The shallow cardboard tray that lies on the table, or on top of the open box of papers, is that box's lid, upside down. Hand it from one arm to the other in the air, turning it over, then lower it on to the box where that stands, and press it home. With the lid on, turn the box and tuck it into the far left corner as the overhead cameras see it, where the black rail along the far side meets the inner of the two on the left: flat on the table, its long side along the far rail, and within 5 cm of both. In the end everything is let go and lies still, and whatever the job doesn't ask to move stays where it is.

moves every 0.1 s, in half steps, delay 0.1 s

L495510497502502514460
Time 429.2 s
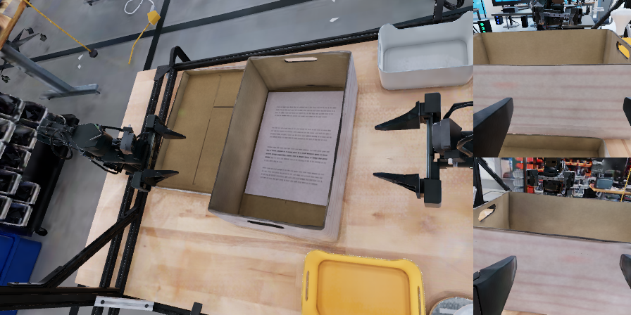C558 R509635304403514521520489597080 L409635319597518485485502401080

L491522493504504530460
L489526492505506536460
L487528492505506536480
L487526494505504536492
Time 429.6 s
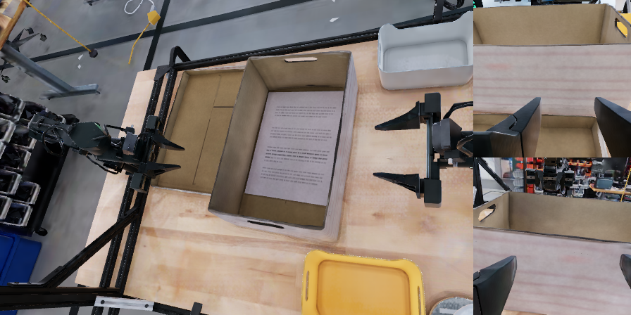C558 R509635304403514521520489597080 L407639318591538483481502402030

L487524492505502536500
L487524492507502533500
L485526492507502533500
L485526494507502533500
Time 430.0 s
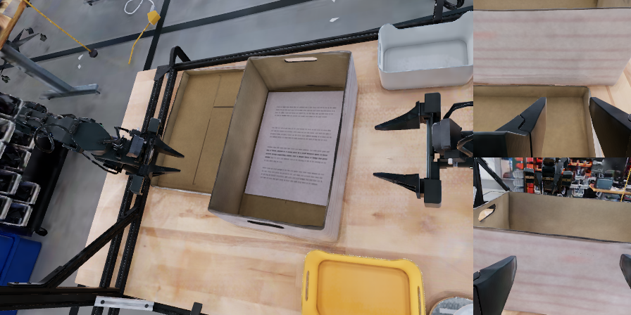C558 R509635304403514521520489597080 L404644316579559484480501402029

L487524492507502533500
L487524492507502533500
L485526492507502535500
L485526494507500535500
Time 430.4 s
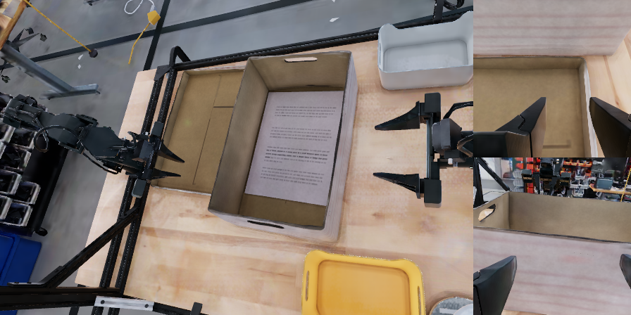C558 R509635304403514521520489597080 L401648315563576487478501402029

L485526494507500533500
L485524494507500533500
L485522492507500533500
L489514495505500521500
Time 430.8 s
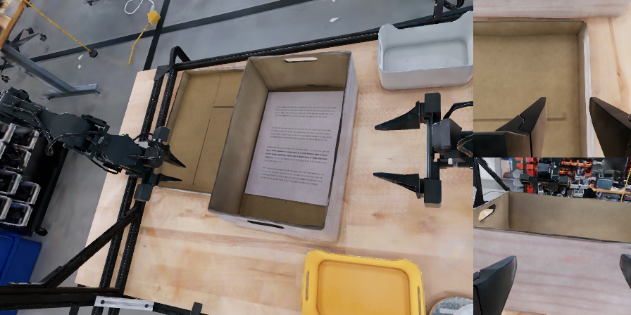C558 R509635304403514521520489597080 L398653313542590491478500402029

L490514497505500520500
L490516497505498521500
L489516495503498522500
L489514495505500520500
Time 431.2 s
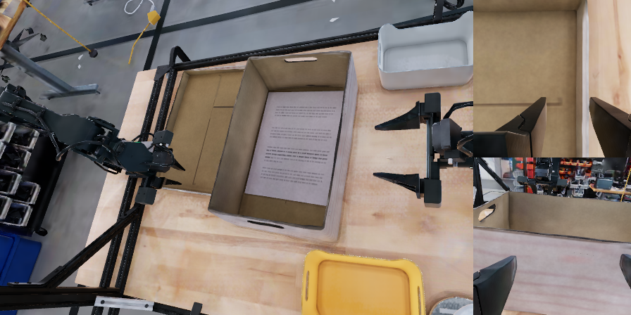C558 R509635304403514521520489597080 L396656313530595494479501402029

L492512497505500518500
L492512497505500518500
L492512497502500516500
L492510497502498512500
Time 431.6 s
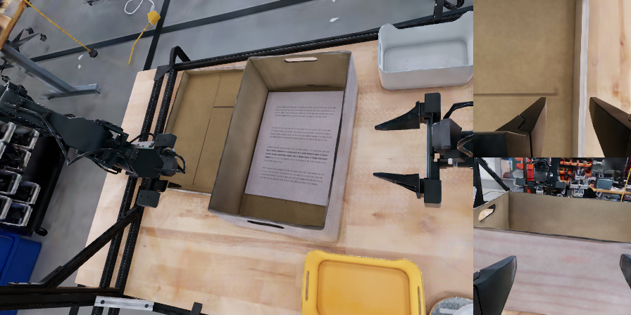C558 R509635304403514521520489597080 L394658312519598497479501402029

L492510497504498512500
L494510499504500512500
L494508499504500512500
L493508497504500512500
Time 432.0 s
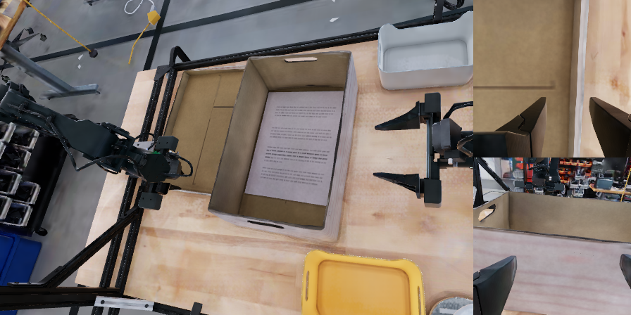C558 R509635304403514521520489597080 L393659312510599499479501402029

L495506497501500510500
L496506499501498508500
L494508499503498510500
L492510497504500512500
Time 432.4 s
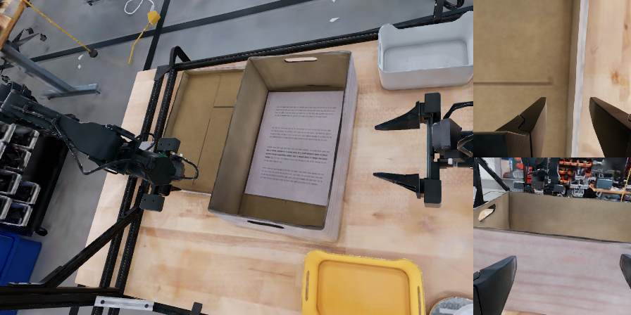C558 R509635304403514521520489597080 L392660311505600500480501402029

L494510499504500512500
L494510499504500512500
L496506499501500508500
L496502499
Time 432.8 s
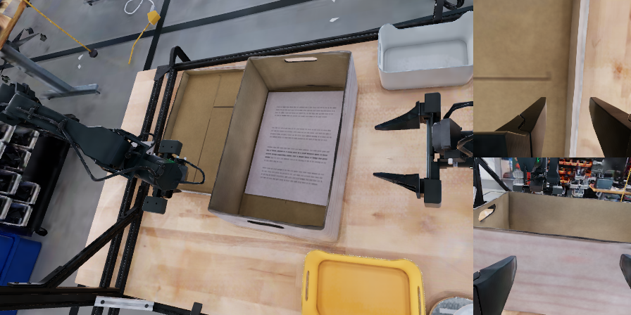C558 R509635304403514521520489597080 L391662311498600502480502402029

hold
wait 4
L500508498
L499516496
L499518496
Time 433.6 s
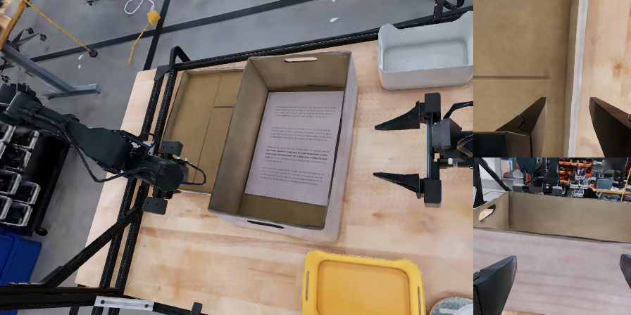C558 R509635304403514521520489597080 L391663310498600502479502402029

L498516498
L498514498
L497514496
L500512498
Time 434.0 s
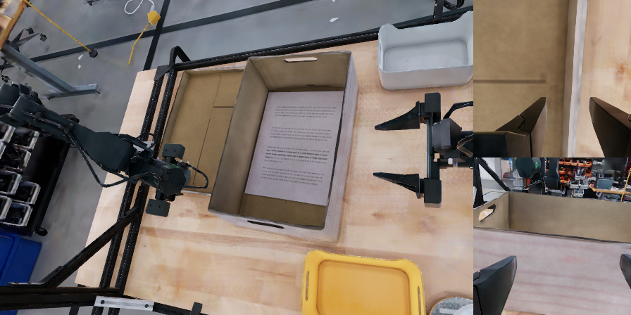C558 R509635304403514521520489597080 L391666310498600502479502402029

L500512498
L500510498
L498510498
L498510500
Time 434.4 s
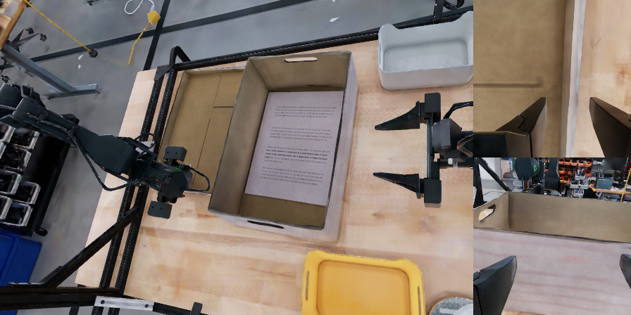C558 R509635304403514521520489597080 L391668309498600502479502402029

L500508498
L500510500
L500510500
L498510500
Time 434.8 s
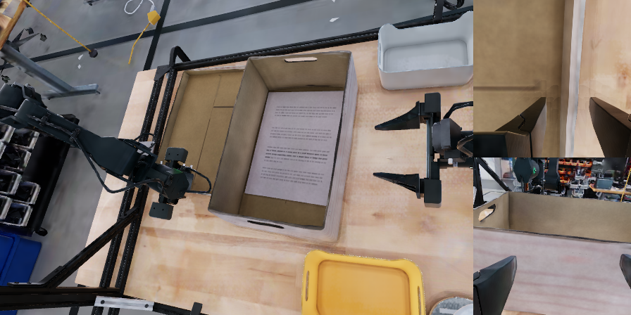C558 R509635304403514521520489597080 L391670309498600502479502402029

L498510500
L500510500
L500508500
L500504500500500500471
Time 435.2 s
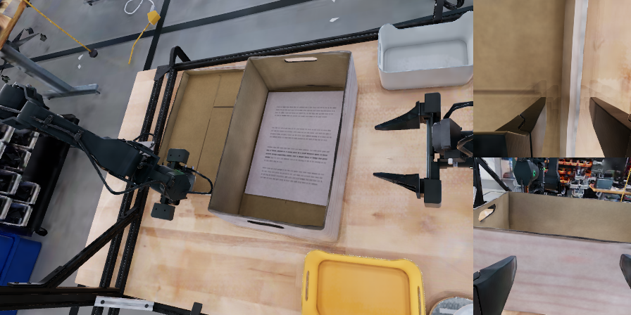C558 R509635304403514521520489597080 L391671309498600502479502402024

L498500502500500500471
L498500502500500500483
hold
hold
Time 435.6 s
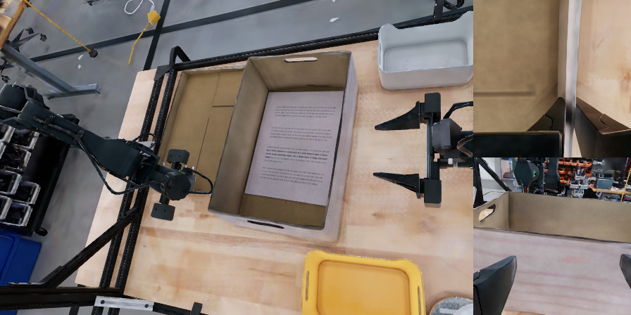C558 R509635304403514521520489597080 L390671309497600502479501402003

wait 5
L500488502501500496498
L499476504503500493498
L501470504503502492498
L501470504501502492498
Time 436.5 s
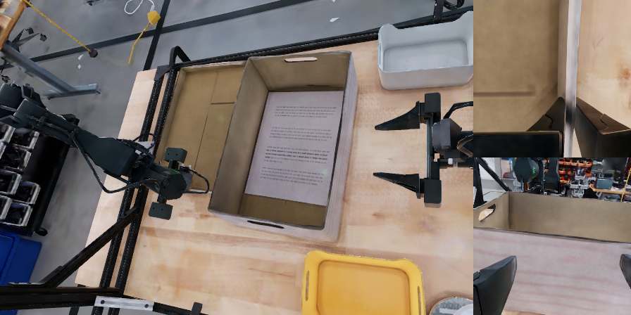C558 R509635304403514521520489597080 L390668310501600504479504402003

L503470504501500490498
L501472504503500492498
L501472506503502490498
L503470508502502488498
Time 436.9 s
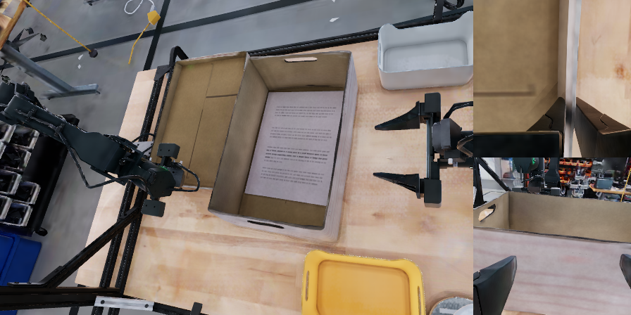C558 R509635304403514521520489597080 L390662311508600505478507403003

L501470510504502485498
L501470510504502485498
L503470508502502486498
L503482504501500492498
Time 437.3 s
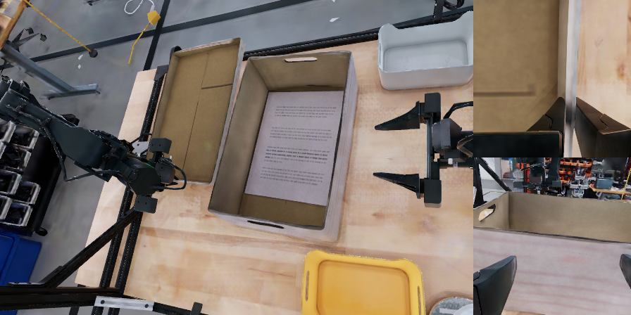C558 R509635304403514521520489597080 L390656313517598507478511403003

L505480503503500490498
L505474505502500488498
L507470507504502483498
L507472509504500485498
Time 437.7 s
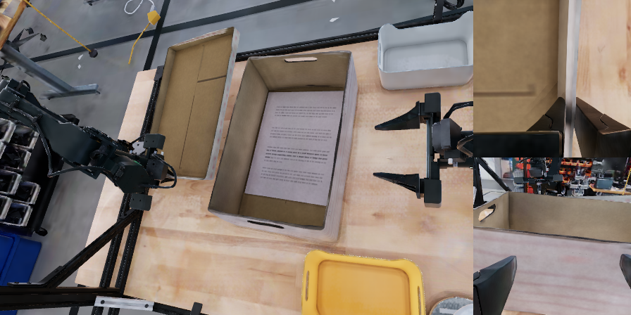C558 R509635304403514521520489597080 L391652314525597509478514404003

L509470509504500485498
L507478505501500490498
L508478503501500490498
L510476503503500490498
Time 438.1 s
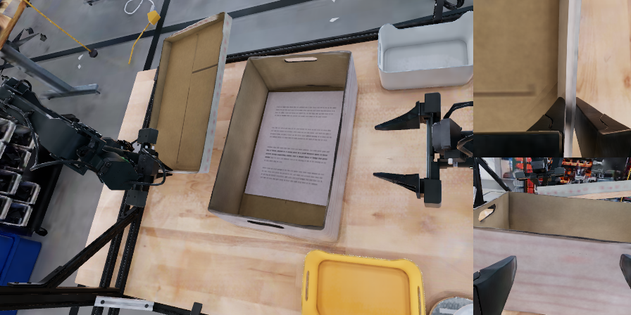C558 R509635304403514521520489597080 L393647315533594511479518404003

L512470502504500487498
L513470504504500487498
L513470504504500487498
L513470504504500487498
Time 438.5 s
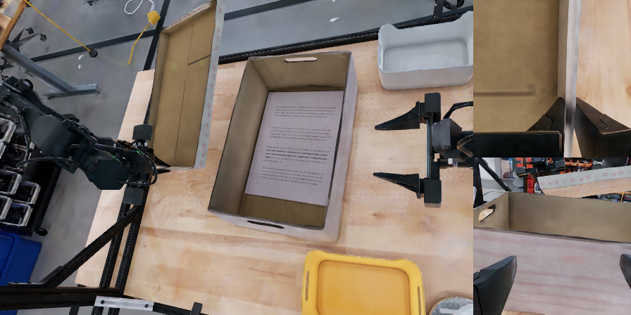C558 R509635304403514521520489597080 L395642316541590514481523405003

L508480503503500492498
L510480503503500492498
L514478500503500492498
L518472499503500490498
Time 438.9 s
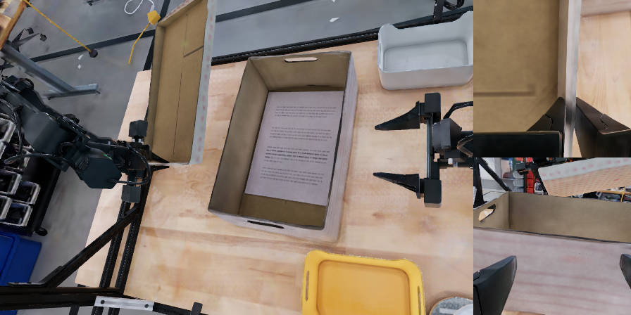C558 R509635304403514521520489597080 L397638316546588515482526405003

L516472502505500491498
L516472502505500491498
L516472502505498491498
L514476500505500491498
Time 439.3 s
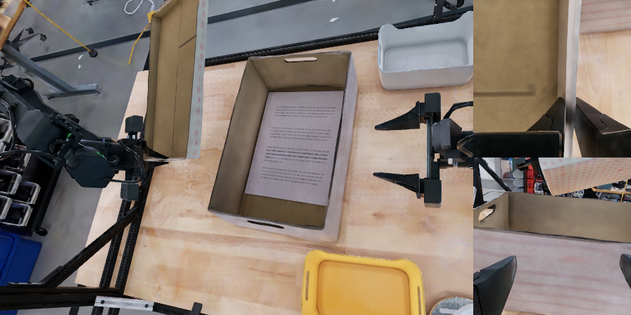C558 R509635304403514521520489597080 L401633317551584518484530406003

L516476500505500493498
L518476499505500493498
L520472499505498493498
L518474499507498493498
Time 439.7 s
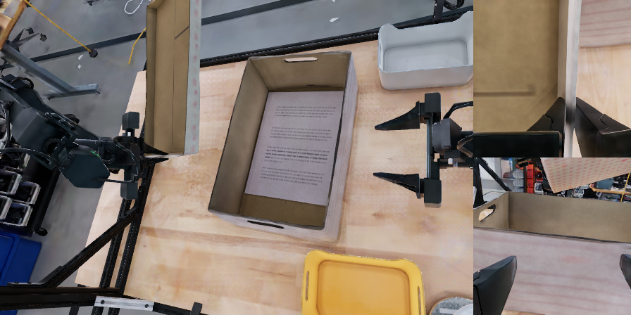C558 R509635304403514521520489597080 L404628316554581521486534407003

L518476497505500493498
L518478497507500493498
L520476497507500495498
L518480497506500497498
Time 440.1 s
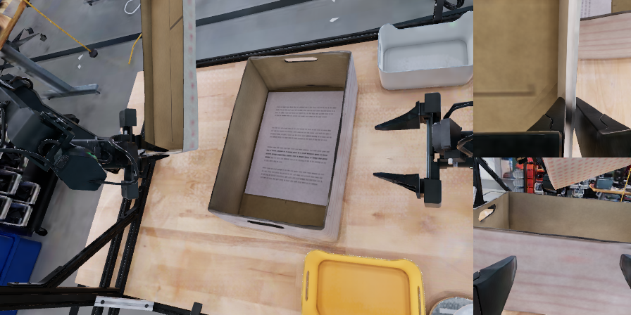C558 R509635304403514521520489597080 L408624316558578525488539409003

R496488503496502501481 L516486498504500497498
R494476503494506503481 L514490498506500497498
R492468503493506505487 L514488496506500497498
R493468505493506505500 L516486498506500497498
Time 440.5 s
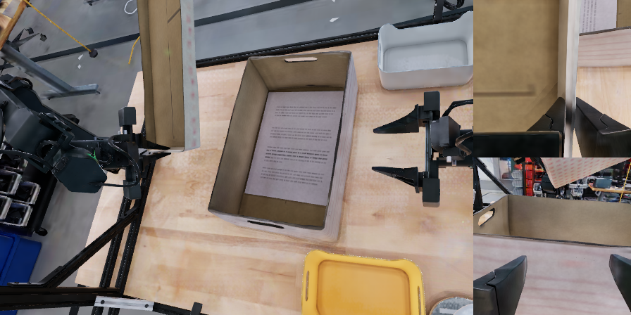C558 R508632304404514523523492597062 L410622316559576528488542410003

R491466505490506503500 L514488498506500499498
R491466505490508503500 L514488498506500499498
R494478503494504503500 L508492499
R496480503494504503500 L510492499504500499498
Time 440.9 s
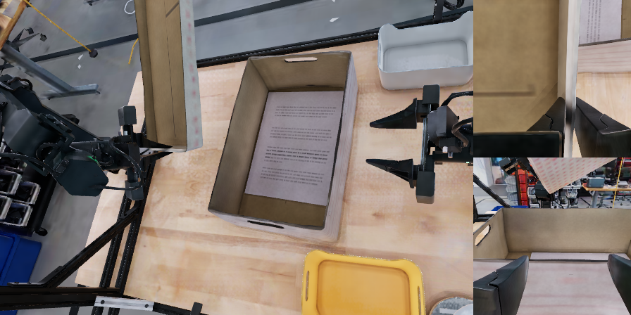C558 R507626305404513526526498596061 L413620315559575531488546412003

R494476503494506503500 L514492496506500499498
R492466503493508505500 L516490496506500499498
R491466505493508505500 L516490496506500499498
R490466503490506503500 L516490498506500499498
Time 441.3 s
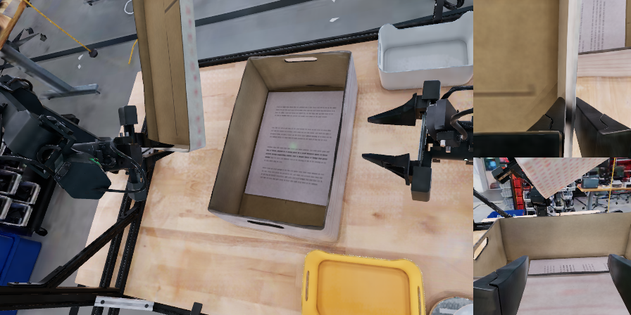C558 R506622305405512530530502595061 L415618315559573533488549413003

R493468505490506503500 L516490498508500499498
R493468505490506503500 L516490496508500501498
R492470503492506503500 L518492495508500501498
R492468503493506505500 L518494497508500501498
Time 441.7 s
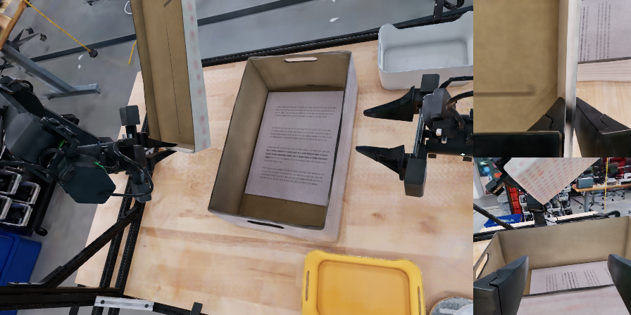C558 R504616306406513533534508594061 L418617314559572537488553416003

R493466505493508505500 L518494497508500501498
R491466505492508503500 L518492495506500501498
R491466505490508503500 L518492495508500501498
R494480503494504503500 L510494499
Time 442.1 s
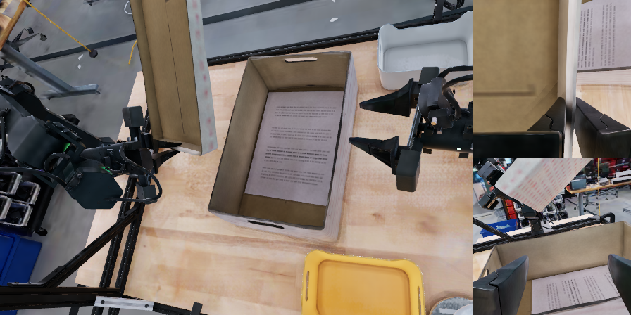C558 R502610307408512537538514591061 L422616314558570541488558419003

R496480503494504503500 L510496499504500501498
R494474503494504503500 L516498498507502503498
R493466505493506505500 L518498497508502503498
R491466505491506505500 L518496497510500503498
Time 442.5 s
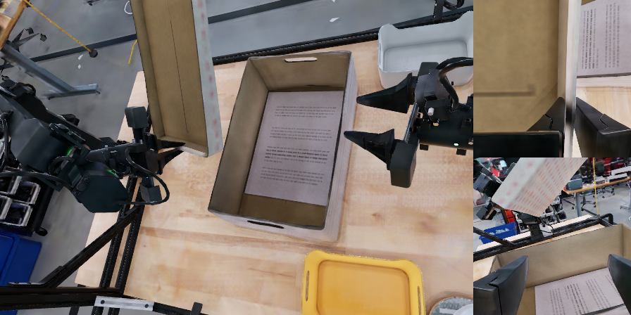C558 R501605308409512539541520589061 L425615313557569544485562423003

R491468505490508503500 L518494497508500501498
R493468505492508503500 L518496497508502501498
R492468503492506503500 L518496497508502503498
R492468503492506503500 L518498497511502505498
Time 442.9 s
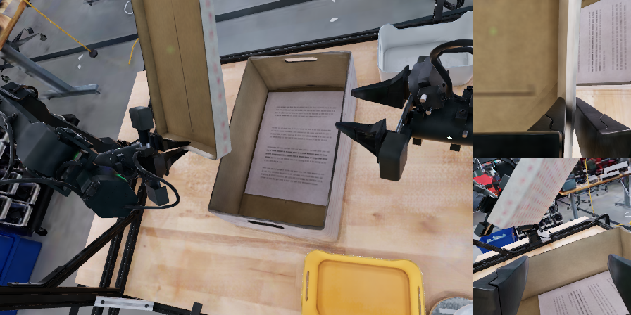C558 R499601309411514542545523587061 L428615313557567548484566426003

R492470503492506503500 L518498497510500503498
R493468505491508505500 L518498497508500503498
R491468505491508505500 L520498497508502503498
R491468505492506503500 L518498499510502503498
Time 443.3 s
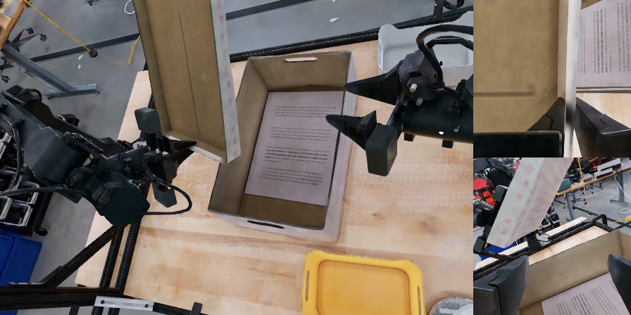C558 R497596309412514546548529583061 L431614313555565552482570431003

R494480503 L510498499506502501498
R496480503496504503500 L512498498504502501498
R494474503492506503500 L516500498507502503498
R493468505491508505500 L518500497508502503498
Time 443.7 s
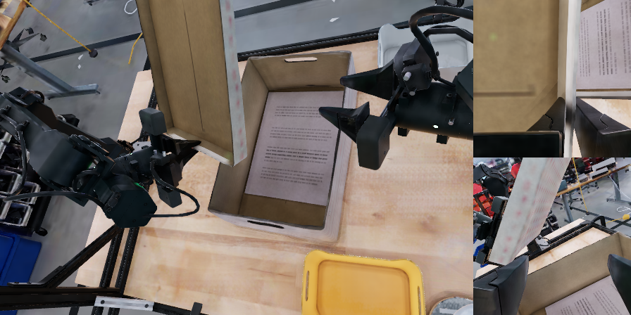C558 R496591310414515548550533580061 L434614312555564554479573435003

R493468505490508503500 L518500499508502503498
R493468505492506503500 L518498499508502503498
R492468503492506503500 L518498499508502503498
R494480503496504503500 L512498498
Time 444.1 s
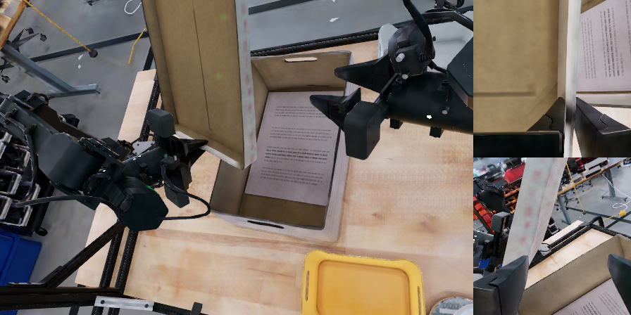C558 R494585311416516551553538576061 L437615312554562557477576440003

R494480503494504503500 L512500498
R492474503492506503500 L516498498504500499498
R493466505493506505500 L518498499
R493470505493506505500 L518498497506502501498
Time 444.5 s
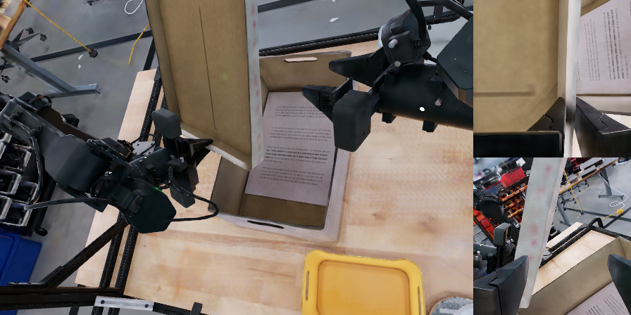C558 R493581311417517553555543572061 L440615312554560558476578442003

R495472505492506503500 L516500498
R494476503492506503500 L516500498504502499498
R494478503494504503500 L512498500
R494480503496504503500 L512498500502502500498
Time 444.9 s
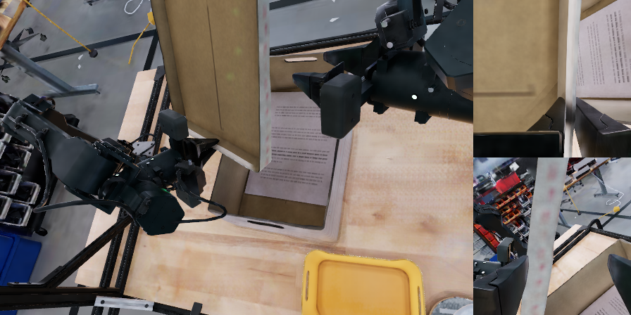C558 R492576312419517556557547568061 L443615312555559559475579444003

R496482503496504503500 L512498498
R496482503494504503500 L510498499502500500498
R496482503494504503500 L508498499
R496484501 L508498499
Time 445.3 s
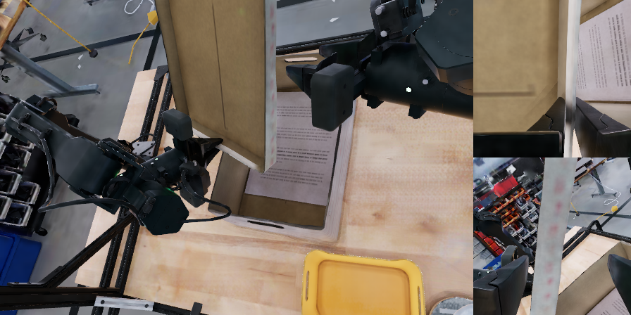C558 R491573312420518557558549565061 L445615312555559560474580445003

R496486503496504503500 L508498499502502500498
R498488502 L508500499
R498488502496502503500 L508500499
R498488500 L508500499
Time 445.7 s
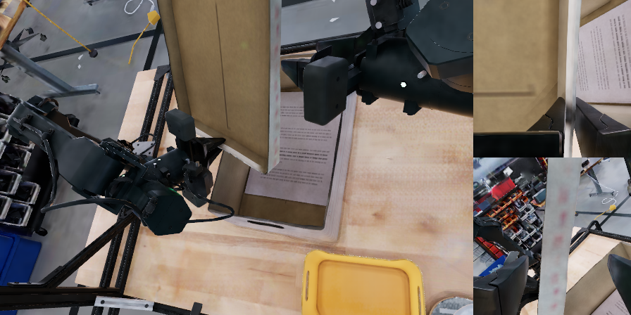C558 R491571313421518558558551563061 L446615312555558560474580446003

R498488500496502503500 L506498499
R496488501 L506498499
R496488503496504501500 L506498501502500498498
R496486503 L508498499
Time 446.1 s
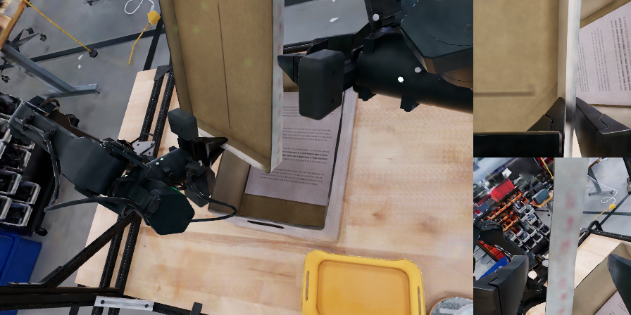C558 R490570313421519559559552562061 L447615312555558560474580446003

R498488502498502502500 L506500499
R498486502496502503500 L506498499
R498488500 L506500499
R500490502 L506500497
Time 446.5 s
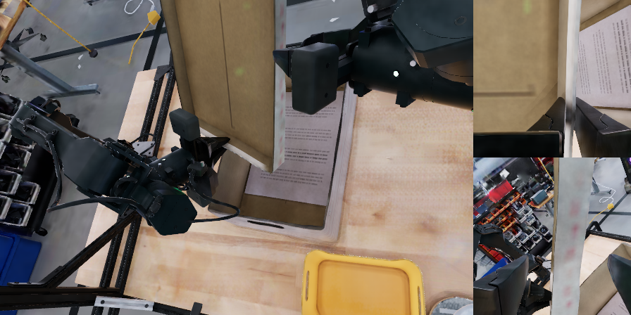C558 R489568313422520560560554560061 L448615311556557560475581447003

R498496500 L502500498
hold
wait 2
R495500505499502504500
R491502509499504504500
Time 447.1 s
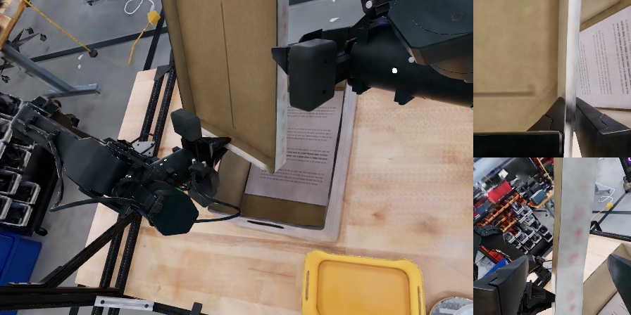C558 R489568314423519560559555559061 L448615311556557560474581447003

R492502511499504504500
R493502509
R493502509499502504500
R493502507
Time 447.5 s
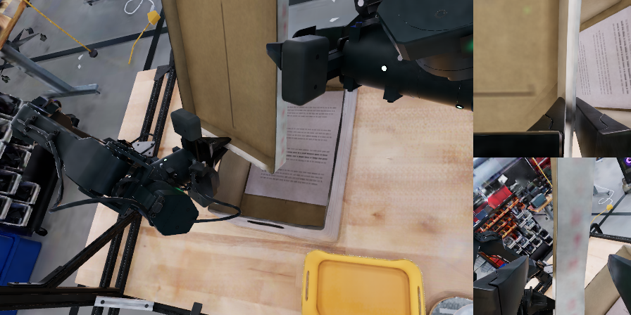C558 R488568316423518561559556558061 L448615311556557560474581447003

R493502507
R493502507
R493502507500502500500
R493504507
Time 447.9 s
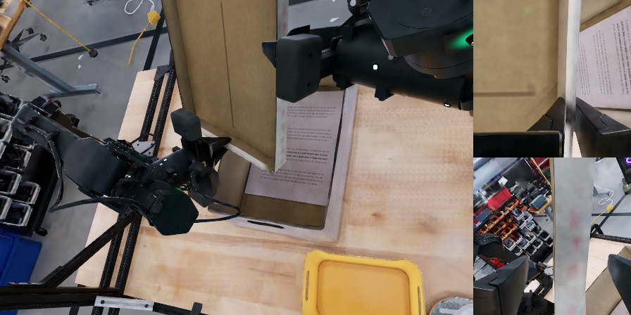C558 R486569317423518562559557557061 L448615311556557560475581447003

R493502505
R495500505
R495500505
R493500505
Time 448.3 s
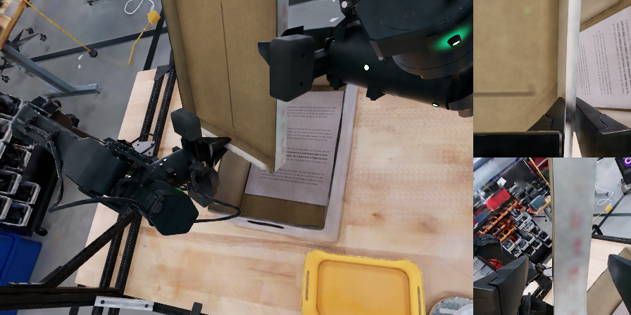C558 R485569318424518562560557557061 L448615311556557560475581447003

R493500507
R493500505
R495500505
R496502503498500502460
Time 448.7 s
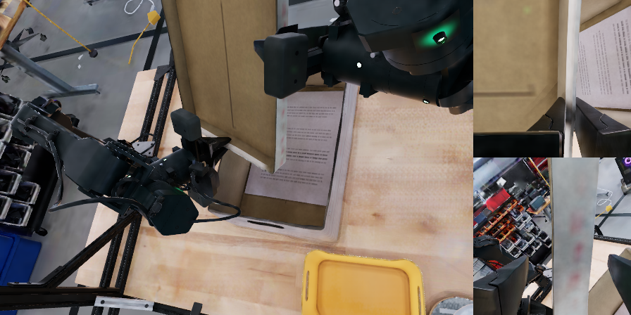C558 R483569319424518562560557557061 L448615311556557560475581447003

R500500500498500502460
R500500500500500500460
R500498500500500500470
R500498500500500500470
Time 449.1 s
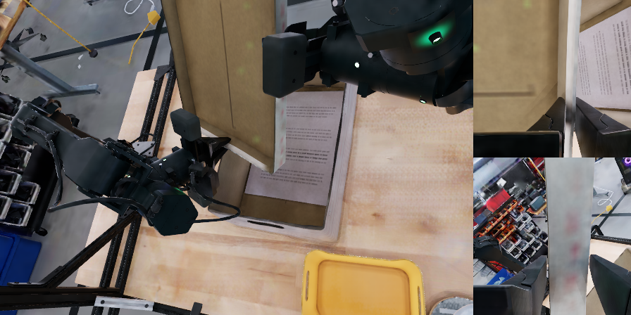C558 R483569319424518562560557556032 L448614311556557560475581447003

R500498500500500500470
hold
hold
hold
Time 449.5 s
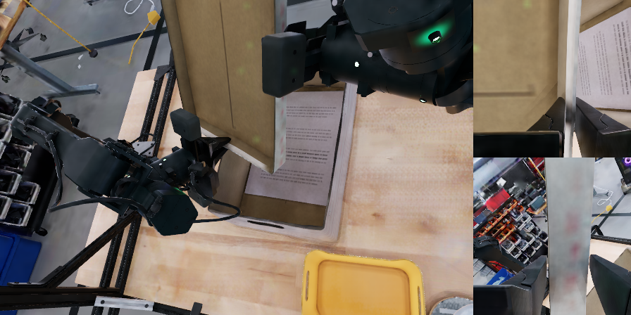C558 R483569319424518562560557556032 L448614311556557560475581447003

hold
L500500500502500500528
L500500500502500500528
L500500500500500500522
L500502500500500500505
hold
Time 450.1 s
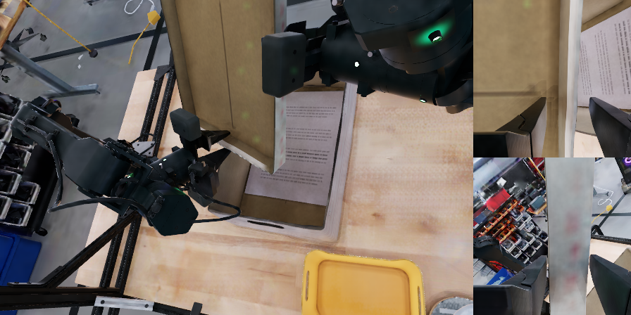C558 R483569319424518562560557556032 L448614311556557561475581447030

hold
hold
L495492495
L488484488
L483480482
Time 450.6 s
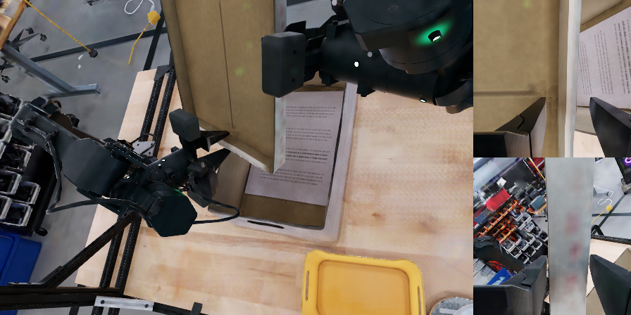C558 R483569319424518562560557556032 L447613310556556561475581448030

L484486486
L484484488498502500500
L484482490496502501500
L489486495
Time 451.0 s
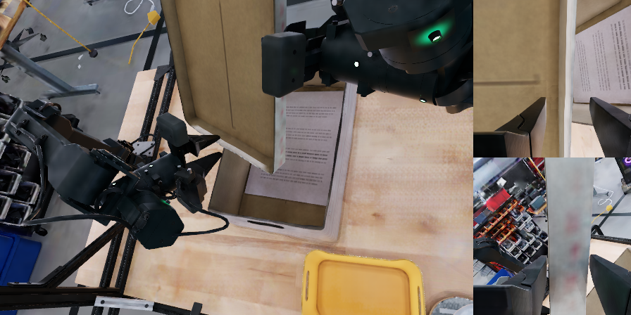C558 R483569319424518562560557556032 L444609308557557560474581447030

L488484502493500497500
L487480508490502497500
L485476508486502498500
L485476508485502496500
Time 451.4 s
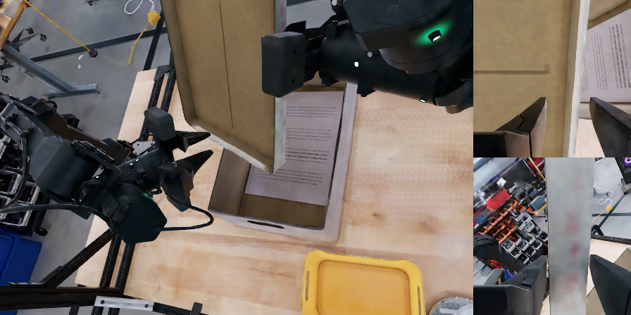C558 R483569319424518562560557556032 L441605309558560555475577441030

L490486503493502497500
L489488508492502499500
L487484510488502498500
L484480512483502496500
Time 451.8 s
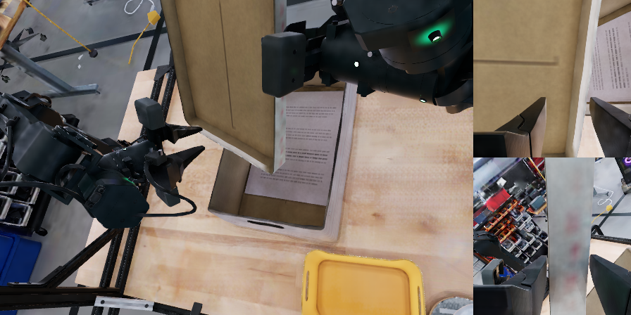C558 R483569319424518562560557556032 L439602310560563549476573436030

L489486510488502498500
L487488510488502498500
L484488512484504498500
L480486515479504497500
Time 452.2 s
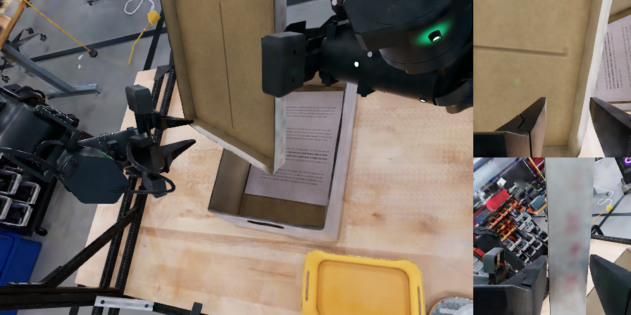C558 R483569319424518562560557556032 L436599313562567542476566429030

L484488512484504498500
R500500500515496494490 L484492512484504498500
R500500500529492488490 L484494514482504499500
R500500500536490483490 L482496515477506497500
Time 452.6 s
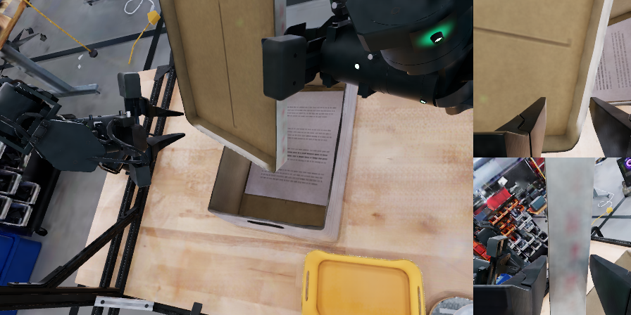C558 R483569319422515561560546565032 L433597316563571531476556421030

R500498500536490481490 L480498515478506499500
R500500500536492481490 L480500517478506499500
R500502498538490481490 L480502517480506499500
R502504500536490483490 L480504517480504501500
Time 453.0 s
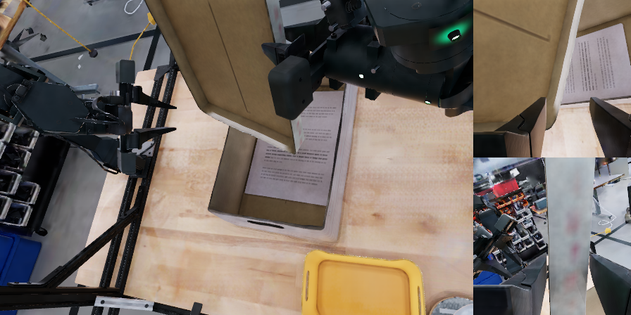C558 R483569319420511559560524576032 L429597319565574519474545415030

R500506500536490483490 L482504515480506501500
R500512500538490482490 L480504515482506501500
R502516500538490482490 L480508515482504501500
R504518501536492483490 L480506517484504500500
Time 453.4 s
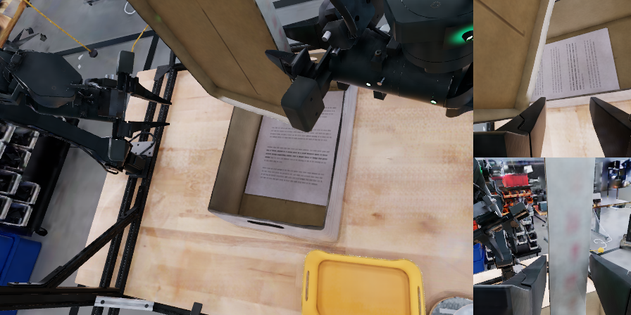C558 R483572319416505554554493584032 L425598322565576506471532410030

R502520500536492481490 L480504517484504500500
R502522500536490481490 L480502515486504498500
R502522500536490481490 L482502517486502498500
R504522499536490483490 L480504517486502500500
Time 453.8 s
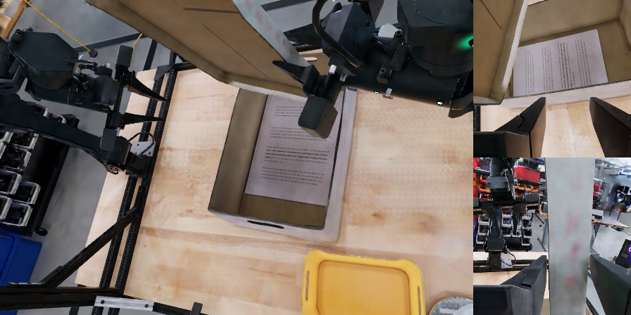C558 R484576319413504549545466582032 L421599326565576497470523407030

R504522501536492483490 L480502517488502500500
R504520501532492485490 L480502515490502499500
R504522501528492486490 L480502515490500497500
R504526499525494488490 L480502515488500498500
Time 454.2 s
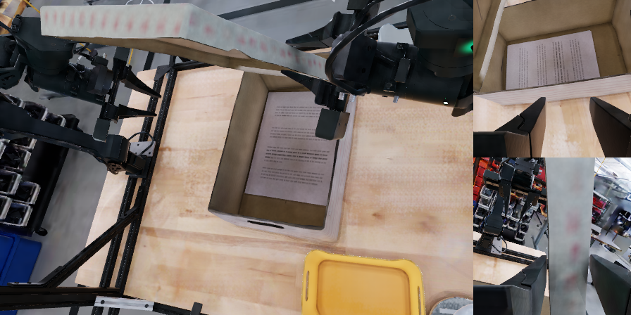C558 R485580320411503545537447576032 L417599329566575492470516406030

R504528499523494489490 L478502515488500498500
R502528502521494489490 L478500515490500497500
R504526501521494491490 L478504515490500497500
R504526499521494491490 L480502515489498495500
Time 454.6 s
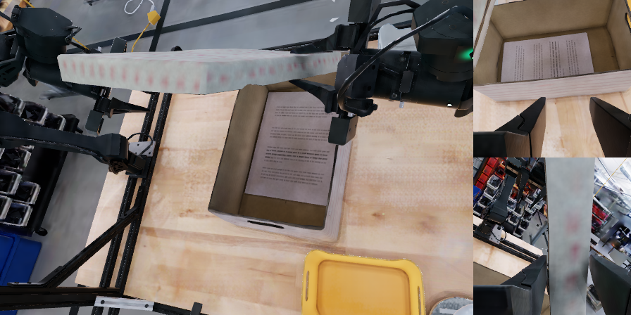C558 R486586320409503542529434569032 L413599332567573486470509405030

R504526501521496491490 L480502515489498495500
R504526501519496489490 L478502513489498495500
R504530501519494489490 L478504515489496493500
R504528501521494491490 L480504515489496493500
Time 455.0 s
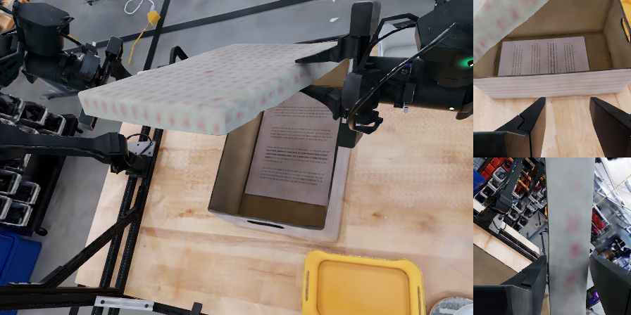C558 R487591320408505539522424561032 L409599335570569482473503404030

R504528499521494491490 L480504515489496493500
R504526499521496489490 L487504508493498495500
R504528499519494489490 L496502503
R504528501521494491490
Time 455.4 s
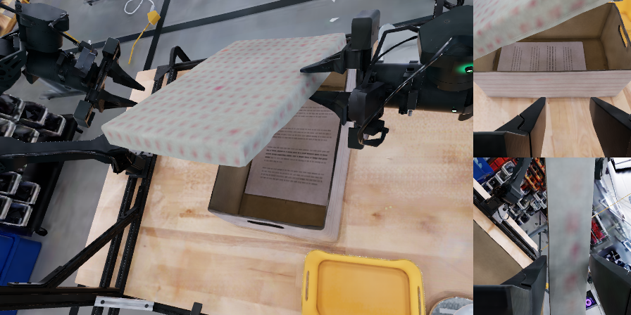C558 R488597320406506535513414549032 L406600337573565480475499403030

R504528501521494491490
R504526501521496491490
R504526499519494489490
R504516499511496494490
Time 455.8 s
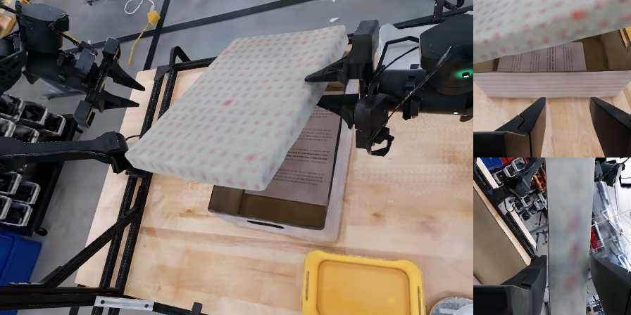C558 R488602320406507532506408538032 L406600337573565480475499403030

R502514500509498495490
R502518502511498494490
R504518501513498494490
R504516501513496494490
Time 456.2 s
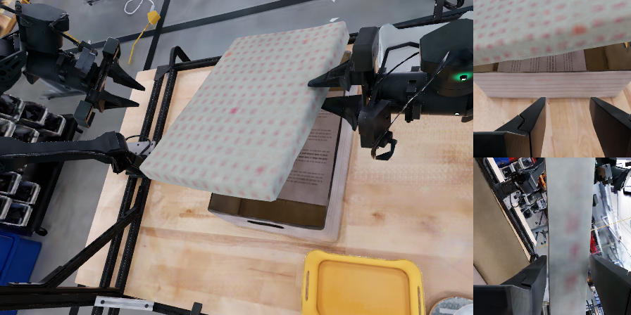C558 R489606320405509531501405530032 L406600337573565480475499403030

R502514500511496494490
R502514500511496494490
R502512500510498497490
R502512500508498497490
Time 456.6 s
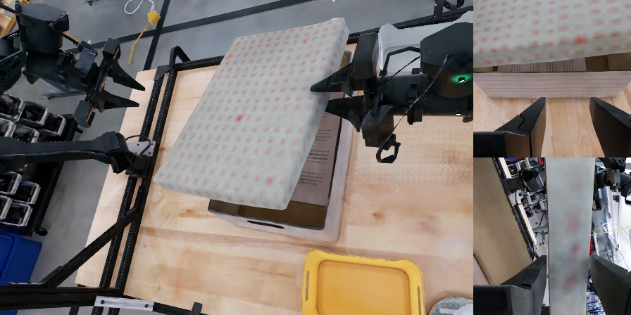C558 R490608320405510529498403524032 L406600337573565480475499403030

R502510500508498497490
R502508500508498497490
R502510500508498497490
R500510500508498497490
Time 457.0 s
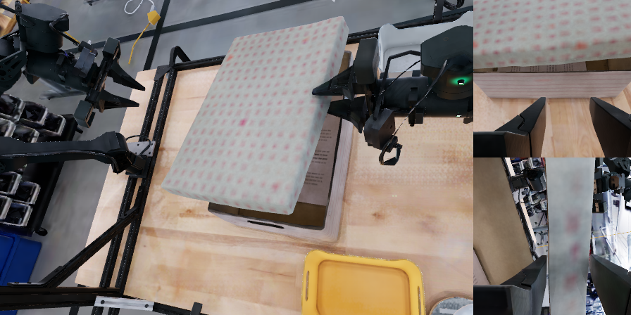C558 R490610320405510529495402520032 L406600337573565480475499403030

R500508500506498497490
R502508500506498497490
R502512502505498495490
R502512502507498495490
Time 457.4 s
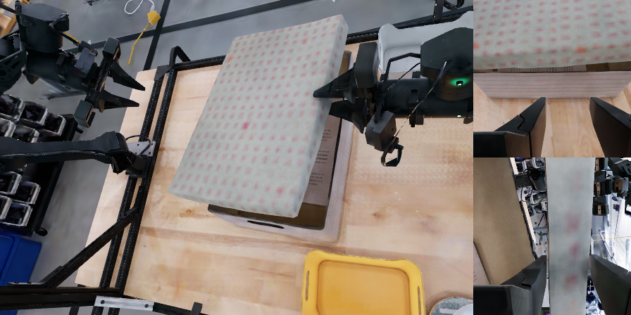C558 R490612320405511528493402516032 L406600337573565480475499403030

R502508500508498497490
R502510500508498497490
R502510500506498497490
R500504500
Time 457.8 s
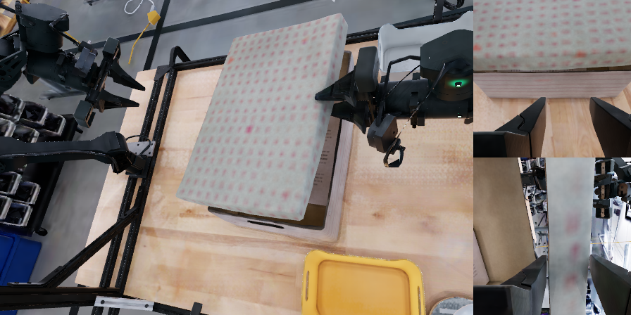C558 R491613321404512527490401511032 L406600337573565480475499403030

hold
hold
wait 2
R503510504
R505522507
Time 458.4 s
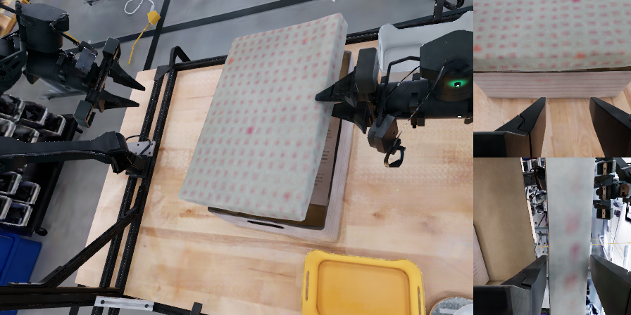C558 R491615321404512527490401510032 L406600337573565480475499403030

R507530509498500502490
R507524505
R505522503
R504522501
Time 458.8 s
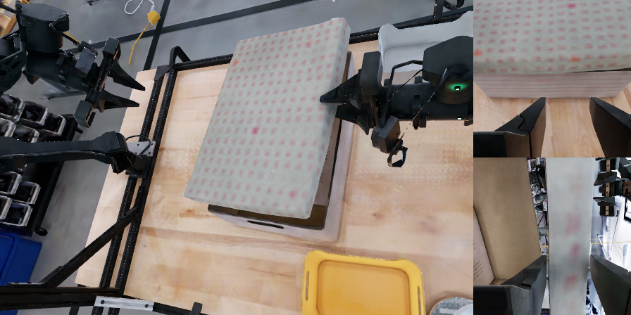C558 R492619322404511527491401511032 L406600337573565480475499403030

R504524499
R502522498
R502518498
R501514496
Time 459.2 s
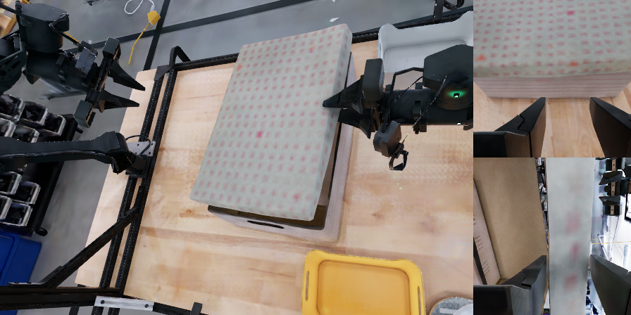C558 R493623322404511526491401511032 L406600337573565480475499403030

R503516495
R503514495
R503508493
R505504491
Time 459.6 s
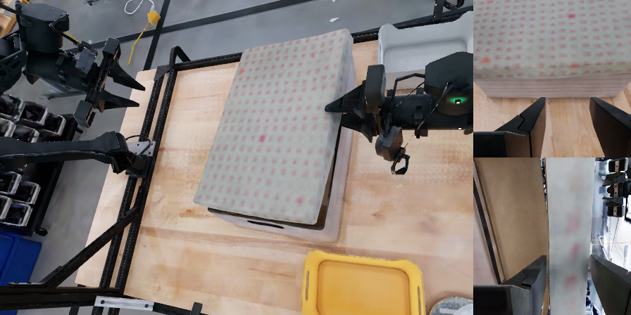C558 R493625321404511526491401511032 L406600337573565480475499403030

R507500489
R505500493
R503504493
R505504493502500498490
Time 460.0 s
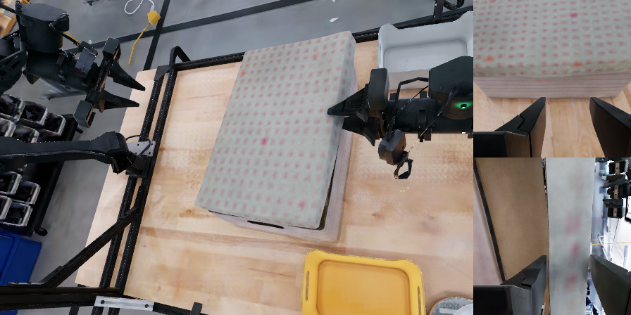C558 R494625319404511526491401511032 L406600337573565480475499403030

R505504493
R503506493505500495490
R501508496507500495490
R502510498507498495490
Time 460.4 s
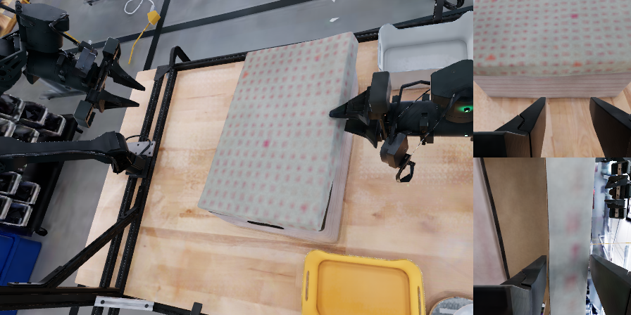C558 R494626318405513527489401508032 L406600337573565480475499403030

R502510498505498495490
R502506500
R502506500
R502506502
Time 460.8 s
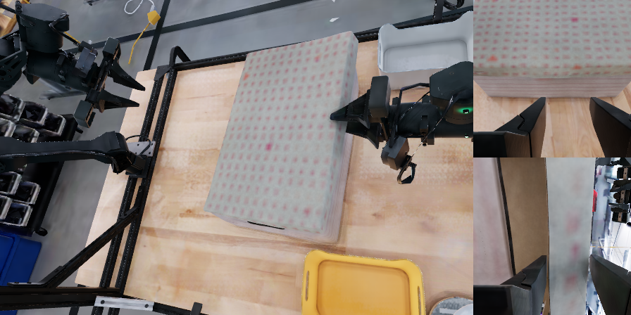C558 R495627318405514526487401505032 L406600337573565480475499403030

R504510501
R504512501
R502508500
R502506500
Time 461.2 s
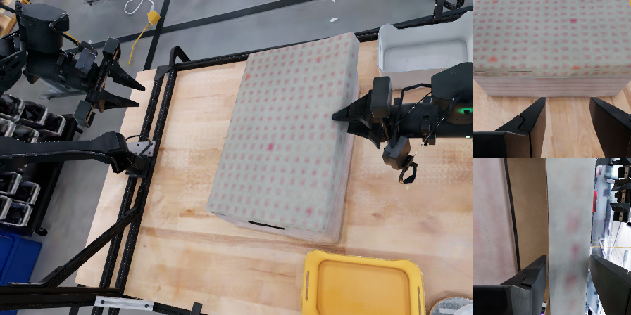C558 R495629318405514526487401505032 L406600337573565480475499403030

R500502500
hold
hold
hold
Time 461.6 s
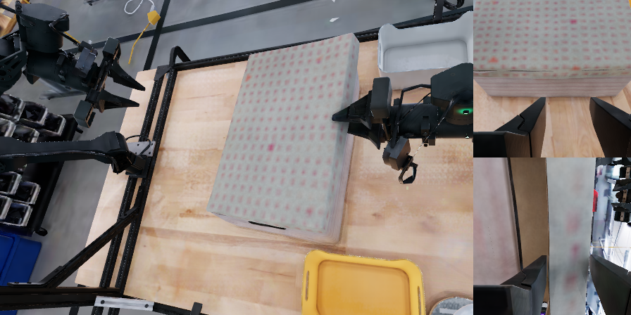C558 R495629318405514526487401505032 L406600337573565480475499403030

hold
R500498500502500500514
R500496500502500500512
R508498497500500500510 L503506492500496502490
R518504495 L508512483499492506490
R514516496499500496500 L511516480499488506493
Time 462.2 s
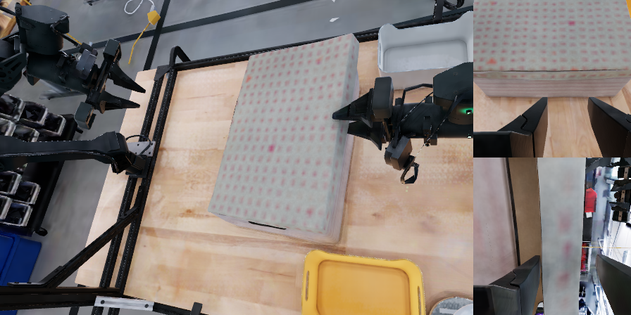C558 R497629318405515526486401505042 L407601335572567483478498402021

R506526499 L511516480499488506500
R502530502499500494500 L513516480499488506500
R504532499499500494500 L511516478499488508500
R504530499499500494500 L511516478499488508500
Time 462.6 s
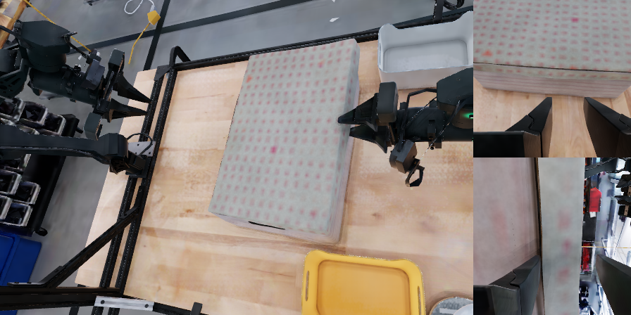C558 R498635317405518526483402506042 L410604330570570488486498401021

R504524499 L510512484501492504500
R502522500497500496500 L510514484501492504500
R504524499 L510514482499490506500
R512520496499500494500 L511516480499490506500
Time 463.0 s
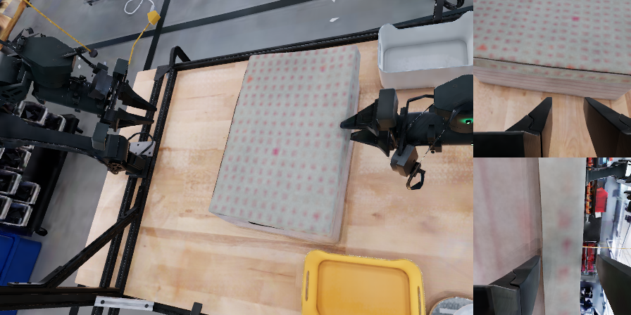C558 R499639317406520526481402506042 L411607327568573492491498400021

R518512495499500492500 L512514482499490506500
R520504495497500490500 L512516482501490506500
R522496497495502491500 L511514480499488506500
R514484502490502489478 L508512485499490506500
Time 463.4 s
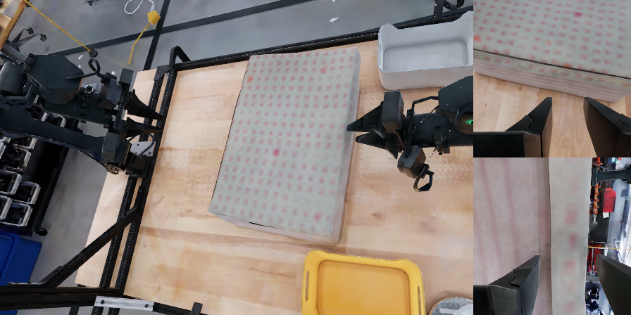C558 R502639316407526526476403508042 L414610323566575497498497400021

R507478509486504488478 L507508489499494504500
R502472512486504490486 L505506491500496502500
R501474510486504490500 L505506489500496502500
R501476510486504490500 L505506491500494502500
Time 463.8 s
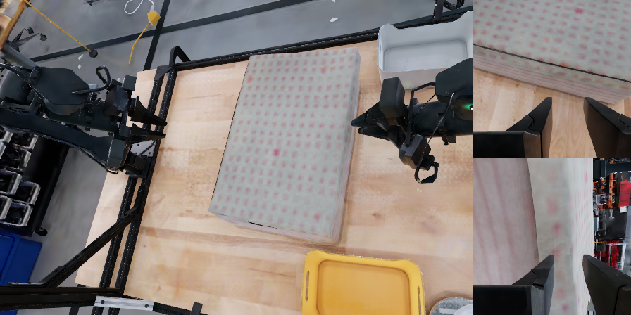C558 R503635318410535526469407518021 L415611321564577499502497400021

R502474512486506490500 L507508491501494504500
R502474512486506490500 L505508491501494504500
R502476512484504488500 L505506491
R499484506491502493500 L503504493
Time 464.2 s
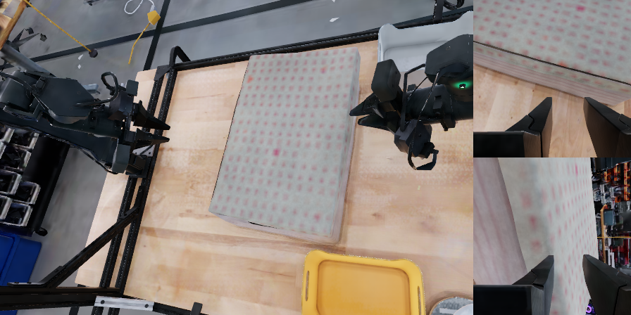C558 R504629321414545525463412529021 L416613319562578502506498400021

R500492512489504492500 L507508489499494504500
R501498522484506486500 L510512484499490506500
R502498528482506484500 L512514482499488506500
R500504526482506486500 L510514482499490506500
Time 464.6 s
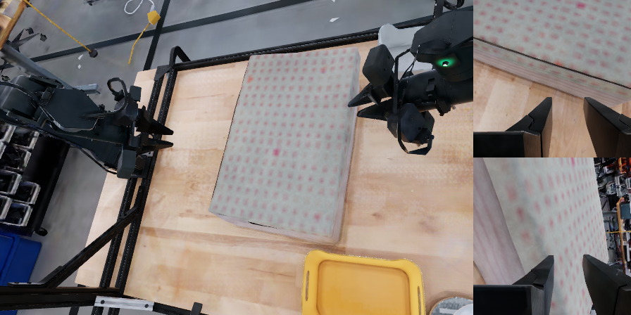C558 R504628324418553523458418538021 L418614316560580505512498401021

R499504524482506486500 L509514480499490506500
R502502526482506486500 L511514480499490506500
R502504526482506486500 L511514480499488506500
R500504526482506486500 L511514480499490506500
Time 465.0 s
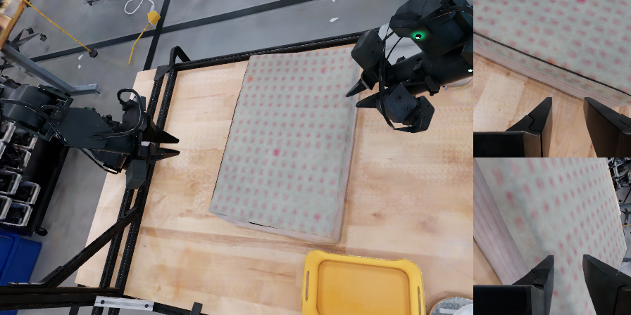C558 R504629330425563520453427550021 L420617312556582509518498402021

R500504526482506486500 L511514480501490504500
R502504526482506486500 L511514480501490504500
R502502526482506486500 L511514480499490506500
R502502526482506486500 L509514480499490506500
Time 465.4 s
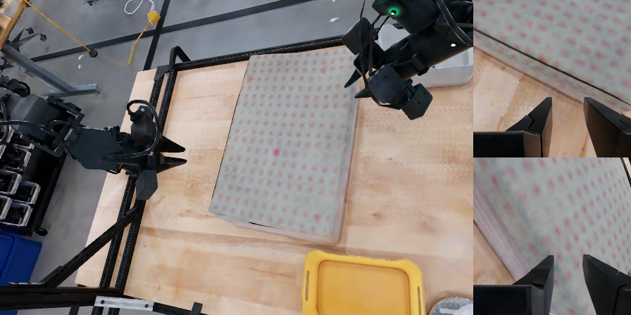C558 R504629335432572513449441562021 L422620308552585513526499403021

R501504524480506487500 L509514480499490506500
R499504524482506486500 L511514480499490506500
R500504526482506486500 L512514482499488506500
R502504526482506486500 L511512480499490506500
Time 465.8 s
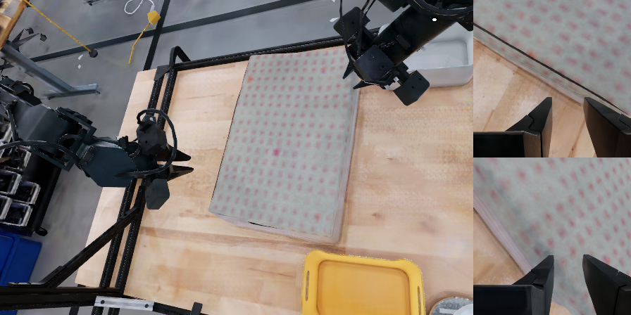C558 R504630340440580507447454571021 L424623304547587516533500406021

R502502526482506486500 L511514480501490506500
R502504526482506486500 L511514480501492504500
R502504526482506486500 L509514480499492504500
R501502524482506486500 L510514482499492504500
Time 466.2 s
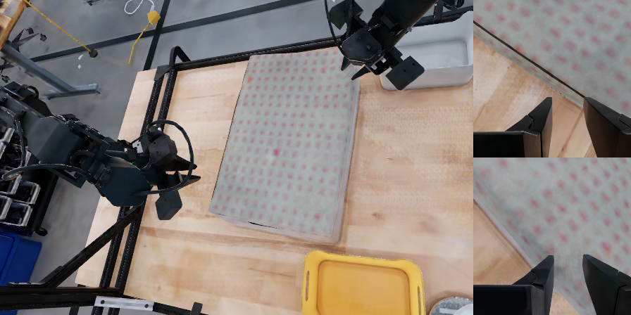C558 R504630345447584500447467578021 L426626300544588519538501407021

R500502514489504492500 L507508489501494504500
R500500512491502493500 L506506487500496502500
R500504516489502492500 L507508489500496502500
R500502516489504492500 L508508489498496502500
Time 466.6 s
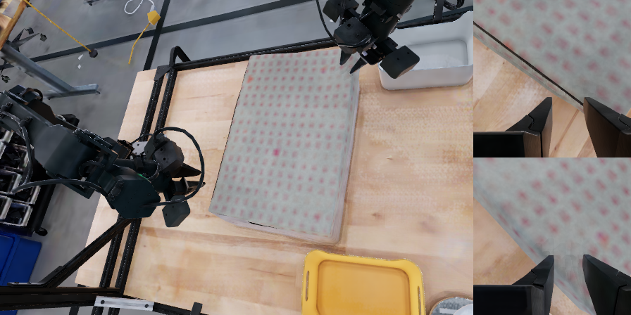C558 R505630348452587494447476581021 L428628298541589520541502409021

R500502514489504492500 L507508489499494504500
R500500512489504492500 L505508489501496504500
R502502514491504491500 L505508489500496502500
R502502512493502493500 L505506489
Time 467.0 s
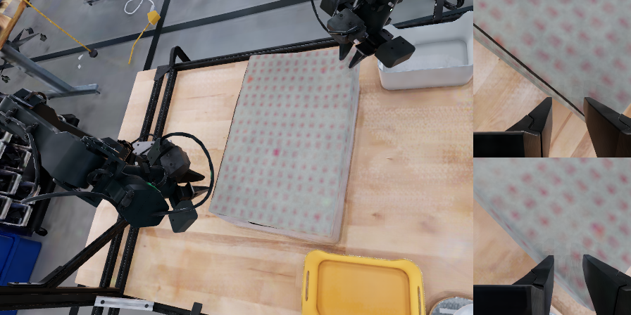C558 R505630351456589489448485584021 L429629296539590521544502410021

R499502510493502495500 L505504491500496502500
R501500510493502495500 L505506491
R501500510493502495500 L505506493
R501502510493502495500 L505504493498498502500
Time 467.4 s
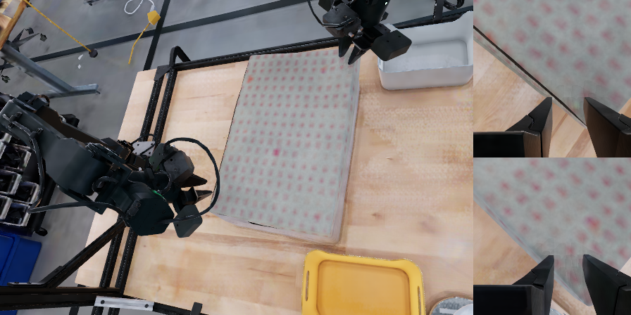C558 R505631353460590485449491586021 L430631294537590522546503411021

R499502510493502495500 L503502493
R501502508493502497500 L501502494500498500500
R501500506493502497500 L503504495500496500500
R501500506495502495500 L505504493
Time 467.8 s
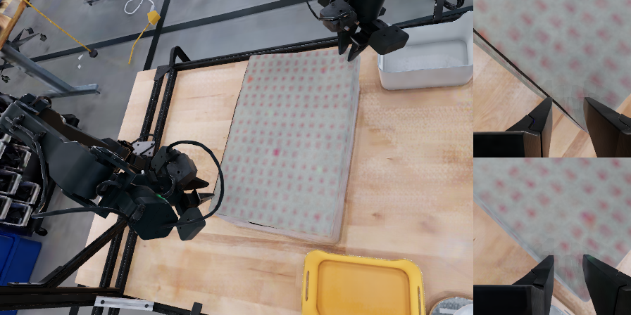C558 R505631355462591482450497587021 L431631293536590523548503412021

R499502510493502495500 L503504493500498502500
R501502510493502495500 L503506493
R501500508493502495500 L503506493500496502500
R501500508495502495500 L503504493
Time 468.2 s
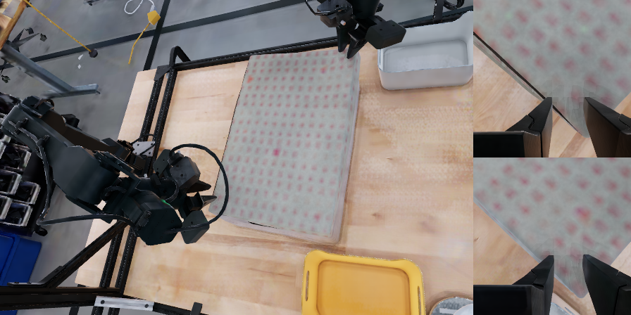C558 R505631357465591478451502587021 L432632291535591524550504413021

R501502504 L501500496
hold
hold
hold
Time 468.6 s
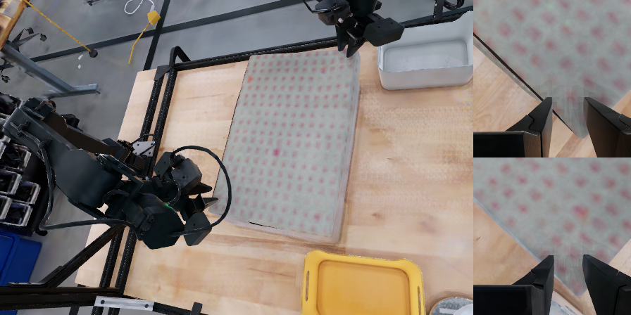C558 R505631357466591478451503587021 L432633291535591524550504414021

hold
R500502500 L504504499
R500506500498500500500 L503506495498498502500
R502510500 L505508495
R500510500 L505506495
R500508500498498502500 L506508497
L504506497
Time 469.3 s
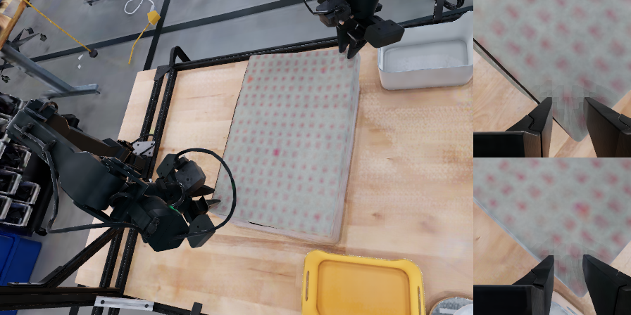C558 R505633357465591477451504587021 L433634290534591524550504414021

R500506498 L502506500
R500508498 L500508500
R498508500 L500510500
R500504500 L500508500
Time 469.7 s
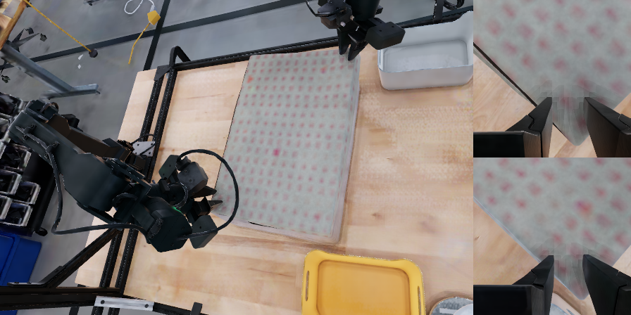C558 R505634357465591476451504587021 L433636290534591524551504414020

R500506500 L500506500
R500508498 L498510500
R500510500 L498512500
R500500500 L500500500
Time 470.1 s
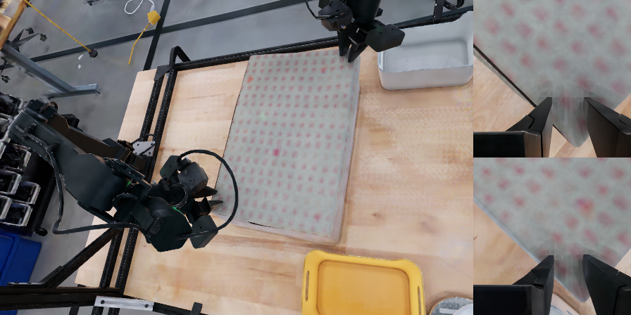C558 R505635357465591476451504587021 L433636290535591523551502414020

R500500500 L500500500500500500500
hold
hold
R500504500 L500506500
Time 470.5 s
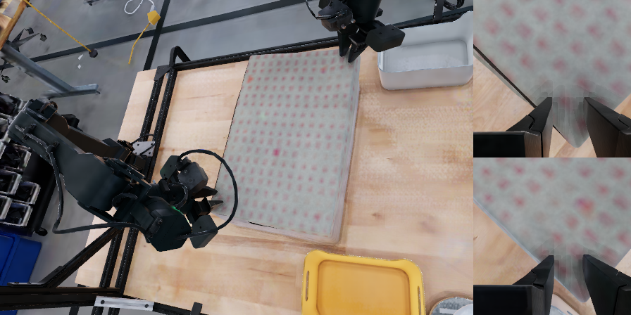C558 R505635357465591476451504587021 L433636290535591523551502414020

R500506502 L498510500
R502494502 L498496500
R502482502 L496484499
R505478503500500500540 L493480497500500502540
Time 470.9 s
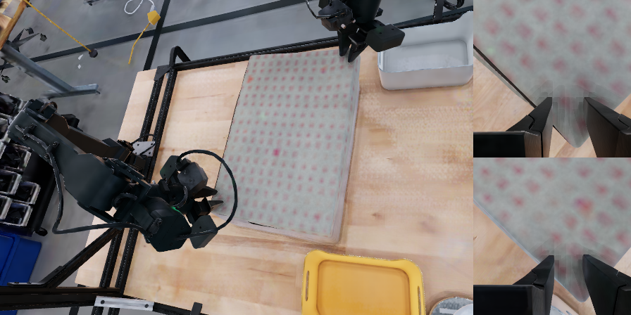C558 R505634357465590476451504587021 L433635290534591524551504414020

R509480505500500500540 L491478495500500500540
R507490505500500500540 L495488495500500498540
R502496502500500500529 L498496498500500498529
R500500500500500500517 L500498500500500500517
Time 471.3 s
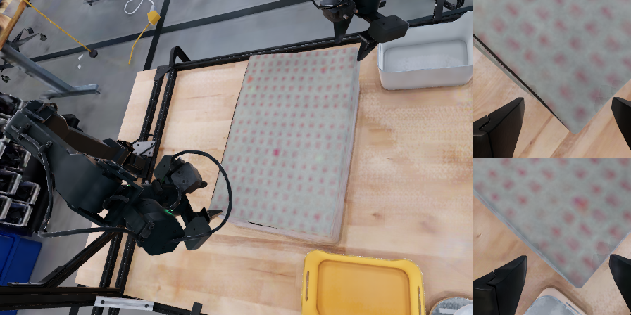C558 R507632358465591476451504587073 L432633289534591524550503414073

R500500500500500500507 L500500500498500500507
hold
hold
hold
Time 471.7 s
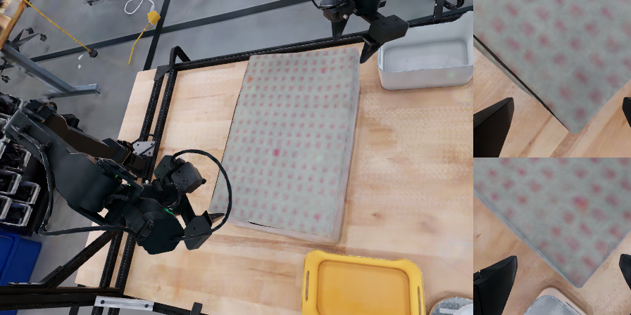C558 R507632358465591476451504587079 L432633289534591523551503414079

hold
R509500505 L489498493
R518500510 L480498489502498500500
R515500508 L482500490
R513508504 L487508492
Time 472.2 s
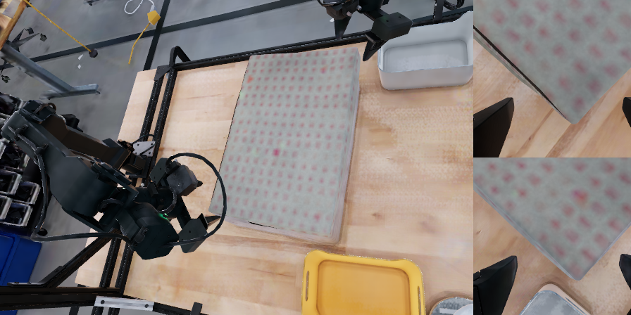C558 R509632360465591476451504587079 L429632288534591524551503414079

R511516505 L487518494
R507522503 L491526495
R500528500 L500528500
R498530498 L503530504
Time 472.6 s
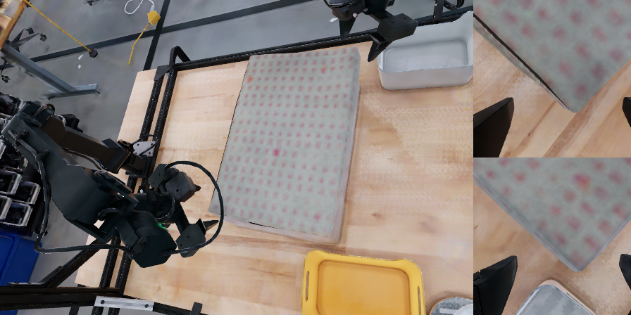C558 R510636360465591476451504587079 L427637287534591524551503414079

R498530498 L502530502
R498518498 L500520502
R493512497 L505514503
R489510493 L511512507
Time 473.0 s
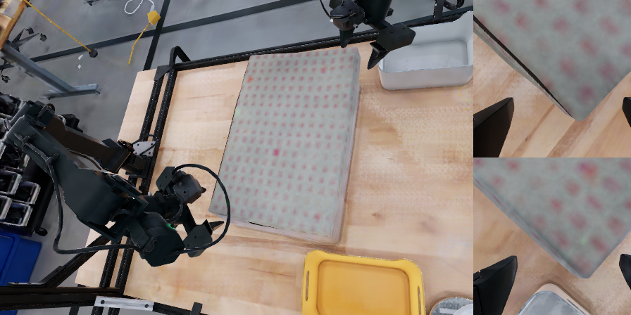C558 R510640360465591476451504587079 L428641287535591524551503414079

R484508490 L515510508
R482504488 L518504510
R489500492500502500500 L502502516500504502500
R493500493500506500500 L489502524500506502500
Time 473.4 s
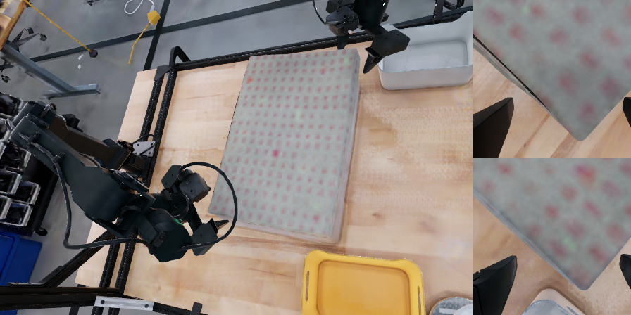C558 R508641359465591479453503588080 L429642289534592522549503413080

R495498493498508502500 L484502529500508502500
R497500490498506502500 L482500527500508502500
R497500490498506502500 L482500527500508500500
R497500490498508500500 L482500529500506500500
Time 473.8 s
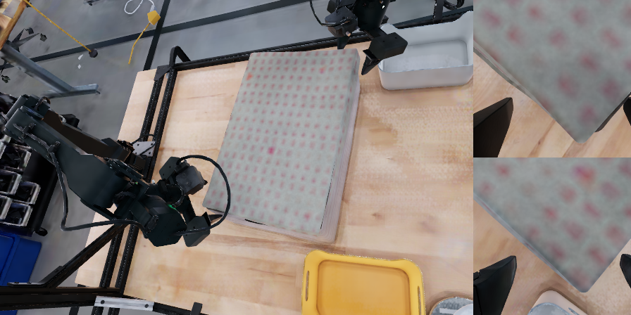C558 R507641358464591480458503591080 L425642293534592519543503410080

R497498492498508500500 L484500529500506500500
R497498492498506502500 L485500524500506502500
R497500490498506502500 L485500524500506502500
R495500491500506502500 L485500524500506500500
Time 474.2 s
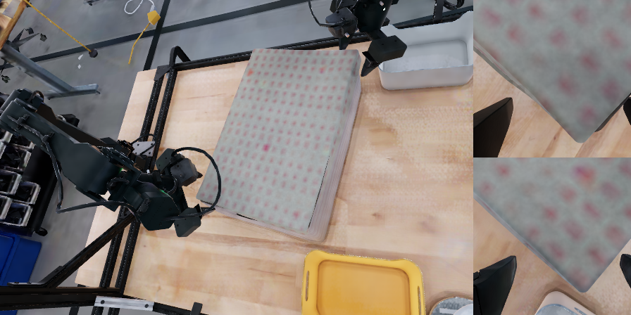C558 R508641358463591482463503593080 L422642297533593516539503408080

R495498491500506502500 L484500527500508500500
R495498491498508500500 L482500529502508502500
R495498491498508502500 L482500529502508502500
R495500491498508502500 L484500527500506500500
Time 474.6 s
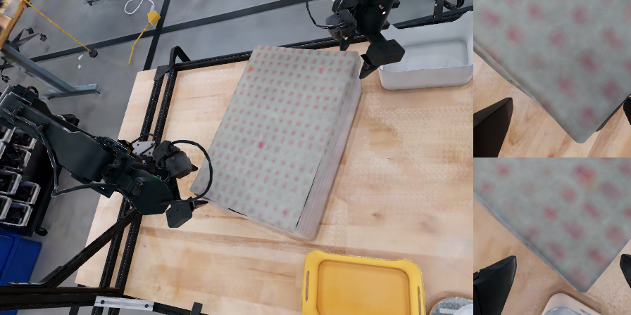C558 R507641357462591485470503595080 L417642302533593514532503405080

R495500491498508502500 L484500527500508500500
R497500492 L487498522500506500500
R495498491500506500500 L487498522500506502500
R495498491500506500500 L485500524500506502500
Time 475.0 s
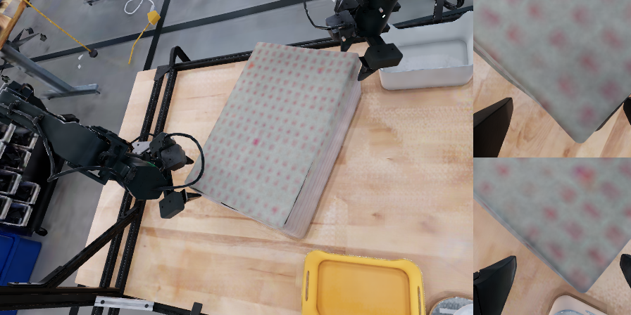C558 R507641356461591487473503596080 L415641306533594511528502404080

R495500491498508502500 L484500527500508502500
R493498491498508502500 L484500527500508500500
R492498489500508502500 L484500527500508500500
R493498491500508502500 L484500527500508502500
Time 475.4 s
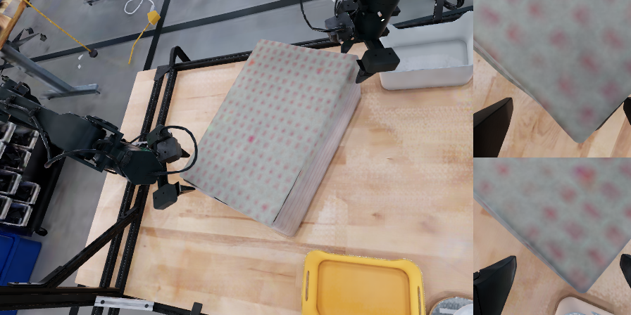C558 R506641355460591489481503598080 L411641310532594509522502402080

R495498493500508502500 L484500527500508502500
R495498493 L489500522500506500500
R495500491498506500500 L489500522502506500500
R493500491498506500500 L485500524500508502500
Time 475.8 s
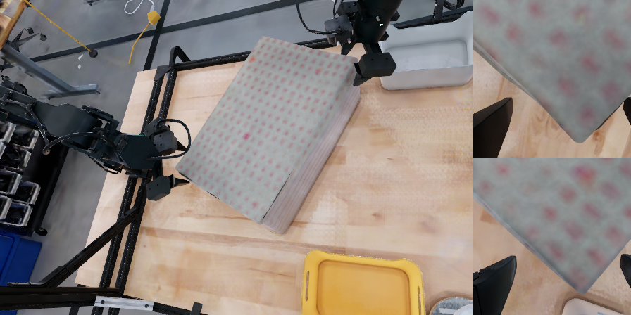C558 R506641354460591491485503599080 L408641315531595507517502401080

R491498491500508502500 L486500528500508502500
R492498489500508502500 L486500526500508502500
R493498491500508502500 L486500526502508502500
R493498491498508502500 L486500526500508500500
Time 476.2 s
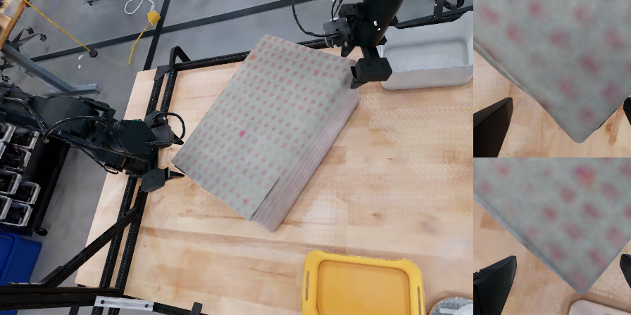C558 R504641352459591494492503600080 L405641320529595505511501401080

R493498491498508502500 L484500527500510500500
R493498493 L489500520500506500500
R493500493500506500500 L489500520500506502500
R491500493500508500500 L489500522500508502500
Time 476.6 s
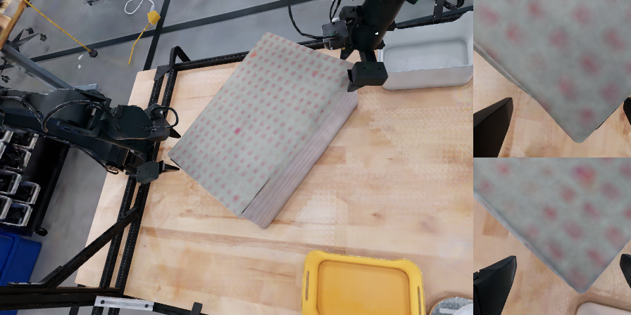C558 R503641351459591496497503600080 L401641324529596502505501400080

R491500491500510500500 L486500528500510502500
R493498491500508502500 L486500528500510502500
R493498491500508502500 L486500526500508502500
R491500491500508502500 L485500524500508502500
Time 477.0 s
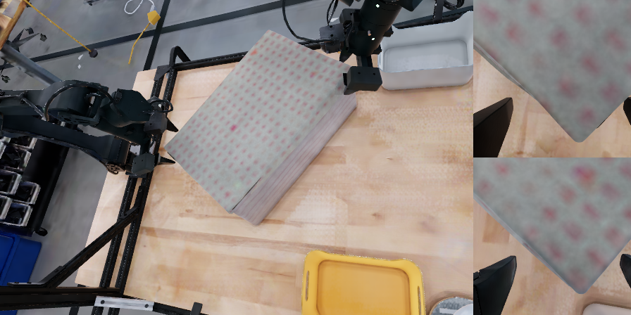C558 R502641350458591499503502600080 L398641330527596500498500400080

R491500491500510500500 L486502526500508502500
R493498493500506500500 L491500520500506502500
R493498495500506500500 L491500520500508502500
R491498495500508502500 L489500522500508502500
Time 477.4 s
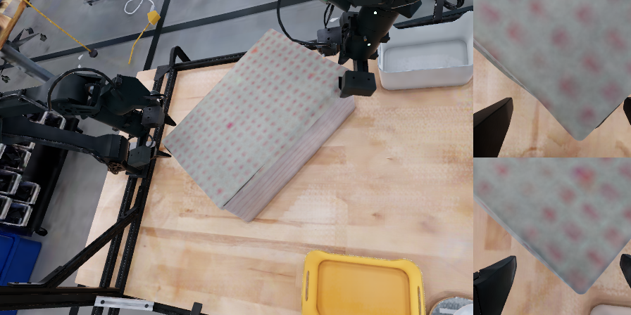C558 R500641349459591502509502600080 L396641334526597498493500400080

R491500491498510502500 L488500528500510500500
R491500491500510500500 L488502526500510502500
R491500491500508500500 L488502528500508502500
R489500492500508500500 L488500528500508502500
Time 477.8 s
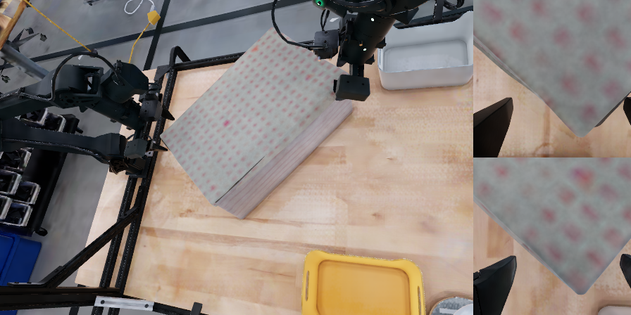C558 R499641347459591505516502599080 L394641339524597496487499401080

R491500491500508502500 L488500528500510502500
R493500495500506502500 L492498517502508502500
R493500495498506500500 L494500517500506500500
R491500493500508500500 L491500523500508502500
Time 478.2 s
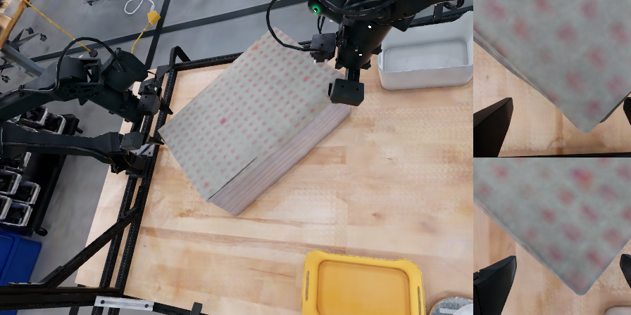C558 R497641347459591507519502598080 L392640343523597495483499401080

R487500492500510500500 L490500528500510502500
R487500492500510500500 L490500528500510502500
R487500492498508500500 L490502528500510502500
R487500494500508502500 L490500528502510502500
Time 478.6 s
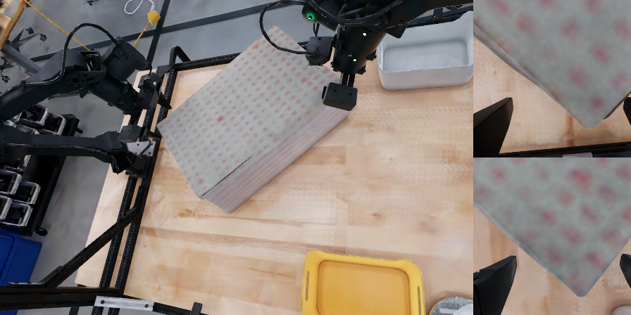C558 R495642345460591510527501596080 L389641348521597493476498403080

R487498492500508502500 L490500530502510502500
R491498493 L495500519
R491498495498506500500 L496500517500506500500
R487500494500508500500 L495500523500508502500
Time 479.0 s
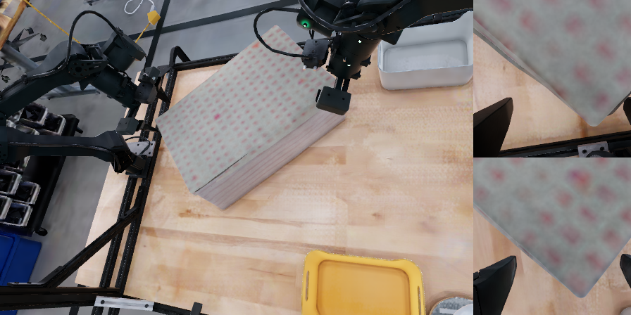C558 R493642344461591512532501595080 L388641353520598491470498405080

R485498492500510502500 L492500529500510502500
R485498492500508502500 L492500529500510502500
R485500494500508502500 L492500529500510502500
R485500494500508500500 L492500529500510502500
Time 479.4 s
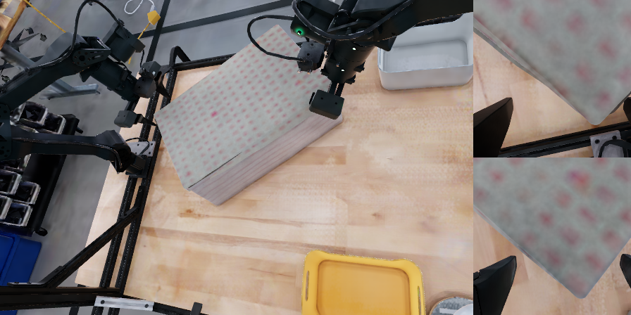C558 R491642343461591515537501593080 L386641358518598490464497407080

R485500492500510500500 L492500529502510500500
R483500494500510500500 L494500527502510500500
R483498494500510502500 L494500529500510502500
R483498494500508502500 L494500529500510502500
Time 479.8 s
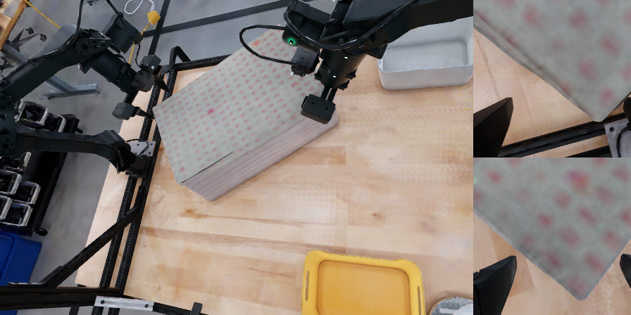C558 R488642342463591518544500590080 L384640363516598489458497409080

R483498494500508502500 L494500531502510502500
R481498495500510502500 L494500529500510502500
R481498497500510502500 L494500529500510502500
R481498497500508500500 L496500529500510502500
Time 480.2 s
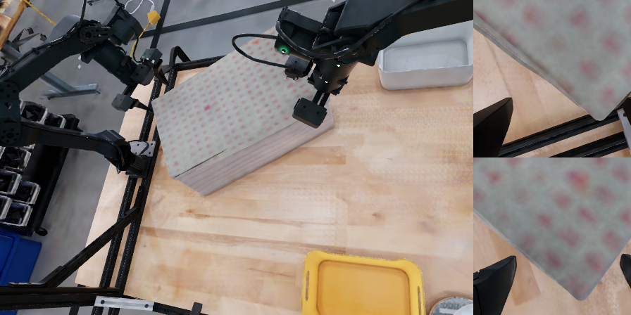C558 R485642341464591521551500586080 L383640370514598488451496413080

R481498497500508500500 L496500529502510502500
R481498497500510502500 L496502529502510500500
R481496495500510502500 L498500531502510500500
R479496497500510502500 L498500531500508502500
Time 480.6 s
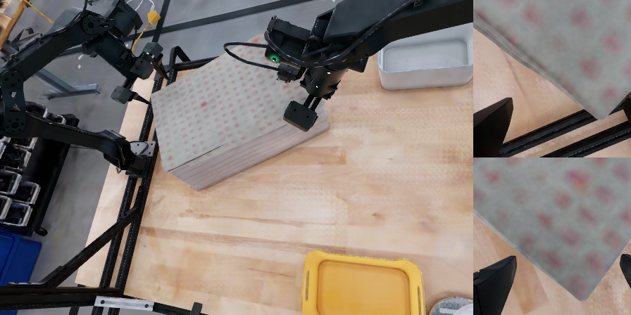C558 R482642341466591524556499583080 L382640375512598488446496416080

R479498497500508502500 L498500531500508502500
R479498497500508502500 L496500529502510500500
R479498497500508502500 L496500529502510500500
R479498497500510502500 L498500531502510502500
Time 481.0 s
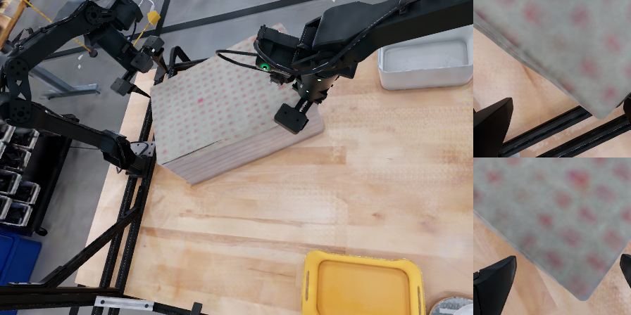C558 R479642340467591526561499579080 L381640381511599488440496420080

R479498497500510502500 L500502530500510502500
R478498499500510502500 L500502528500510500500
R478498499500508502500 L500500528502510500500
R478496499500508502500 L500500530502510502500
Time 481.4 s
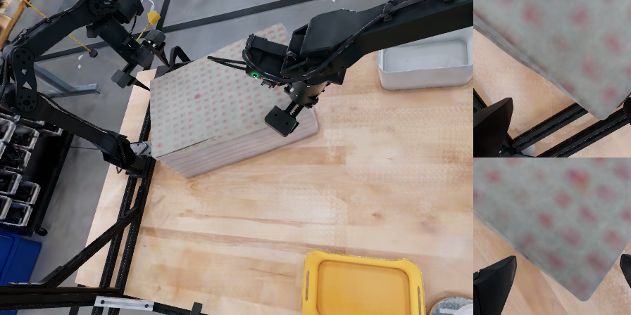C558 R475642340469591528566499575080 L380641387509599488435496424080

R480498499500508500500 L500500530500510502500
R478496499500510502500 L500500530500510500500
R478498499500510502500 L502500530502510500500
R478498499500510502500 L500500528502508500500
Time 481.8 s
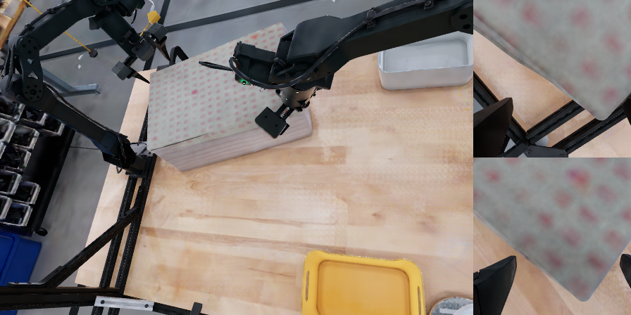C558 R472642340471591531571499570080 L380641393507599488430496428080

R476496501502508502500 L502500530502510500500
R476496501500508502500 L502500530500510500500
R476496501500510502500 L502500528500510502500
R476496501500510502500 L504500528500510500500
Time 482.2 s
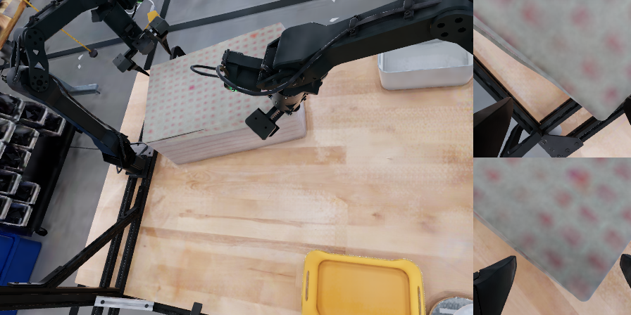C558 R467643340474591533576498565080 L380641400505599488425496434080

R478498501500508502500 L504500526502510500500
R484498502 L503502518502506500500
R484498502502504502500 L502502516500504500500
R484498502502506502500 L503502518500506500500
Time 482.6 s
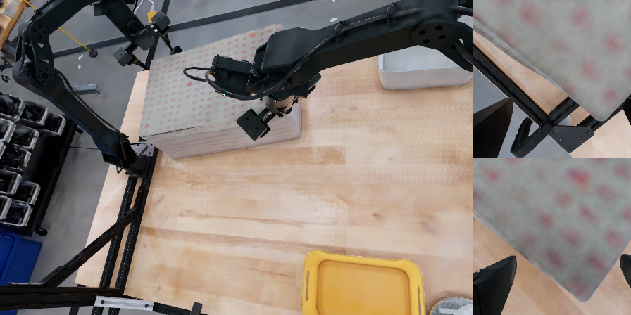C558 R465643340475590534578498562080 L379641404504599489423496436080

R484496502500506502500 L505500518500508500500
R486496504500506500500 L504500516500506500500
R486498504 L504500514500504500500
R486498504500504502500 L504502512500504500500
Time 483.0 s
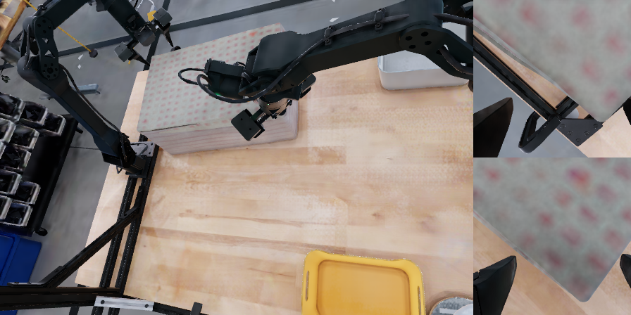C558 R462643341477591536581498559080 L380641408503599490420496440080

R488498502500504502500 L503502510
R490496501 L503500510500504498500
R490498501500504502500 L505500509
R490498503 L505502509500504500500
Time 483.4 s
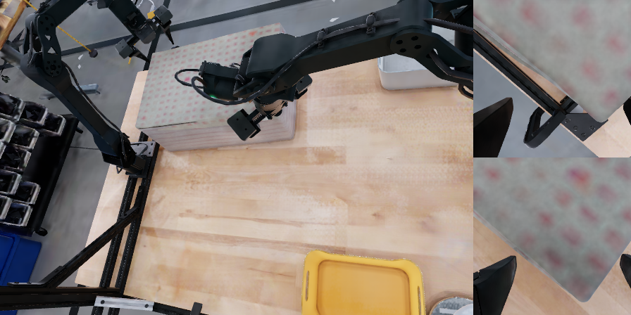C558 R461643341477590536582498557080 L380641410503599490419496442080

R490496503500504502500 L503502508
R490498503 L503502508500504500500
R488496502502504502500 L503500508
R490498501 L503502508500504498500
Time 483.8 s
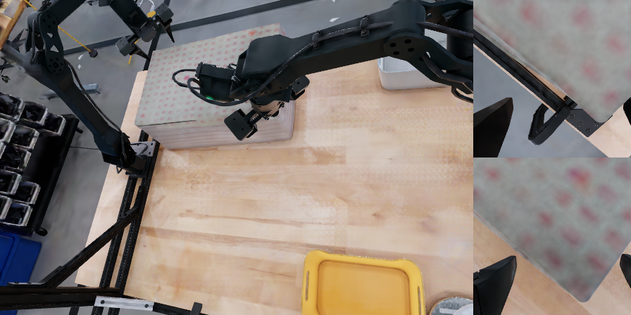C558 R459643341478590537583498555080 L380641412502600490418496444080

R490498501500502502500 L505500507
R491496505500504502500 L505500507500504500500
R490496503 L503502508
R492498501 L503502506498504500500
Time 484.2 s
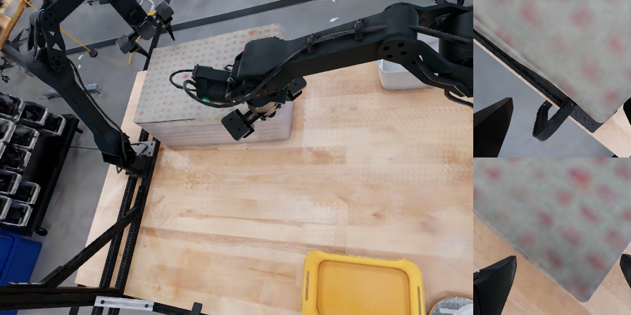C558 R458643341479590537584498554080 L380641414502600491417496445080

R494498503
R496498503
R496498501 L504500499
L504500499
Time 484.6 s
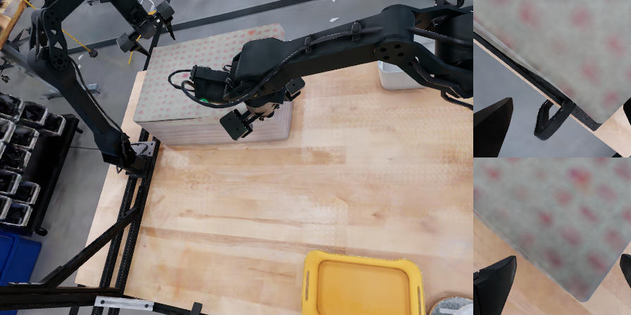C558 R457643342479590538584498554080 L380641414501599490416496446080

L504502497
R498496500
R498496500
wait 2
R507498495 L492502503
R517498490 L481500511
R522460487503502510500 L480462513509500495500
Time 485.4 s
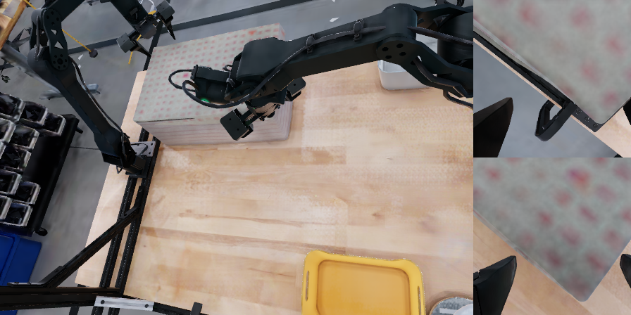C558 R459642341477590538584499554080 L379640415503599490416497445080

R524424486506502517500 L479424511519500491500
R536406485510500529500 L484408498527500488500
R550410481513500533500 L488412486531502488500
R557418478513500533500 L489418479533500487500
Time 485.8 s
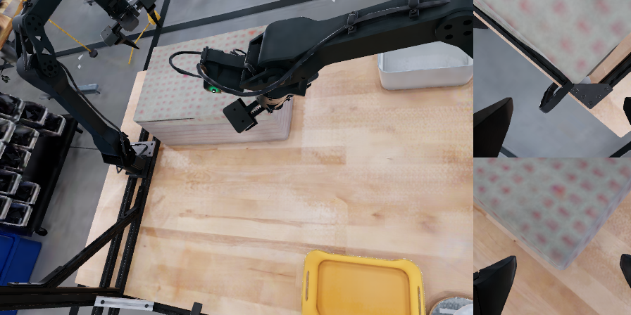C558 R466626338464582544584509553080 L376625415510599505417511446080

R559418477513500533500 L489418477533500487500
R536452487507500519500 L492452487519500491500
R514482496503500508500 L497484496508502497500
hold
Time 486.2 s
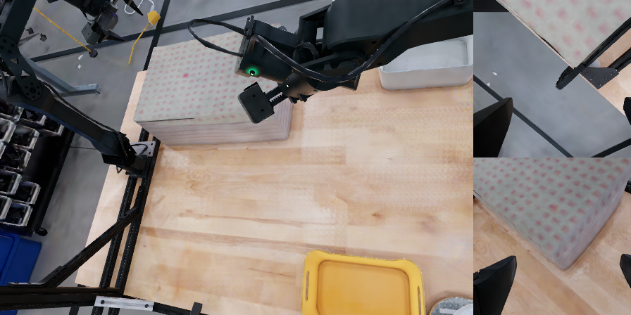C558 R473616335452573548582518554080 L375615412516597520418524449080

hold
hold
hold
hold
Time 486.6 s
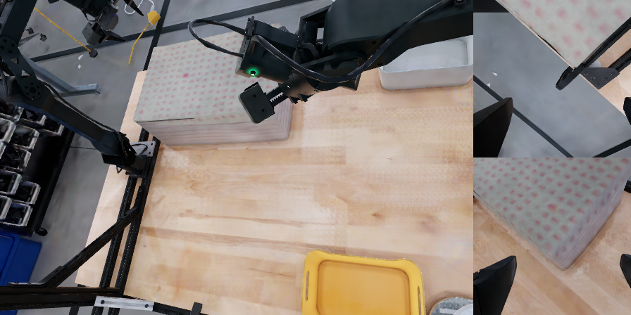C558 R473616335452573548582518554080 L375615412516597520418524449080

hold
hold
hold
hold
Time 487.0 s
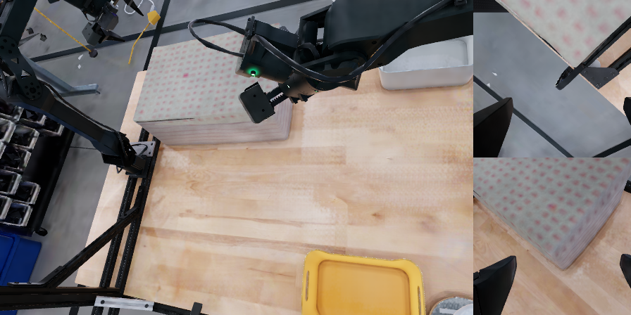C558 R473616335452573548582518554080 L375615412516597520417524449080

hold
hold
hold
hold
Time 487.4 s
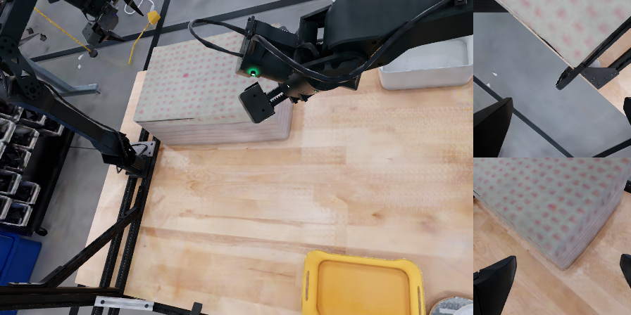C558 R473616335452573548582518554080 L375615412516597520417524449080

hold
hold
hold
hold
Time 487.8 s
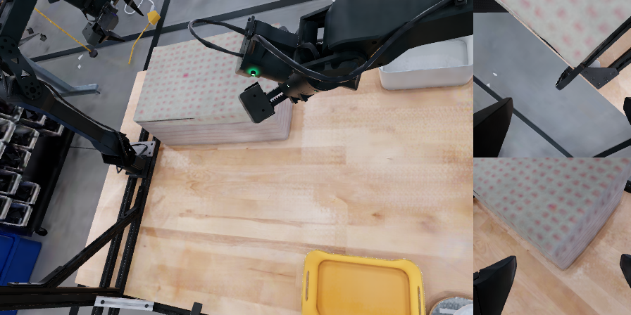C558 R473616335452573548582518554080 L375615412516597520417524449080

done
